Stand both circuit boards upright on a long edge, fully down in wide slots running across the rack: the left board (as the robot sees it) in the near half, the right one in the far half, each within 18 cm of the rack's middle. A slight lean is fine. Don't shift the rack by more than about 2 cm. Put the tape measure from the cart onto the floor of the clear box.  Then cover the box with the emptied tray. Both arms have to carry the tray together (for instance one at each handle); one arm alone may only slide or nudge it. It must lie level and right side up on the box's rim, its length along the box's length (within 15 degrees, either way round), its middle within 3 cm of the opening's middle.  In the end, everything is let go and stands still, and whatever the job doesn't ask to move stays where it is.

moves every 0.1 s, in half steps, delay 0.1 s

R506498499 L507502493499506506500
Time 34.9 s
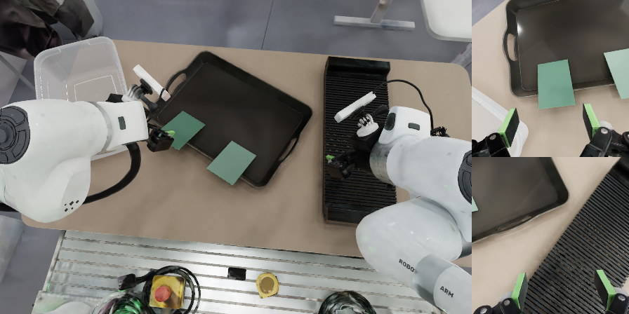C569 R563665322487586550582482554084e598553197 L457657335528583549579509439084e391555214

R514496498 L516506486497510512500
R530490496 L535510472493522525489
R537484493 L544514462490530537489
R551480492 L557518455489536546481
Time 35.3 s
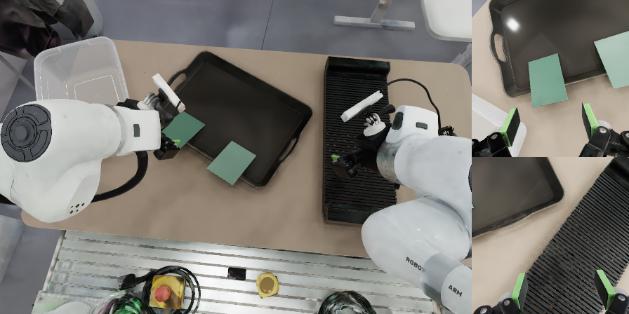C569 R567664322487586550582481553084e600553195 L462660329523588542568517429077e393555214

R559478491 L559520455494538549490
R571474489 L561524454508536549482
R573472489 L559524457522534546491
R575472489 L554524459535532540485
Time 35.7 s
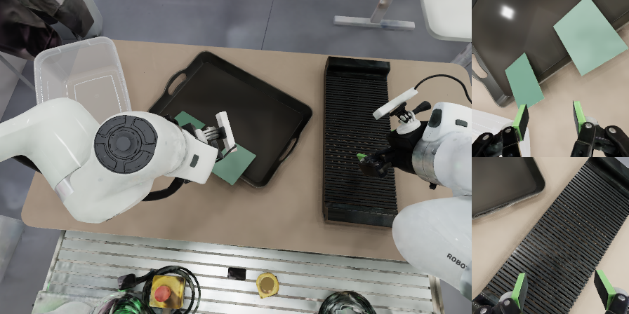C569 R581659321487586550583481553084e605554188 L475664319502592540535537414057e400555217

R575474489 L548524466539528536493
R577474489 L541520475544526529488
R577472489 L540520477545524525494
R571474491 L540520477549524524488
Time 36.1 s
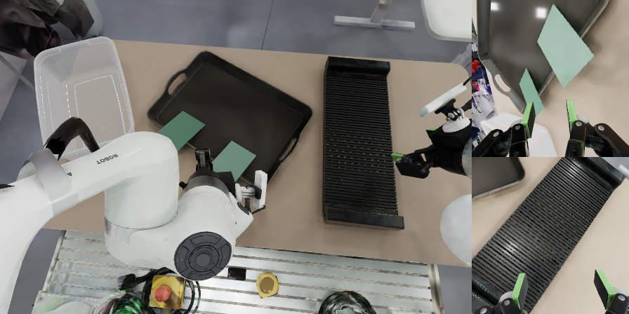C569 R597653319487585550583481553084e609556180 L484669311492576565504565424042e407555218

R568476492 L541522473551526524493
R554480494 L542520477545524519490
R546482494 L532516484536518516500
R528488497 L521510491524512511495
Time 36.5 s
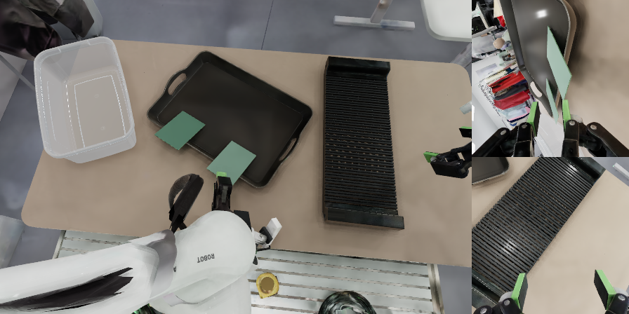C569 R610649317487585550583482553084e612558175 L492672306495549587479585451031e414556226

R522494497 L517506492515508506500
R508498497 L506500499506504501500
R504498498
hold
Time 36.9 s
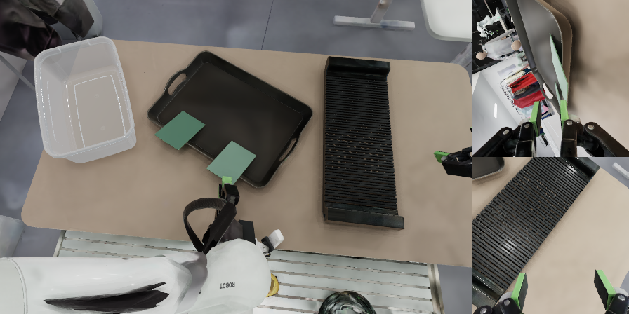C569 R613648317487586550582482553084e612558174 L495674304498540591474588460028e417558234

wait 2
L495518507
L492536513
L491548539
L497546561
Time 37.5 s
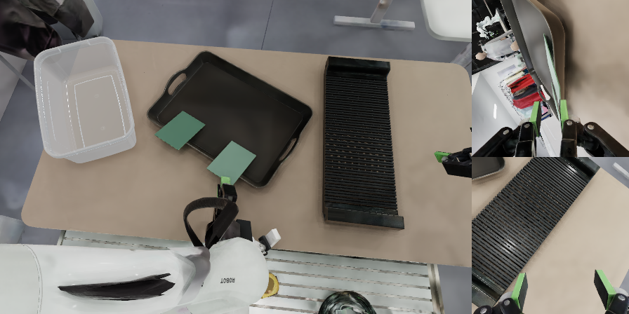C569 R613647317487586550582482554084e612559173 L493678306498541591474588460028e418560239

L501530560
L503520544
L504500516502500500478
L502494504502500500478
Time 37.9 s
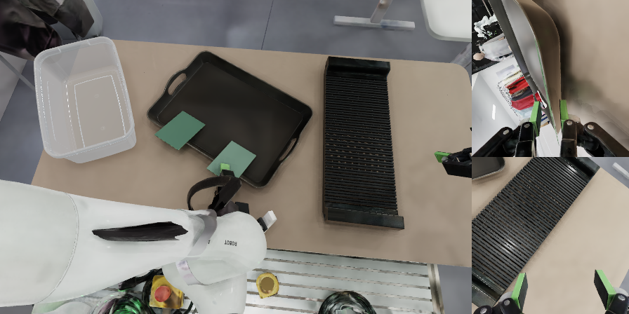C569 R613647317487586550582482554084e612559173 L493684317498541591474588460027e421564250

L500490498502500500474
L500486500502500500485
L498482498500500500494
L497490494
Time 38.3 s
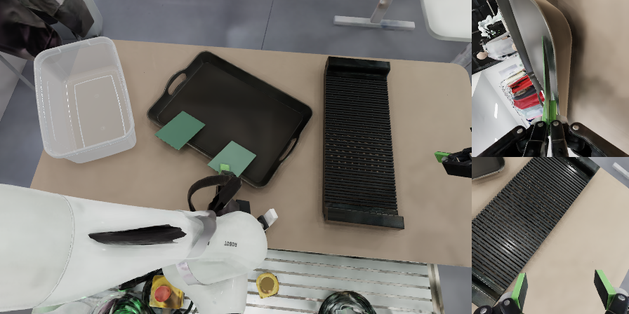C569 R613647317487586550582482554084e612559173 L493682317498539592474589462002e420563248

L504458502494502497500
L511430505489504493500
L526390513480508486498
L536374516475510479498
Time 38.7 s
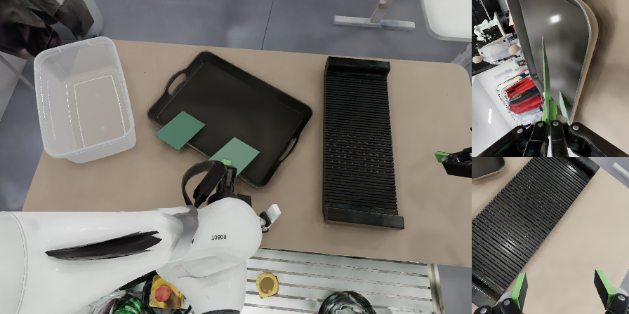C569 R613647317487586550582482554084e612559173 L496672318502545589477587457002e415558238

L575404539462516470498
L601448556453518463498
L623500572447520462498
L631510571449522462498
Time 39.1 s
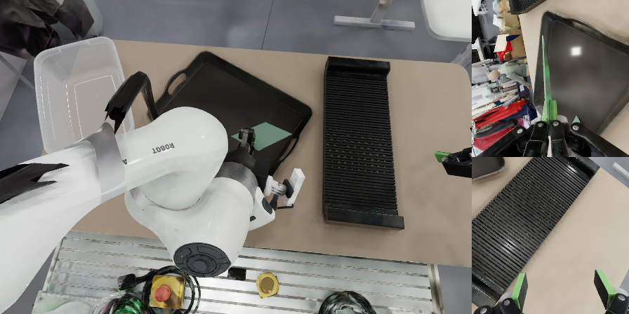C569 R613647317487586550582482554084e612559173 L512655326525565572491576435002e411557231

L634508560453522461498
L632506563453520461498
L631506565453520463498
L632506563453522463498
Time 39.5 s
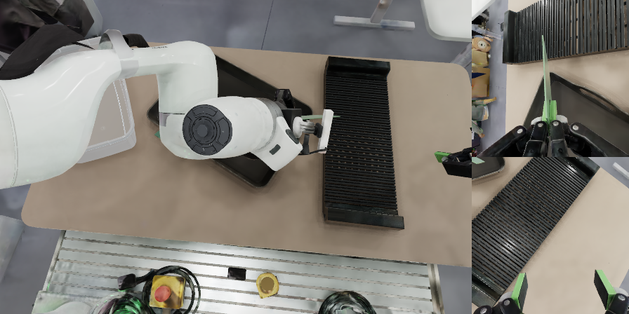C569 R613647317487586550582482554084e612559173 L539657339554573541499550413002e413570265

L628504557455520463498
L577502535471512477498
L580502533471514477498
L586514530467516474498
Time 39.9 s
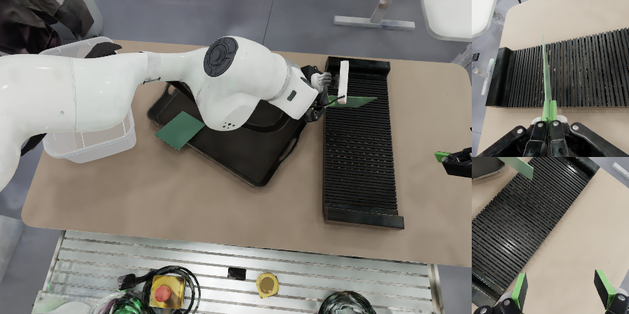C569 R613647317487586550582482554084e612559173 L560660350574566515497525403002e413600292

L601548548460520467498
L565584536471514473498
L539554509482510484498
L514516500489506493498
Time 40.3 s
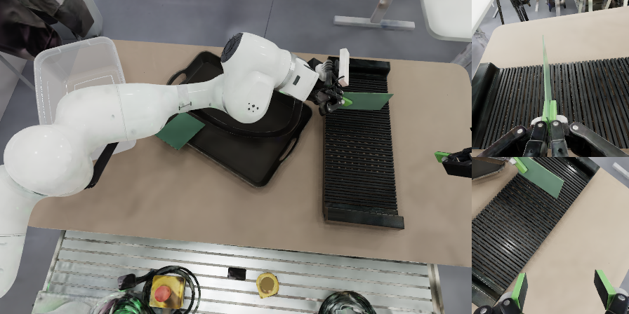C569 R613647317487586550582482554084e612559173 L575672356586551494490504401002e421629299

L506518503493506495498
L506518501
L508506497
L504490498
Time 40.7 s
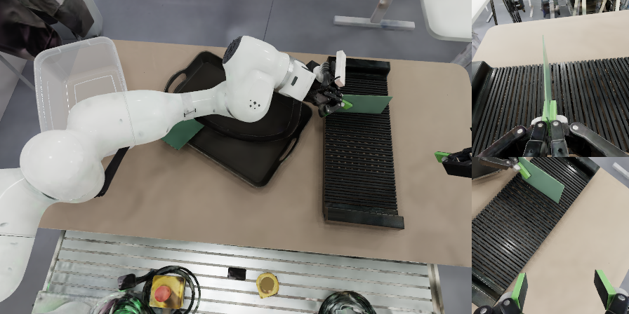C569 R613647317487586550582482554084e612559173 L577675357587548489488500401002e424635298

L502494496
L502502496
hold
hold
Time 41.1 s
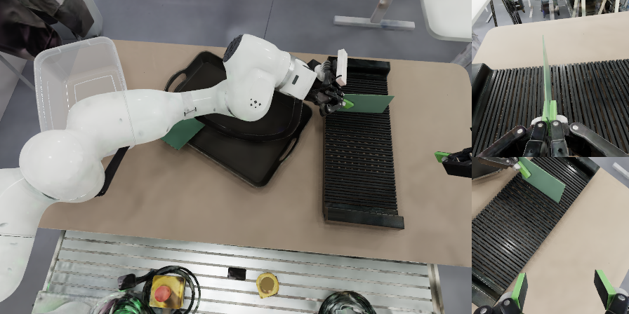C569 R613647317487586550582482554084e612559173 L577674357587548489487500401002e424634298

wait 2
L500508500502502500498
L502516500502506500498
L502514500
L502508502
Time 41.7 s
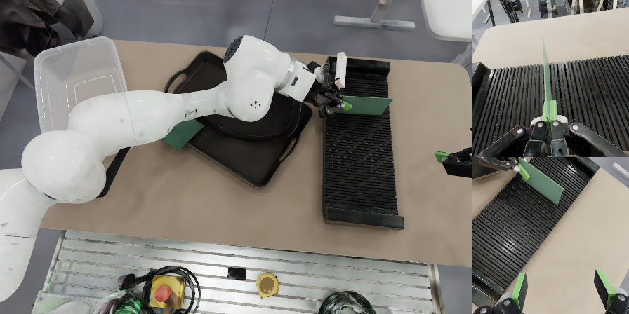C569 R613647317487586550582482554084e612559173 L577677357587548487485501401002e424635298

L500504498
L498506498e500488500
L498506498e502486500
L500502498
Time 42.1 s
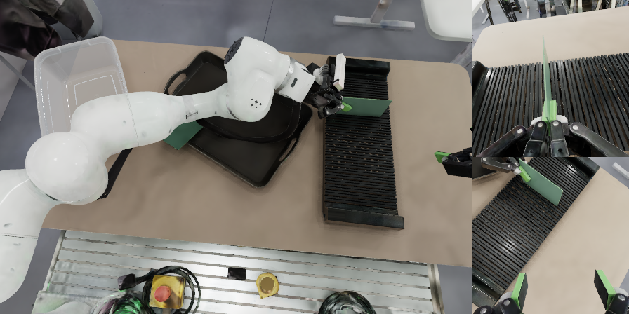C569 R613647317487586550582482554084e612559173 L577678357587548487484500401002e425636298

L500500496
L500504496
L497502494
L498504496
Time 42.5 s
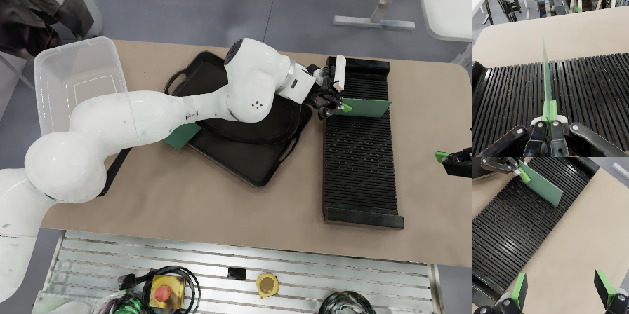C569 R613647317487586550582482554084e612559173 L577678356587548487484501401002e425634298

L498506498
L500510500501500506498
L502512502501500510498
L502514502501500512498
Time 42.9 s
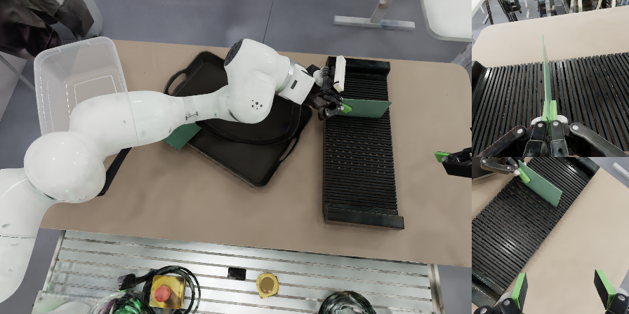C569 R613647317487586550582482554084e612559173 L577679356586549487484501401002e426634297

L502514504501500510498e521480489
L500504502e511484495
hold
L498504500
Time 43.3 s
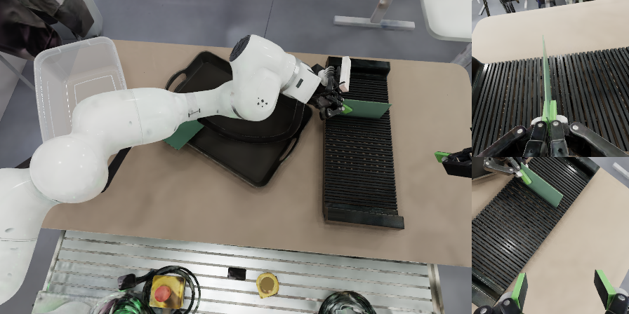C569 R613647317487586550582482554084e612559173 L578680356583554487484501401002e429631296

L498506500
hold
hold
L498502500500500500526
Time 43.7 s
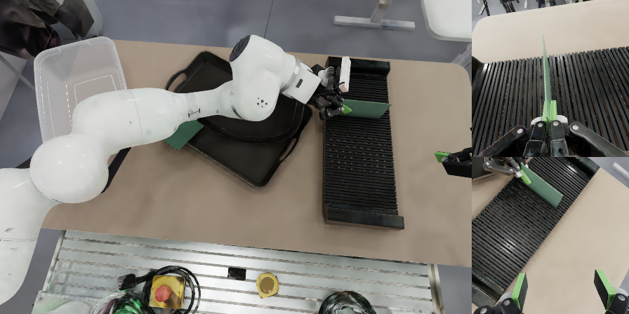C569 R613647317487586550582482554084e612559173 L577680356583554487484501401002e429631296

L498500500500500500526
L496500500500500500524
L498494498500500500514
L482482500500500500505
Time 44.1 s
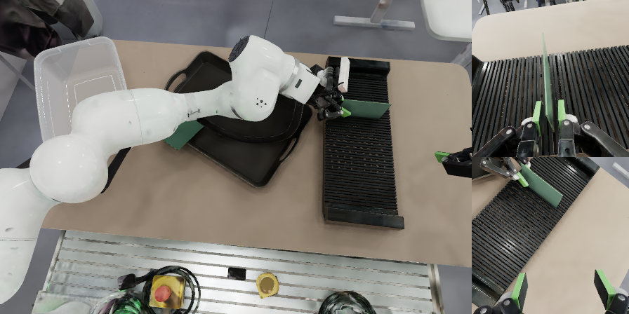C569 R613647317487586550582482554084e612559173 L577681356583554487484501401025e428631297

L466468504
L427448499507496505500
L404438489511496509500
L379444466522490519500
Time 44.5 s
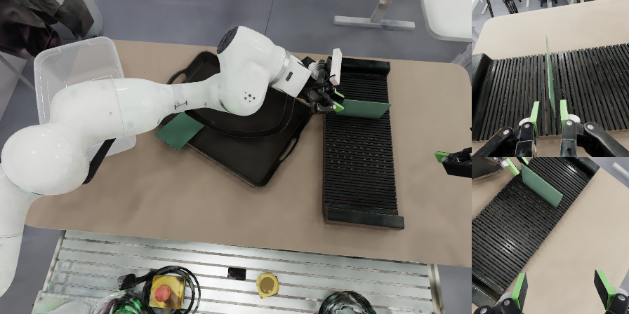C569 R613647317487586550582482554084e612559173 L568673357583556490486504401028e419622298

L370456459529486525500
L369474449538482530500
L367484450542482533500
L365494454545478535500e521320340
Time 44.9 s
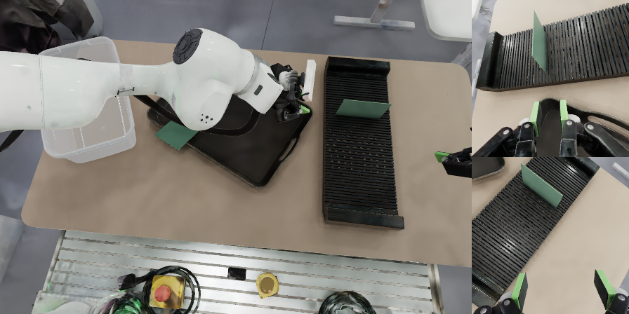C569 R613647317487586550582482554084e612559173 L542665350571570512491525404028e402591287

L367492452545478535500e556346310
L393492463538482528500e562394329
L422494473528486519500e548442377
L460498489515492508500
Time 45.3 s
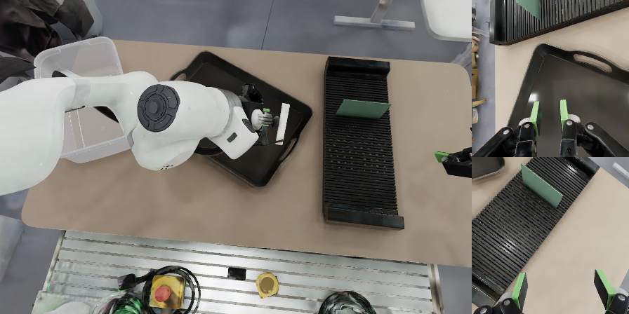C569 R613647317487586550582482554084e612559173 L517663341550577540494550413028e408563256

L467504496513496507500
L474496501511496505500
L467488490513494507500
L458490485515494510500
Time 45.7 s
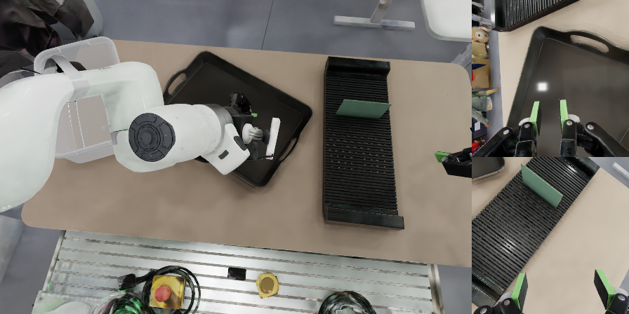C569 R613647317487586550582482554084e612559173 L511664339544575548493557418028e411560248

L463492492511494507500
L462490488513492507500
L427494479526488519500
L389488463540484527500
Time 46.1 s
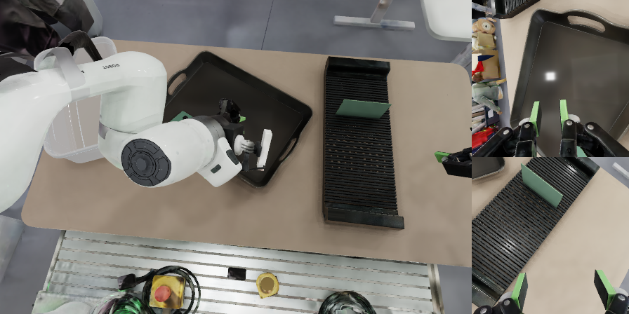C569 R613647317487586550582482554084e612559173 L501664337536573558491564424028e408558240

L375478451546480531500
L369490449544480533500
L379516466540482531500
L395532478537484526500
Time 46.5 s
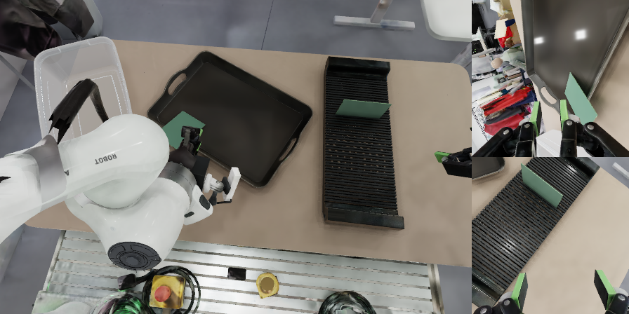C569 R613647317487586550582482554084e612559173 L475662328511556582482582446028e400554222

L425550499526488517500
L455556507517494510500
L478540515509496505500
L481528512504496503500
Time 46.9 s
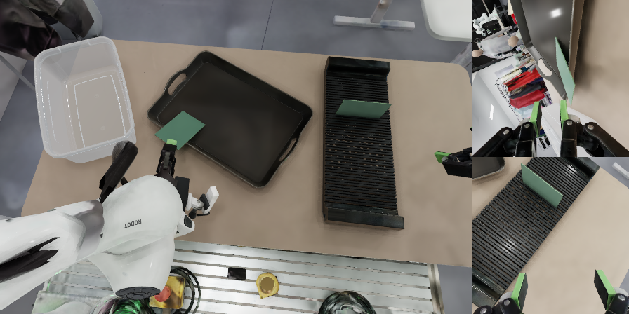C569 R613647317487586550582482554084e612559173 L461671327499542591474588459028e402555222

L495506505
hold
hold
hold
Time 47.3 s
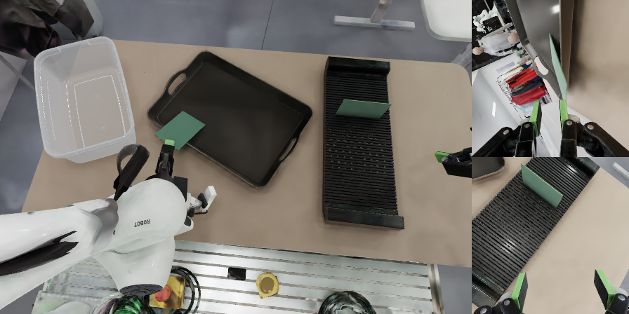C569 R613647317487586550582482554084e612559173 L460674328497540591474588460028e405555226

hold
L497516506
L493534513
L493548539
L495546561
L497530563
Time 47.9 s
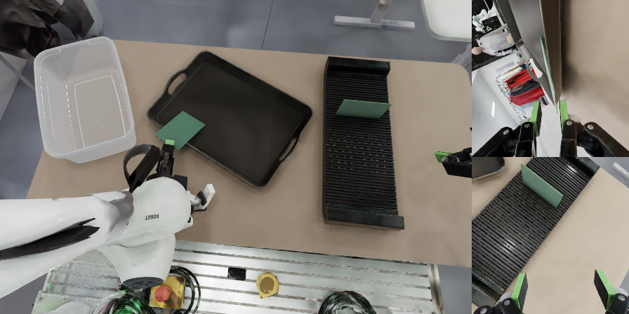C569 R613647317487586550582482554084e612559173 L458680333497540591474588460028e408556233

L501520544
L504502518502502500479
L500496504502502500479
L498492500500500500475
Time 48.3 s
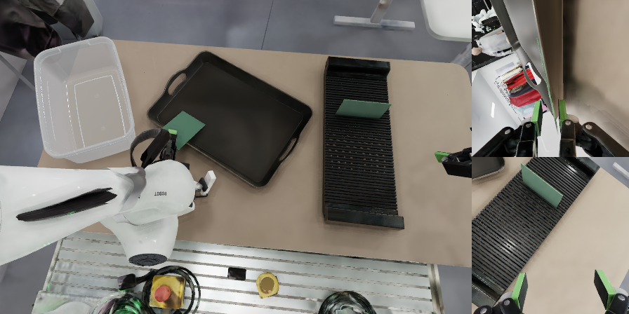C569 R613647317487586550582482554084e612559173 L458684341498540592474588461020e411558242

L498488498500500500485
L498484498500500500495
L496490497
L504458500494502497500
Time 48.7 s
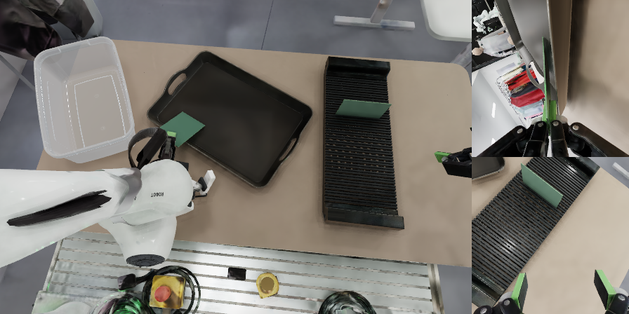C569 R613647317487586550582482554084e612559173 L458681340498540592474588461002e409557239

L514434498489504493500
L530392496482506486498
L541382493476508483498
L581406490467514476498
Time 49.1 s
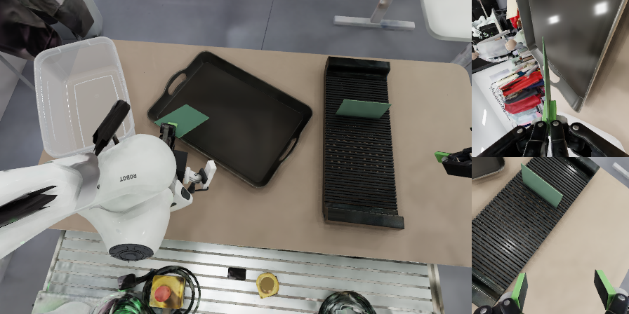C569 R613647317487586550582482554084e612559173 L463665340505548588479587454002e403555228

L607440489462516470498
L632492488458516471498
L638506489460516471498
L630510488464514472498
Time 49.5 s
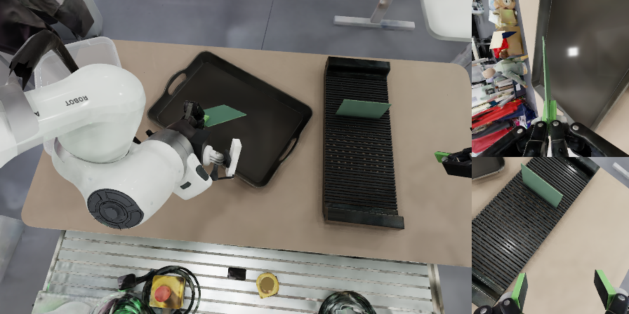C569 R613647317487586550582482554084e612559173 L487655336527566570491574434002e402555227

L617508488469512476498
L590504491476510481498
L570504494480510484498
L550502496487506490498
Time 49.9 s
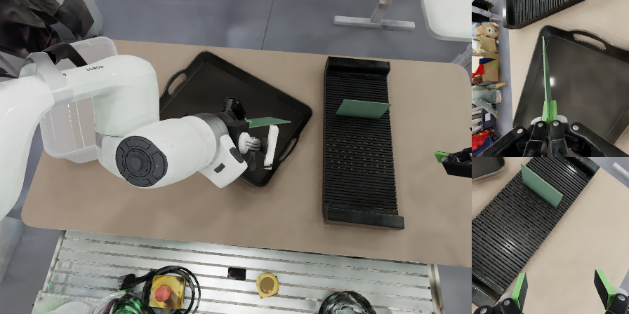C569 R613647317487586550582482554084e612559173 L509656334544573553497560420002e408557239

L543502493489506491498
L547502492487506490498
L544502497487506490498
L530504498491504493498
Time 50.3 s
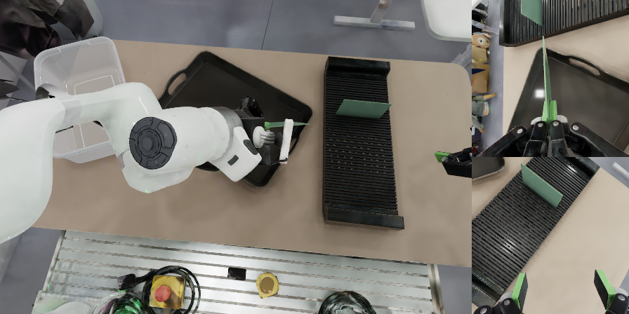C569 R613647317487586550582482554084e612559173 L519657333551574545498553415002e411559243

L554502494486506488498
L544500495489506489498
L566502494482510486498
L596506492473510479498
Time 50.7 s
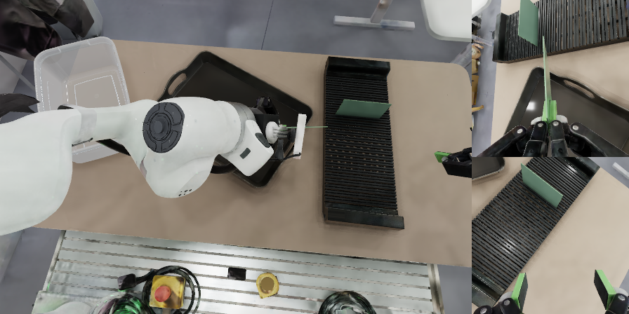C569 R613647317487586550582482554084e612559173 L528657331558573536498545411002e411563253

L641504481464516468498
L644510489462518466498
L634510490462518468498
L617530486466518472498
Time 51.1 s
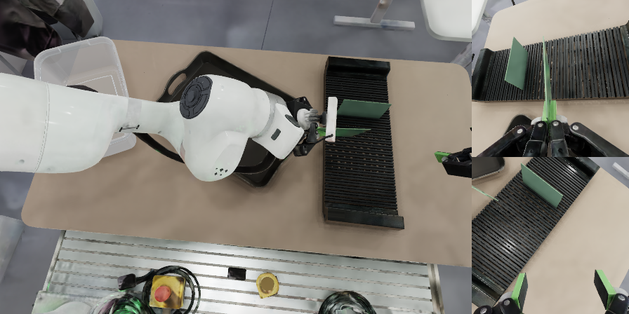C569 R613647317487586550582482554084e612559173 L554659328576564512496522402002e411579277

L599552488469516474498e529640589
L556568495478510481498e520618562
L534558496484508486498
L516536496491504493498
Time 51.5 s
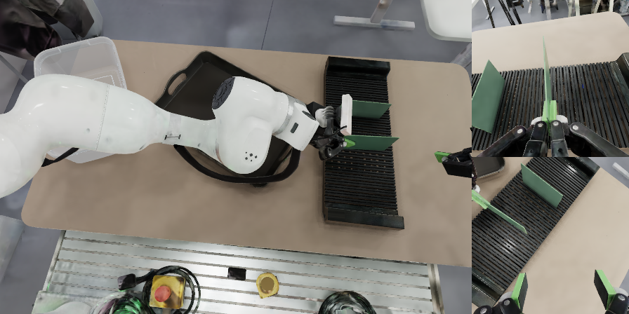C569 R613647317487586550582482554084e612559173 L571670326586551493490503401002e415605294

L512528497495504495498
L507514495
L503504496
hold
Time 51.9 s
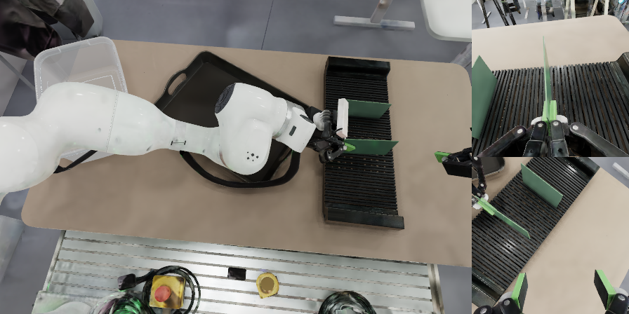C569 R613647317487586550582482554084e612559173 L573674326587548490488500401002e415612297

L500504496
L502506496
L502506496
L500504498
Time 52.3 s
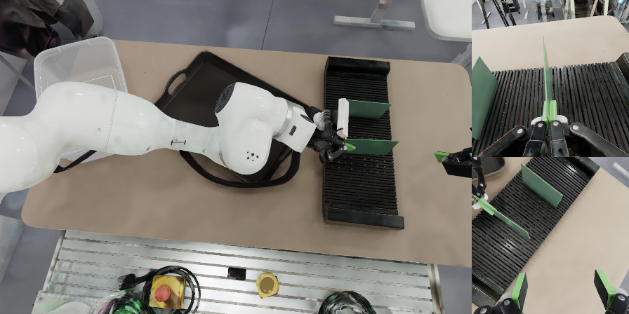C569 R613647317487586550582482554084e612559173 L573674326587548489488500401002e415612297

hold
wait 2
L502510498500504502498
L502516498502508502498
L502512500502506500498
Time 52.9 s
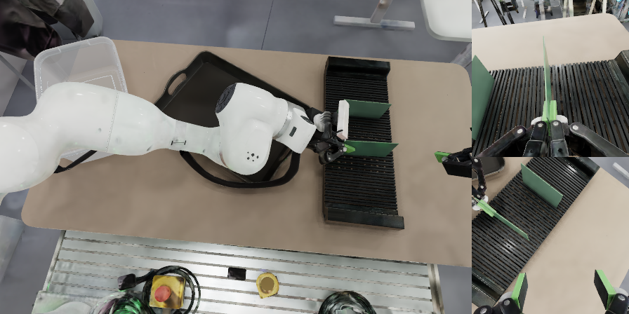C569 R613647317487586550582482554084e612559173 L573675325586549488486500401002e415613297

L500508502
L500506498
L500504500
L500504500
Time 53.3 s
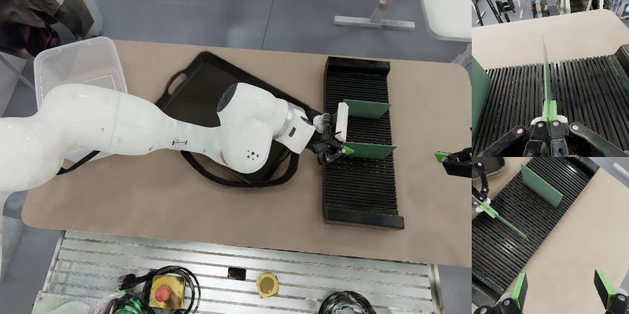C569 R613647317487586550582482554084e612559173 L573677325586549487484501401002e416614298

L500504498
L500504496
L499506494
L499506492
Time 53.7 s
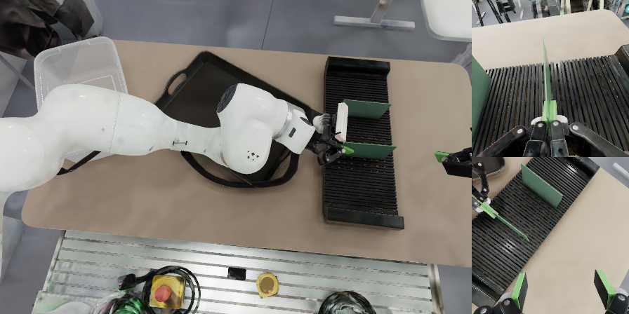C569 R613647317487586550582482554084e612559173 L573677325586549487484501401002e416615298

L500506496
L500506500
L500508500500500504498
L502510502501500508498
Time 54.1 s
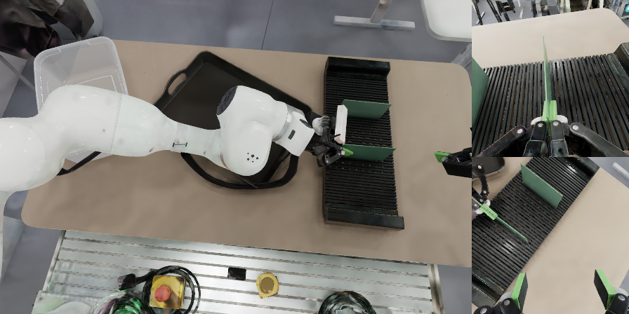C569 R613647317487586550582482554084e612559173 L573679324586549487484501401002e416615298

L504506502501500510498
L504504503501500510498
L502504502
hold
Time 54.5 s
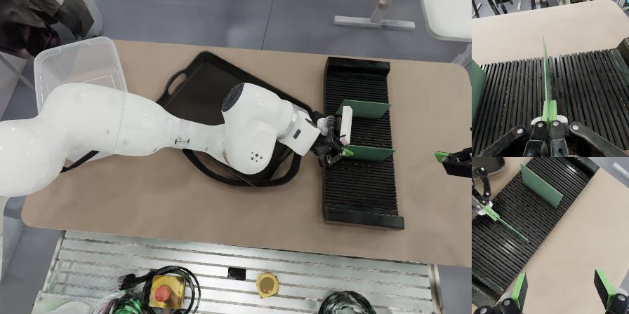C569 R613647317487586550582482554084e612559173 L574680325583554487484501401002e419612296

hold
hold
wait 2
L498502500500500500526
L496502500500500500526
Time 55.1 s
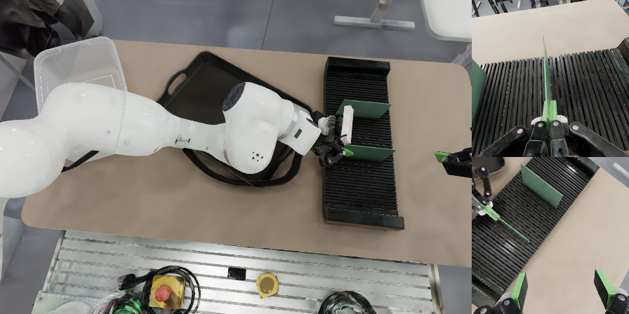C569 R613647317487586550582482554084e612559173 L574680325583554487484501401003e419611296

L496500500500500500524
L498492500500500498514
L484478502500500498505
L468466504
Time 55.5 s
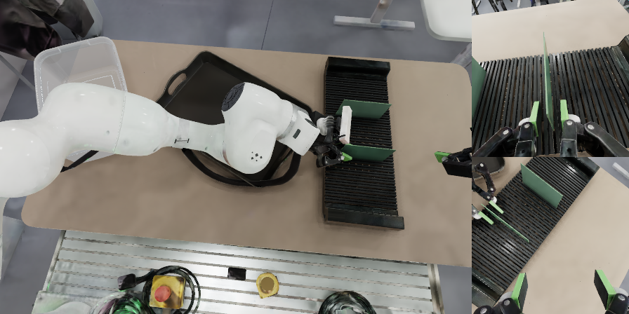C569 R613647317487586550582482554084e612559173 L573680325583554487484500401028e418610296

L444442483500500500509
L432424458500502500509
L427438416512518513518
L429466394523534525511
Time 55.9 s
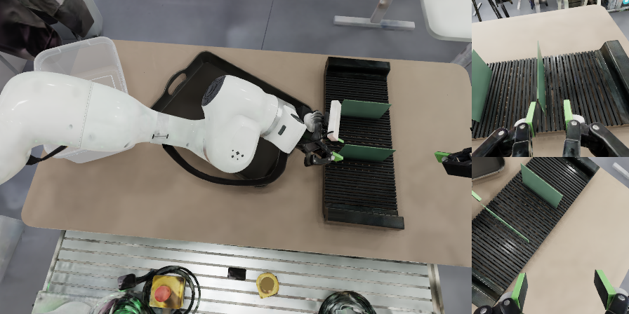C569 R613647317487586550582482554084e612559173 L562670320582556486482502402037e408600293

L436492391528544535517
L440498401532548534507
L437508409532550534514
L437508409530548535507
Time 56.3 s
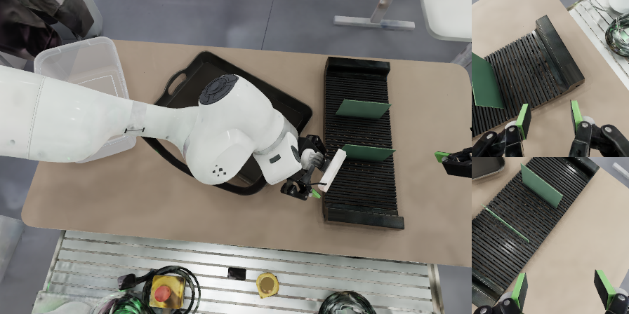C569 R613647317487586550582482554084e612559173 L548668298560577477449515415056e404582281

L440506406533548536513
L440504406535550536507
L440506406532548534513
L438510407532548534507
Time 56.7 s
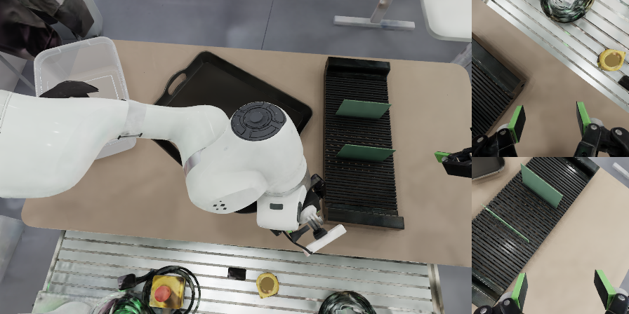C569 R613647317487586550582482554084e612559173 L536670278529594481418514445070e407570268

L442534406532546532511
L446552402530542533506
L464588416519528520507
L481608440511514509500e554514499
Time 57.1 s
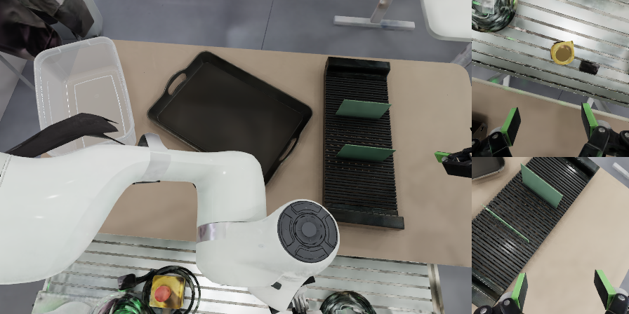C569 R613647317487586550582482554084e612559173 L524679258502600497403501476081e413564256

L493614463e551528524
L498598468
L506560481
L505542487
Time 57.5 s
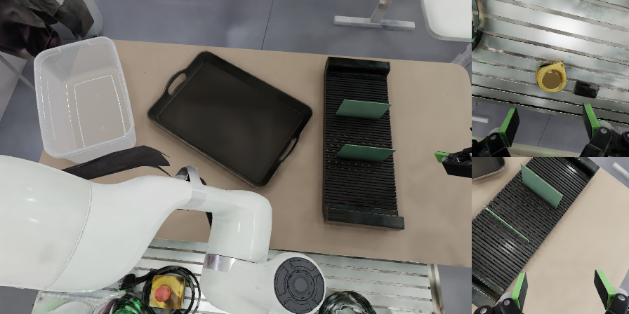C569 R613647317487586550582482554084e612559173 L521699249499600500402499480083e423568258

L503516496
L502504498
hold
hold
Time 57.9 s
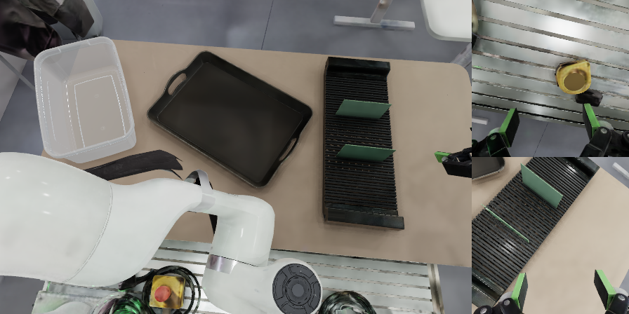C569 R613647317487586550582482554084e612559173 L521703248499600500402499480083e425570260

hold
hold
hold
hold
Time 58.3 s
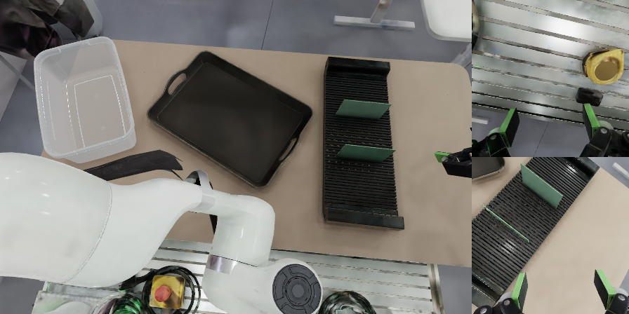C569 R613647317487586550582482554084e612559173 L522703248500600500402500480083e425570260

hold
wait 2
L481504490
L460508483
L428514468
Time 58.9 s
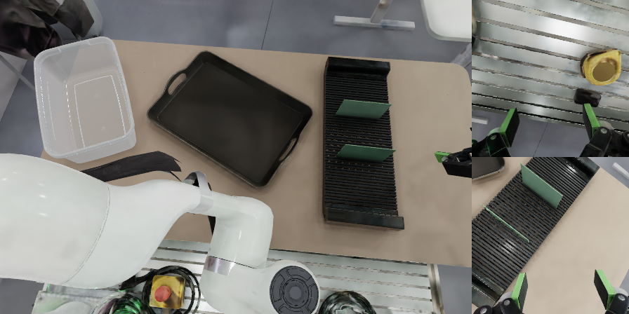C569 R613647317487586550582482554084e612559173 L519704247500600500402500480083e424569259

L411518460
L415534460
L429546466
L468560482
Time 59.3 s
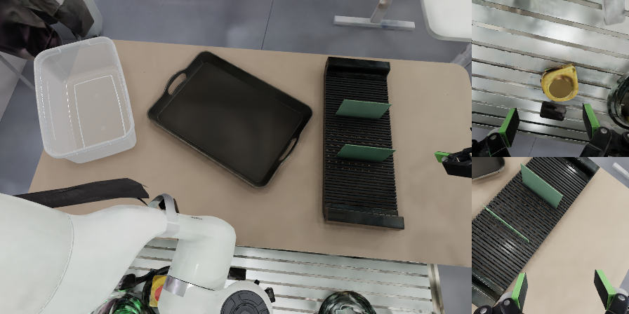C569 R613647317487586550582482554084e612559173 L502709239499600501402500480083e420564252

L492568497
L508556501
L506538501
L505512505502500500460
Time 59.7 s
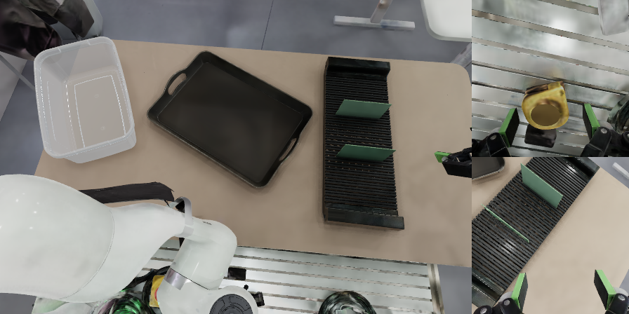C569 R613647317487586550582482554084e612559173 L499721237499600500402499480083e426569257

L502506502500500500460
L502502502500500500460
L502504500500500500460
L502502500500500500460
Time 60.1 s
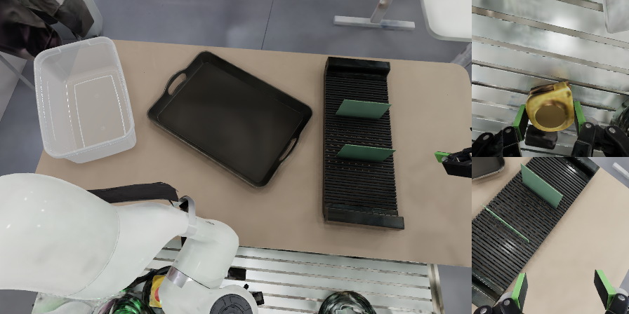C569 R613647317487586550582482554084e612559173 L499722238500600500402500480061e427570258

L500502500500500500460
L500502500498500502460
hold
L500480502
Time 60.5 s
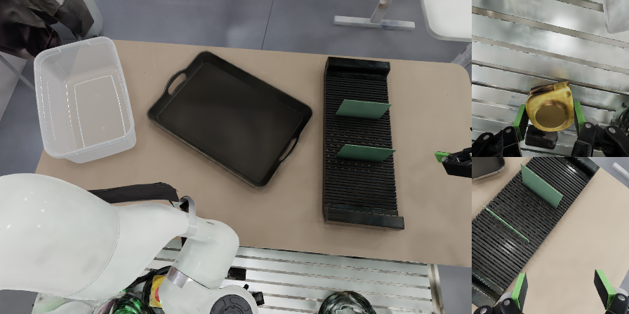C569 R613647317487586550582482554084e612559173 L499722238500600500402500480061e426569257

L498456502
L495424507
L491412507
L491424505
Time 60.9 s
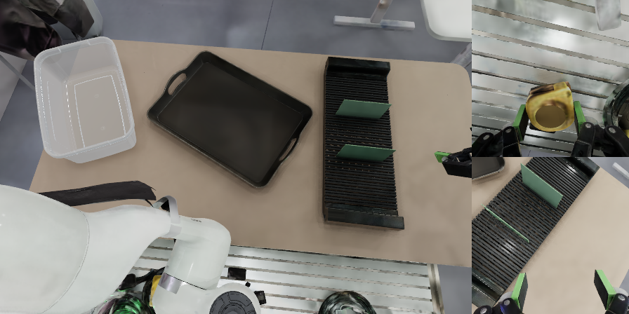C569 R613647317487586550582482554084e612559173 L500712238500600500402500480061e420564252

L494456503
L496466500e469486478
L496474498e473494495
L489452507
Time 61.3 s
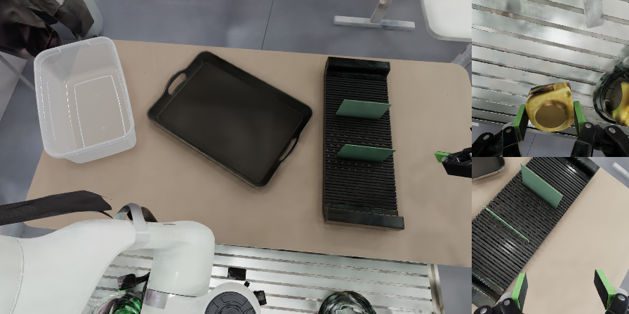C569 R613647317487586550582482554084e612559173 L499702239499600500402499480061e411559244

L489452509
L488418522500498498490
L464406549500494500490
L444394573502492500490
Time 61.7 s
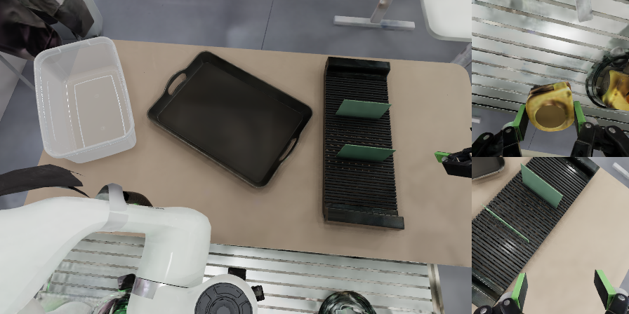C569 R613647317487586550582482554084e612559173 L497693241499600499402499480061e400560250

L423424598500492500490
L417452601500492500490
L416468603502492502490
L418464607502492500490
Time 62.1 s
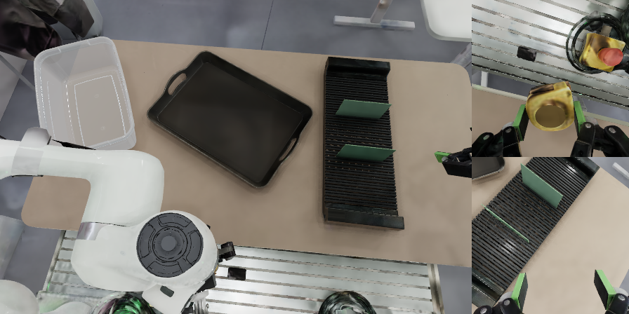C569 R613647317487586550582482554084e612559173 L481676263500600500404500472061e368570260

L416464607500490500490e406548487
L416466609500490500490e417546484
L416466609500492502490
L418466607500492502490
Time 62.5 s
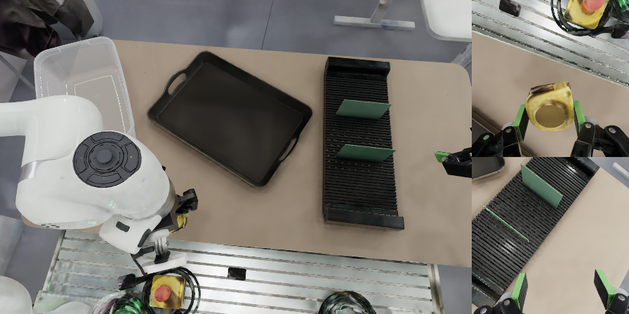C569 R613647317487586550582482554084e612559173 L464669286500600500406500465061e349579256

L418464607500490502490
L418466609500490500490
L420466608500492500490
L420466606500492500490
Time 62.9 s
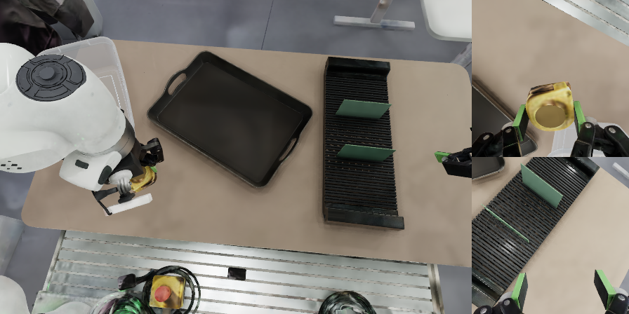C569 R613647317487586550582482554084e612559173 L446662309500600500410500457061e342582251

L420466608500492500490
L418466609498492500490
L419474611498492502490
L419480611500494502490
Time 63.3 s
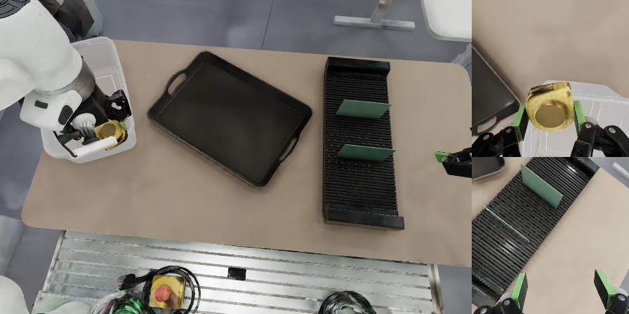C569 R613647317487586550582482554084e612559173 L429656331500600500413500451061e340584250

L421492612
L419502613
L419516611
L424524608
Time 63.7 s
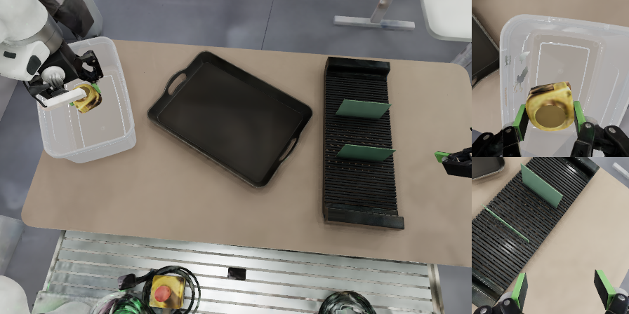C569 R613647317487586550582482554084e612559173 L411655355500600501414501449061e342586256

L447560577e517514542
L466590552e508520535
L490606521
L497596508
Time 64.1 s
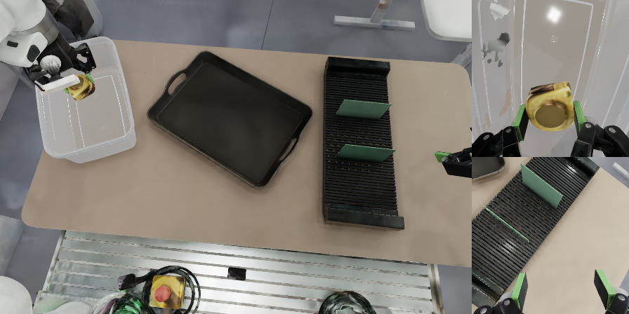C569 R613647317487586550582482554084e612559173 L401670369500600500414500449061e343590264

L502574502
L500564502
L500538504e505502509
L502526502e509496507
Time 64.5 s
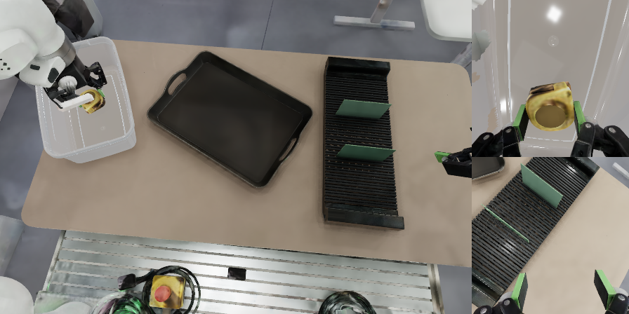C569 R613647317487586550582482554084e612559173 L400686369500600500414500449061e342594267

L500508502
hold
hold
hold
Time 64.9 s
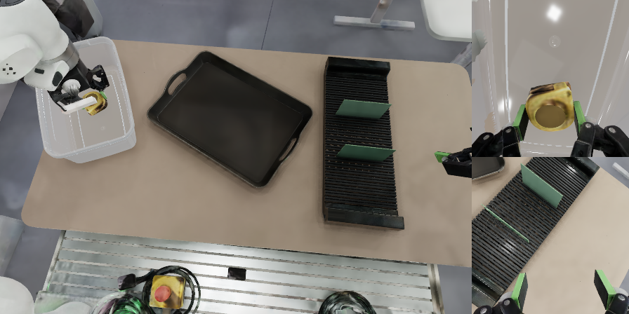C569 R613647317487586550582482554084e612559174 L401688369499600501414500449061e343594267

R489504509496498502500 L500502500498498500517
R480506519495496505500 L500504500498498500517
R464510535491494507493 L500500500500500500517
R459510541489492507493 L500496500500500500512
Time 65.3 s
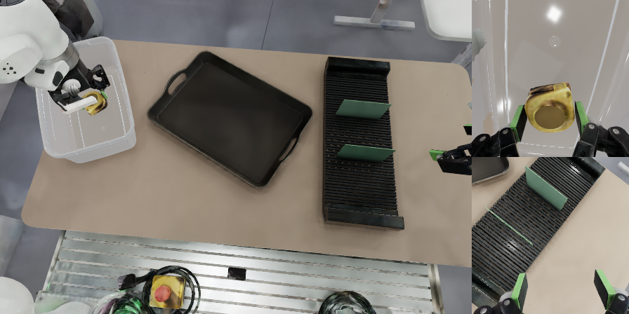C569 R610648319484586548582485555083e613558178 L401688369500600500414500449070e343594267

R445514549485490510489 L500472500
R440514556483490512494 L498454498
R431516563480488515488 L498410498500500502495
R427516565480488515493 L498382496498500502495
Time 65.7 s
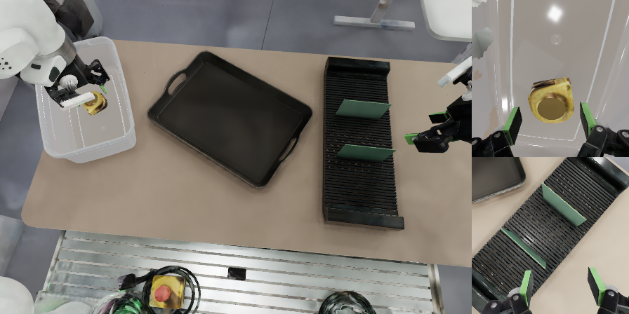C569 R598652329474589537579497562070e612555194 L401682370500600501414500449077e344592266

R428516567480486515488 L507362491500500500490
R430518567482486514493 L515360488500498498495e532442464
R430518567480488515488 L557412459507490489487e516448448
R428516567480488515494 L595458436514484484492
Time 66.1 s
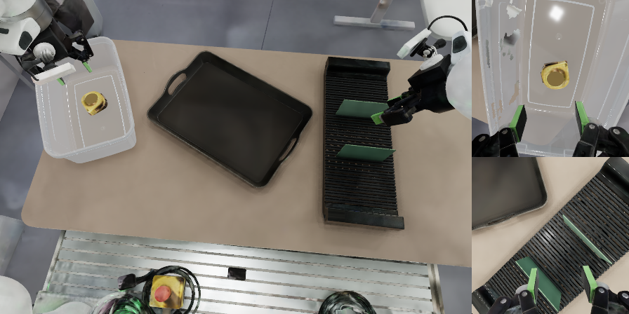C569 R582656342462590521572515568056e602556217 L404656369501600502415502447066e347583260

R425516565480486515488 L623508417520482479485
R428516567480486517493 L617516421520480479493
R429516565480488515487 L616512426520480479486
R430514567480488515493 L618512425520480481493
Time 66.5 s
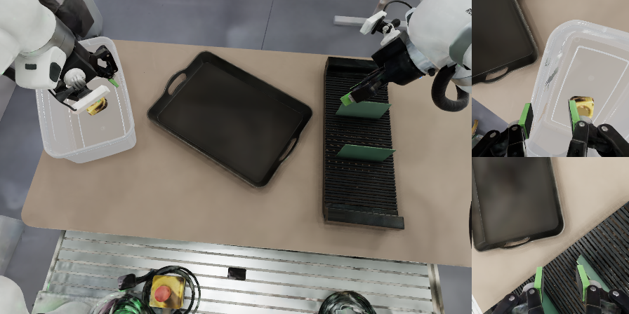C569 R567660354452587503563532571042e590564239 L428655354514598515425521437050e346578249

R429516563482488514489 L616514426522480481486e516472464
R433518560482488514494 L614514428522480481493e534462468
R440524556481490512490 L616516428520480481486
R440524554483490510494 L616514430520480481492
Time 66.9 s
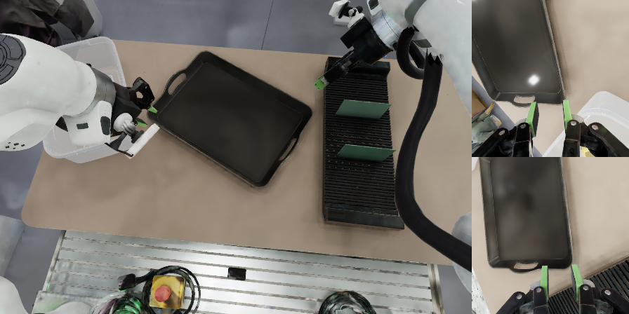C569 R552664366443581488553547570029e585580258 L453658338525591532439541432035e350572243

R456538540489492507495 L604534443518482484488
R471552524493496505500 L589556451516484486495
R485552510494498503500 L552580478509490493495
R487544506 L524590497506496497500
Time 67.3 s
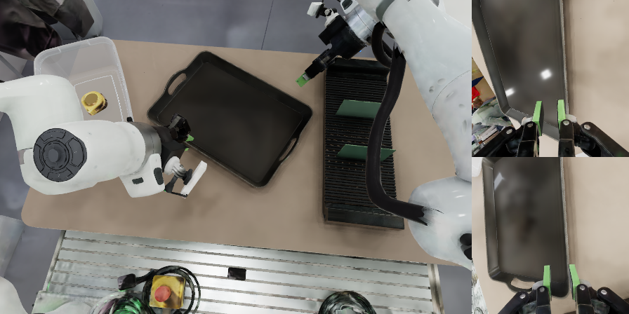C569 R544674373440577479547555569023e585597270 L474668326531584545452554431022e371561241

R493532505 L503564512
R496528500 L505538505
R500514500 L504510503
R500506500 L498500504
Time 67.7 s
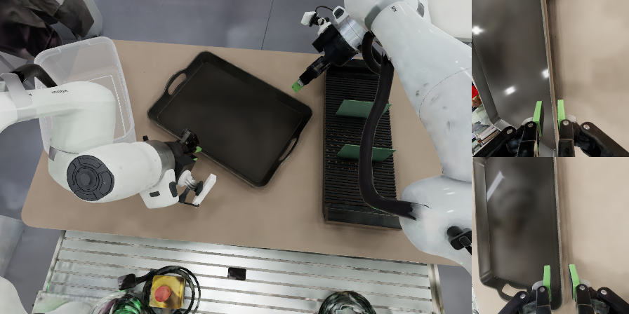C569 R542680374440577478547555569023e585601272 L476680326531583546453556431021e395557241

hold
hold
hold
hold
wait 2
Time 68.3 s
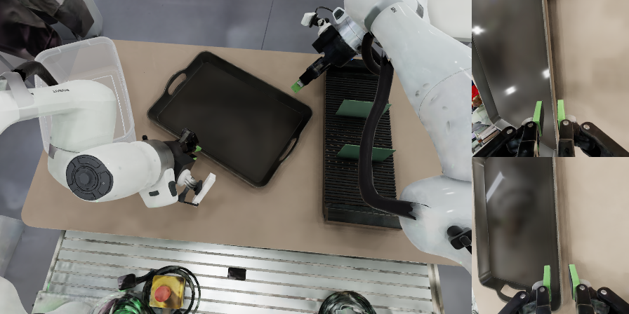C569 R542681374440577478547556569023e585601272 L475680327531583546454556431021e397557242

R494508497 L507514507
R487516495 L512530515
R479528492 L514532518
R475534491 L516524514
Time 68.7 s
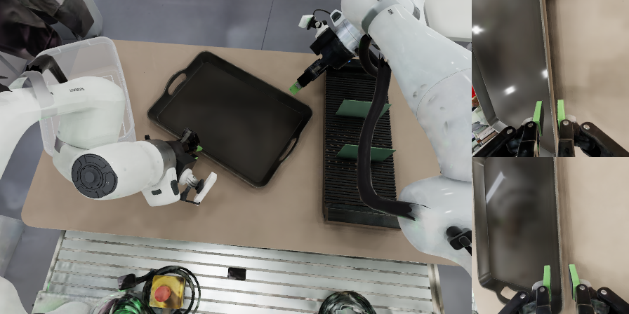C569 R540683373440577478547556568023e584601272 L476683328530583546453555431021e406558242

R477530493 L508514513
R481524494 L502520514
R490514497 L505522511e611530466
R494510499 L511520507e612532460
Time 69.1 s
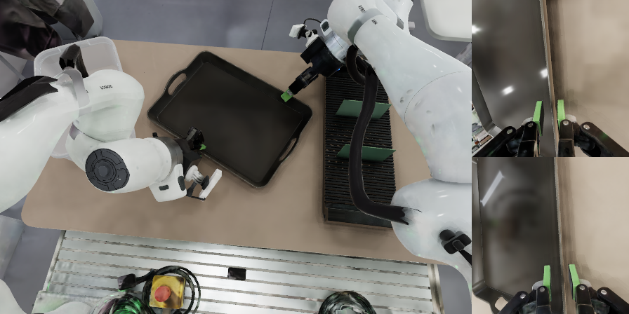C569 R536688371440577478547556569023e582602272 L478687331530584545453554430021e418560242

R498504502500500502477 L505504511508502497478e582522460
R500504504500500502477 L499490512508500499478e524506481
R500502504500500502480 L492496501500500500481
R500500502500500500490 L500496500500500500491
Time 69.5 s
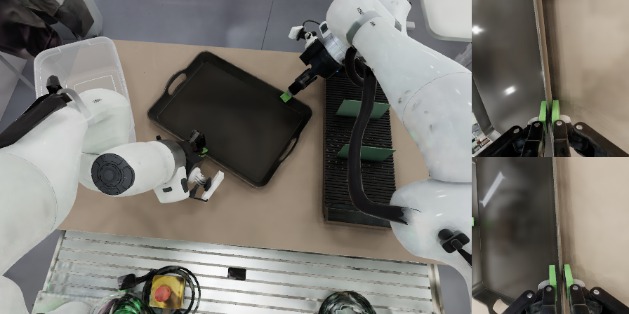C569 R536689371440577478546556568007e582602272 L479689331531583547453556431006e430564238

R500496500
R502496500
R502496500
hold
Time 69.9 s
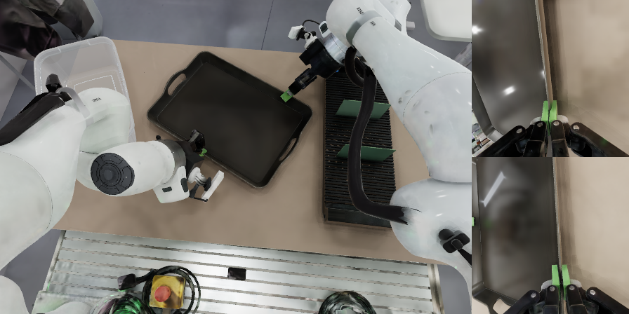C569 R536689371440577478546556569003e582602272 L479689331530583546453555431003e429563238

hold
hold
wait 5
R500492500 L500494500
R500486500 L500488500
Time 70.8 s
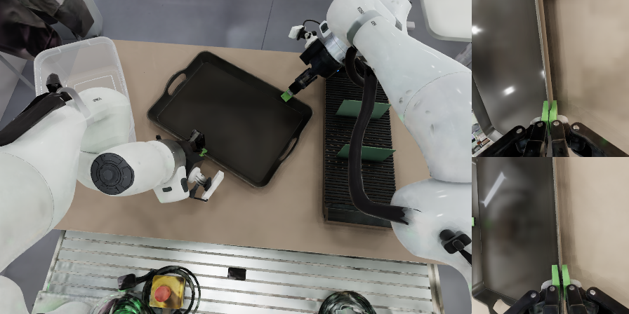C569 R536689371440577478547556568003e582601272 L479689331531583547453556431003e429563238

R500474498 L498476500
R498468498 L498468498e398470520
R498452498 L498450498e354466522
R500440498 L500438498
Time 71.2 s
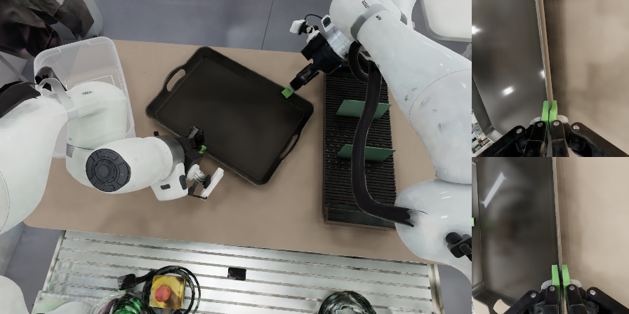C569 R536683371440577479547556569003e582599271 L479684332531583547453556431003e415560240

R500420498 L500420498
R500410498 L500410498
R500412498 L500408498
R498418498 L498414498
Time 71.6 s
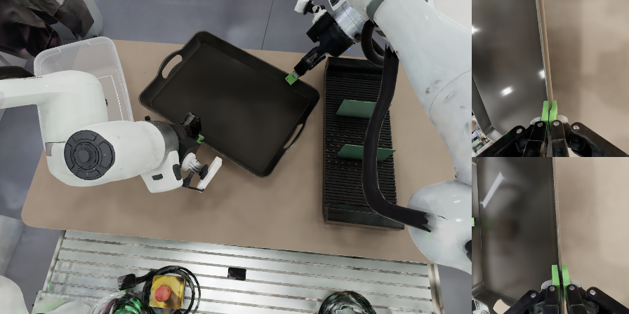C569 R536666372440577479547556569003e584594269 L479667332531583547454556431003e382559243

R500446498 L500442498
R500464498 L500462498
R500488498 L498486498
R498496498 L498492498
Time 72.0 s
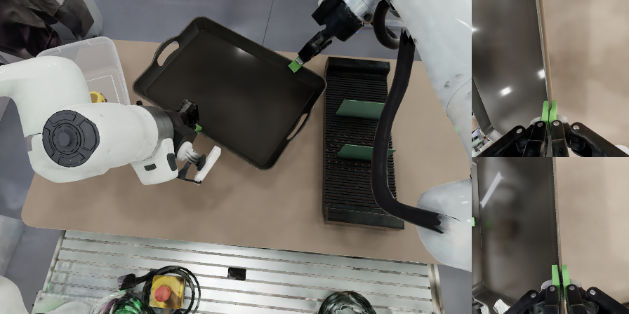C569 R536656372440577479547556569003e585593268 L479657332531583547454556431003e369562243

L498496498
hold
hold
hold
hold
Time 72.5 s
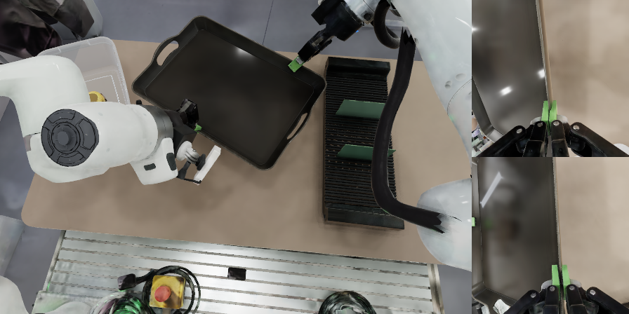C569 R536655371440577478547556568003e585593268 L479656332530583547454556431003e369562243

hold
hold
hold
R488500497500502500497 L482500504500504500497
R473500493500506500497 L464500506500506500497
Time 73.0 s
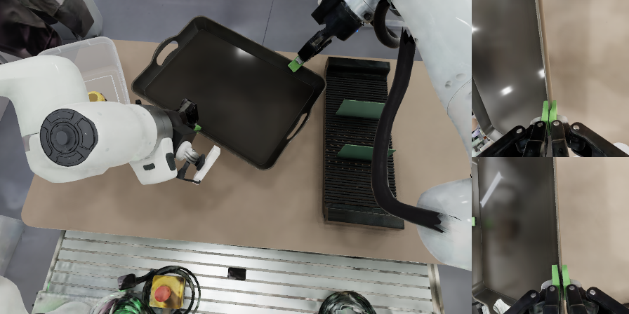C569 R535655371440577478547556568003e585592268 L478656332530583546453556431003e367563242

R444502487502512500497 L427500511500512498497
R423502481502516500497 L403500514500516498497
R409502477502520500497 L385500518500520498497
R407502477500520500497 L383500518498520500497
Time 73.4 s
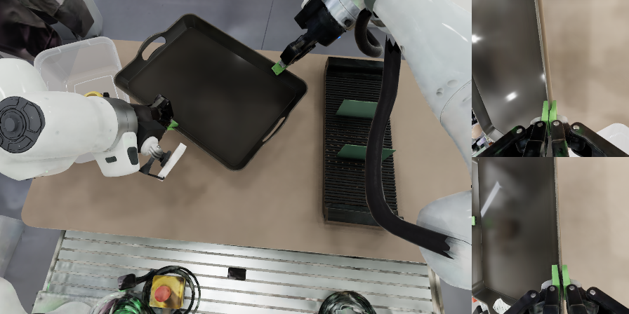C569 R523655368438577483552556564003e581587263 L462656334535583544447556436003e352570239

R411502479500520500497 L390500519498520500497
R411502479502520500497 L392500519500520500497
R409502479502522500497 L390502521500520498497
R407502477502522500497 L388502520500520498497
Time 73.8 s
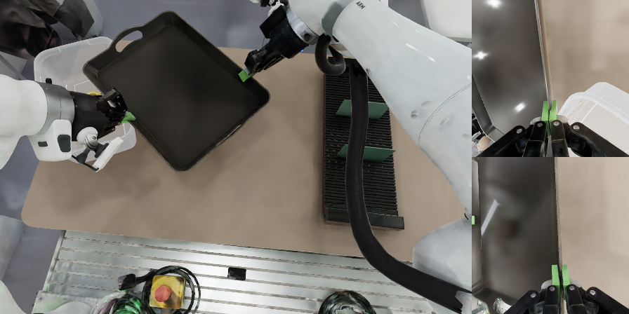C569 R503655364437577492561556556003e574582256 L438656339540583538438555444003e332587230

R401500478502522500497 L384500522498520498497
R397500478502522502497 L380500527500522500497
R390500477502524500497 L377500529498524500497
R386502477502524500497 L375502529498524498497
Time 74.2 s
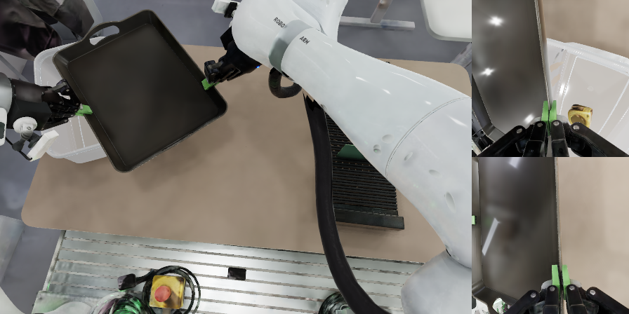C569 R480655358436577502569556546003e567580250 L413656343546583532430555454003e321602221

R383500480502526500497 L373500531498524498497
R381500482502524500497 L373500531500522498497
R385502484502524500497 L379502533500522500497
R389504485502524500497 L385504532498522500497
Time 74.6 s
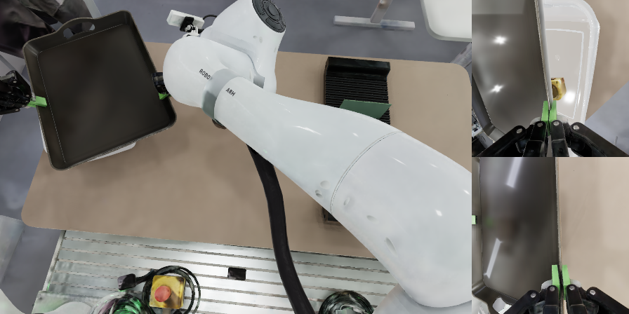C569 R454655352437577512575556534003e557583246 L385656349550583523424556467003e318612219

R433518494502516498497 L428518525498514500497
R472526505502508498497 L470528516498506498497
R505526511 L503530506
R505518507 L500522504
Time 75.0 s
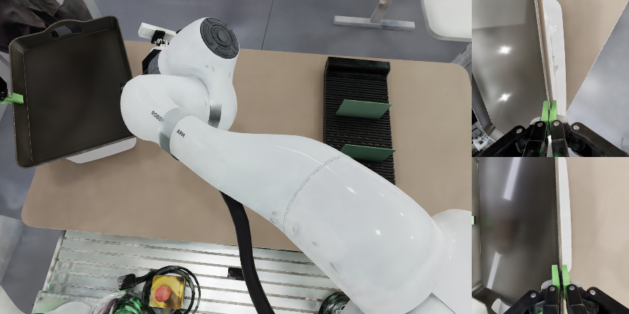C569 R441660350439577518579556527003e550589245 L372660353552583518421555473003e317615222

R500510504 L498512502
R504510503 L500512502e496516502
R504506503 L502512502e496516502
R504504503 L500510500
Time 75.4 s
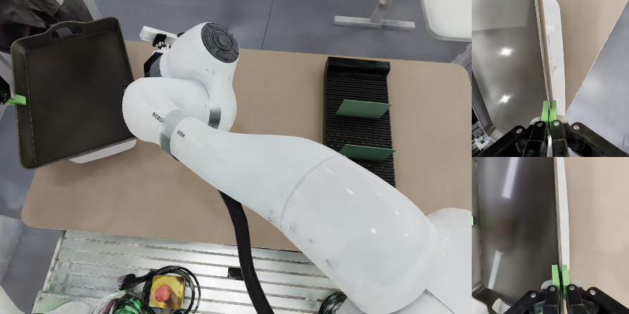C569 R441662350439577518578556527003e549590246 L372661353553583519421556473003e317617222

R504502503 L500508502
R504502503 L500508502
R504502503 L500508502
R504500503 L500508500
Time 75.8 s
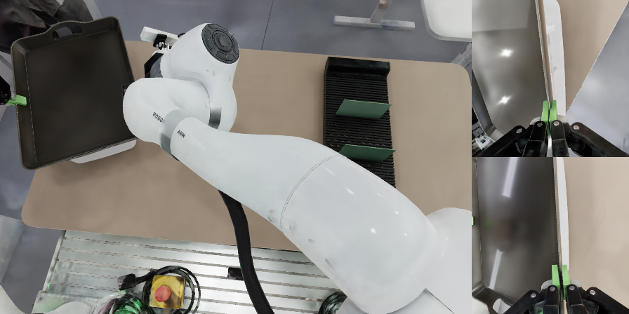C569 R441662350439577518578556527003e549590246 L372662353553583519422556473003e316618222

L498506500
L498504500
L498504500
R502498500500500500521 L498504500500500502521
R502496500500500500521 L496502500500500502521
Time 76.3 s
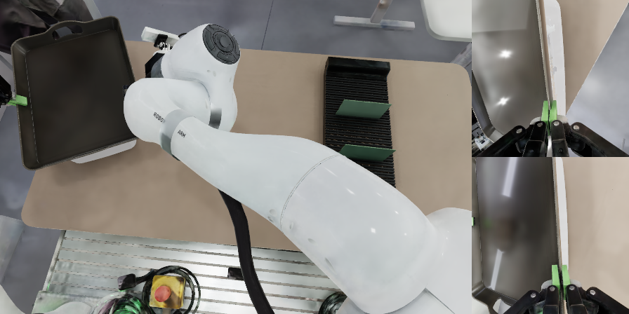C569 R442662350439577518578556527004e549590246 L372662353553583518422556473004e316618222

R502496500500500500519 L496502500500500500519
R498500496500500500510 L502498500500502500510
R505492495 L496488497
R516480496 L487476495
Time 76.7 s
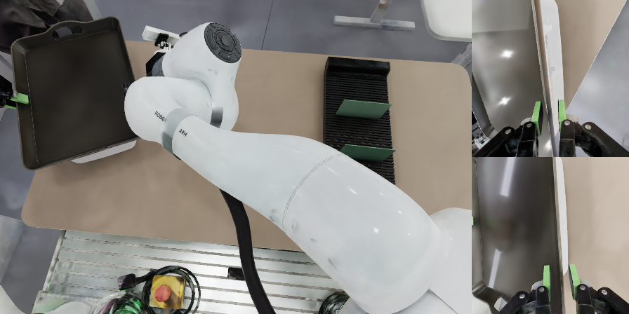C569 R442661350439577519578556527024e550589245 L372662353553583518421556473024e316618222

R531458490 L473454491
R542446485 L466440486
R542442485 L468436486
R537446486 L474440487
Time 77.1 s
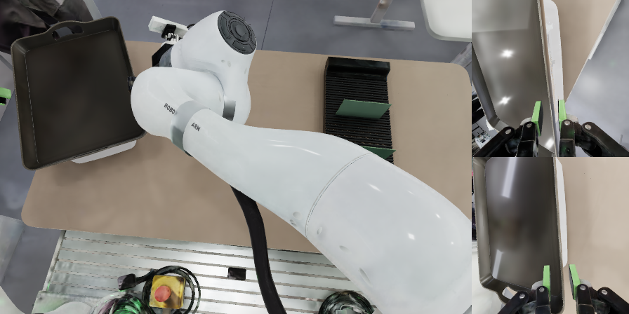C569 R448652349438576519578556526024e554582242 L366653351552583519421556473024e317616221

R521464491 L485458494
R513478494 L490472497e498506504
R506492499 L498488498e497512504
L502496500
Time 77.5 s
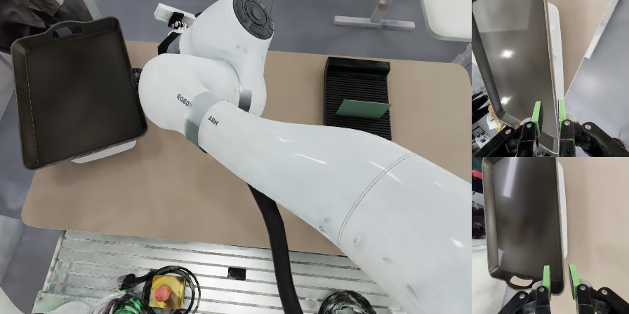C569 R452645347438577519578556527024e558577239 L362645350552583518421555474024e317613220

hold
hold
hold
hold
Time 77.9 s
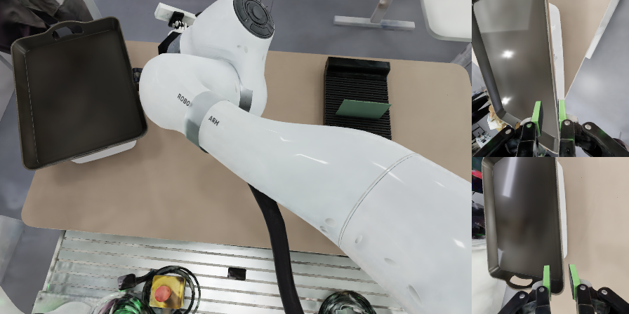C569 R453645347439577519578556527024e558577239 L363645350553583518421556474024e317615220

hold
hold
hold
hold
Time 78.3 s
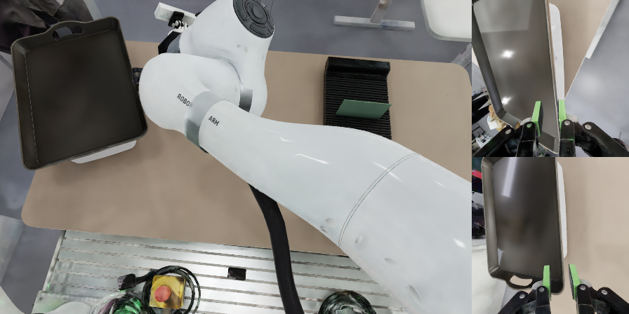C569 R453645347439577519578556527024e558577239 L363645350552583518421555474024e317615220

hold
hold
hold
hold
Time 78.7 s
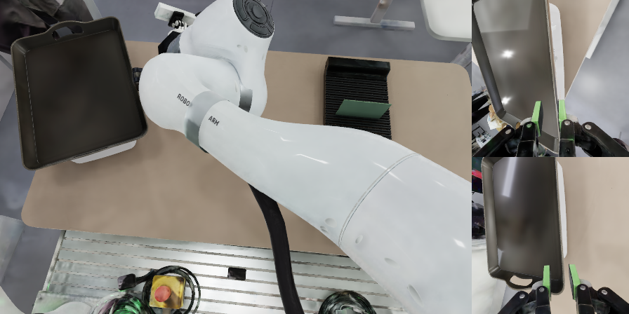C569 R453645347439577519578556527024e558577239 L363645350552583518421555474024e317615220

hold
hold
hold
hold
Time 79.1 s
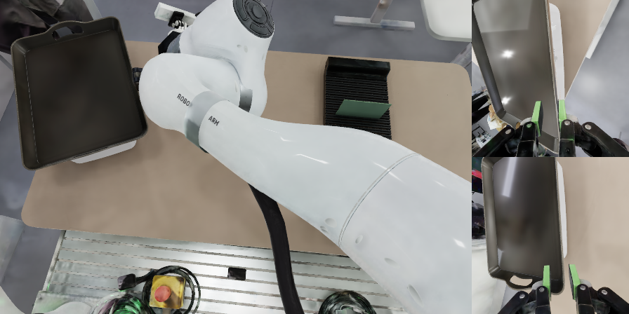C569 R453645347439577519578556527024e558577239 L363645350552583518421555474024e317615220

done
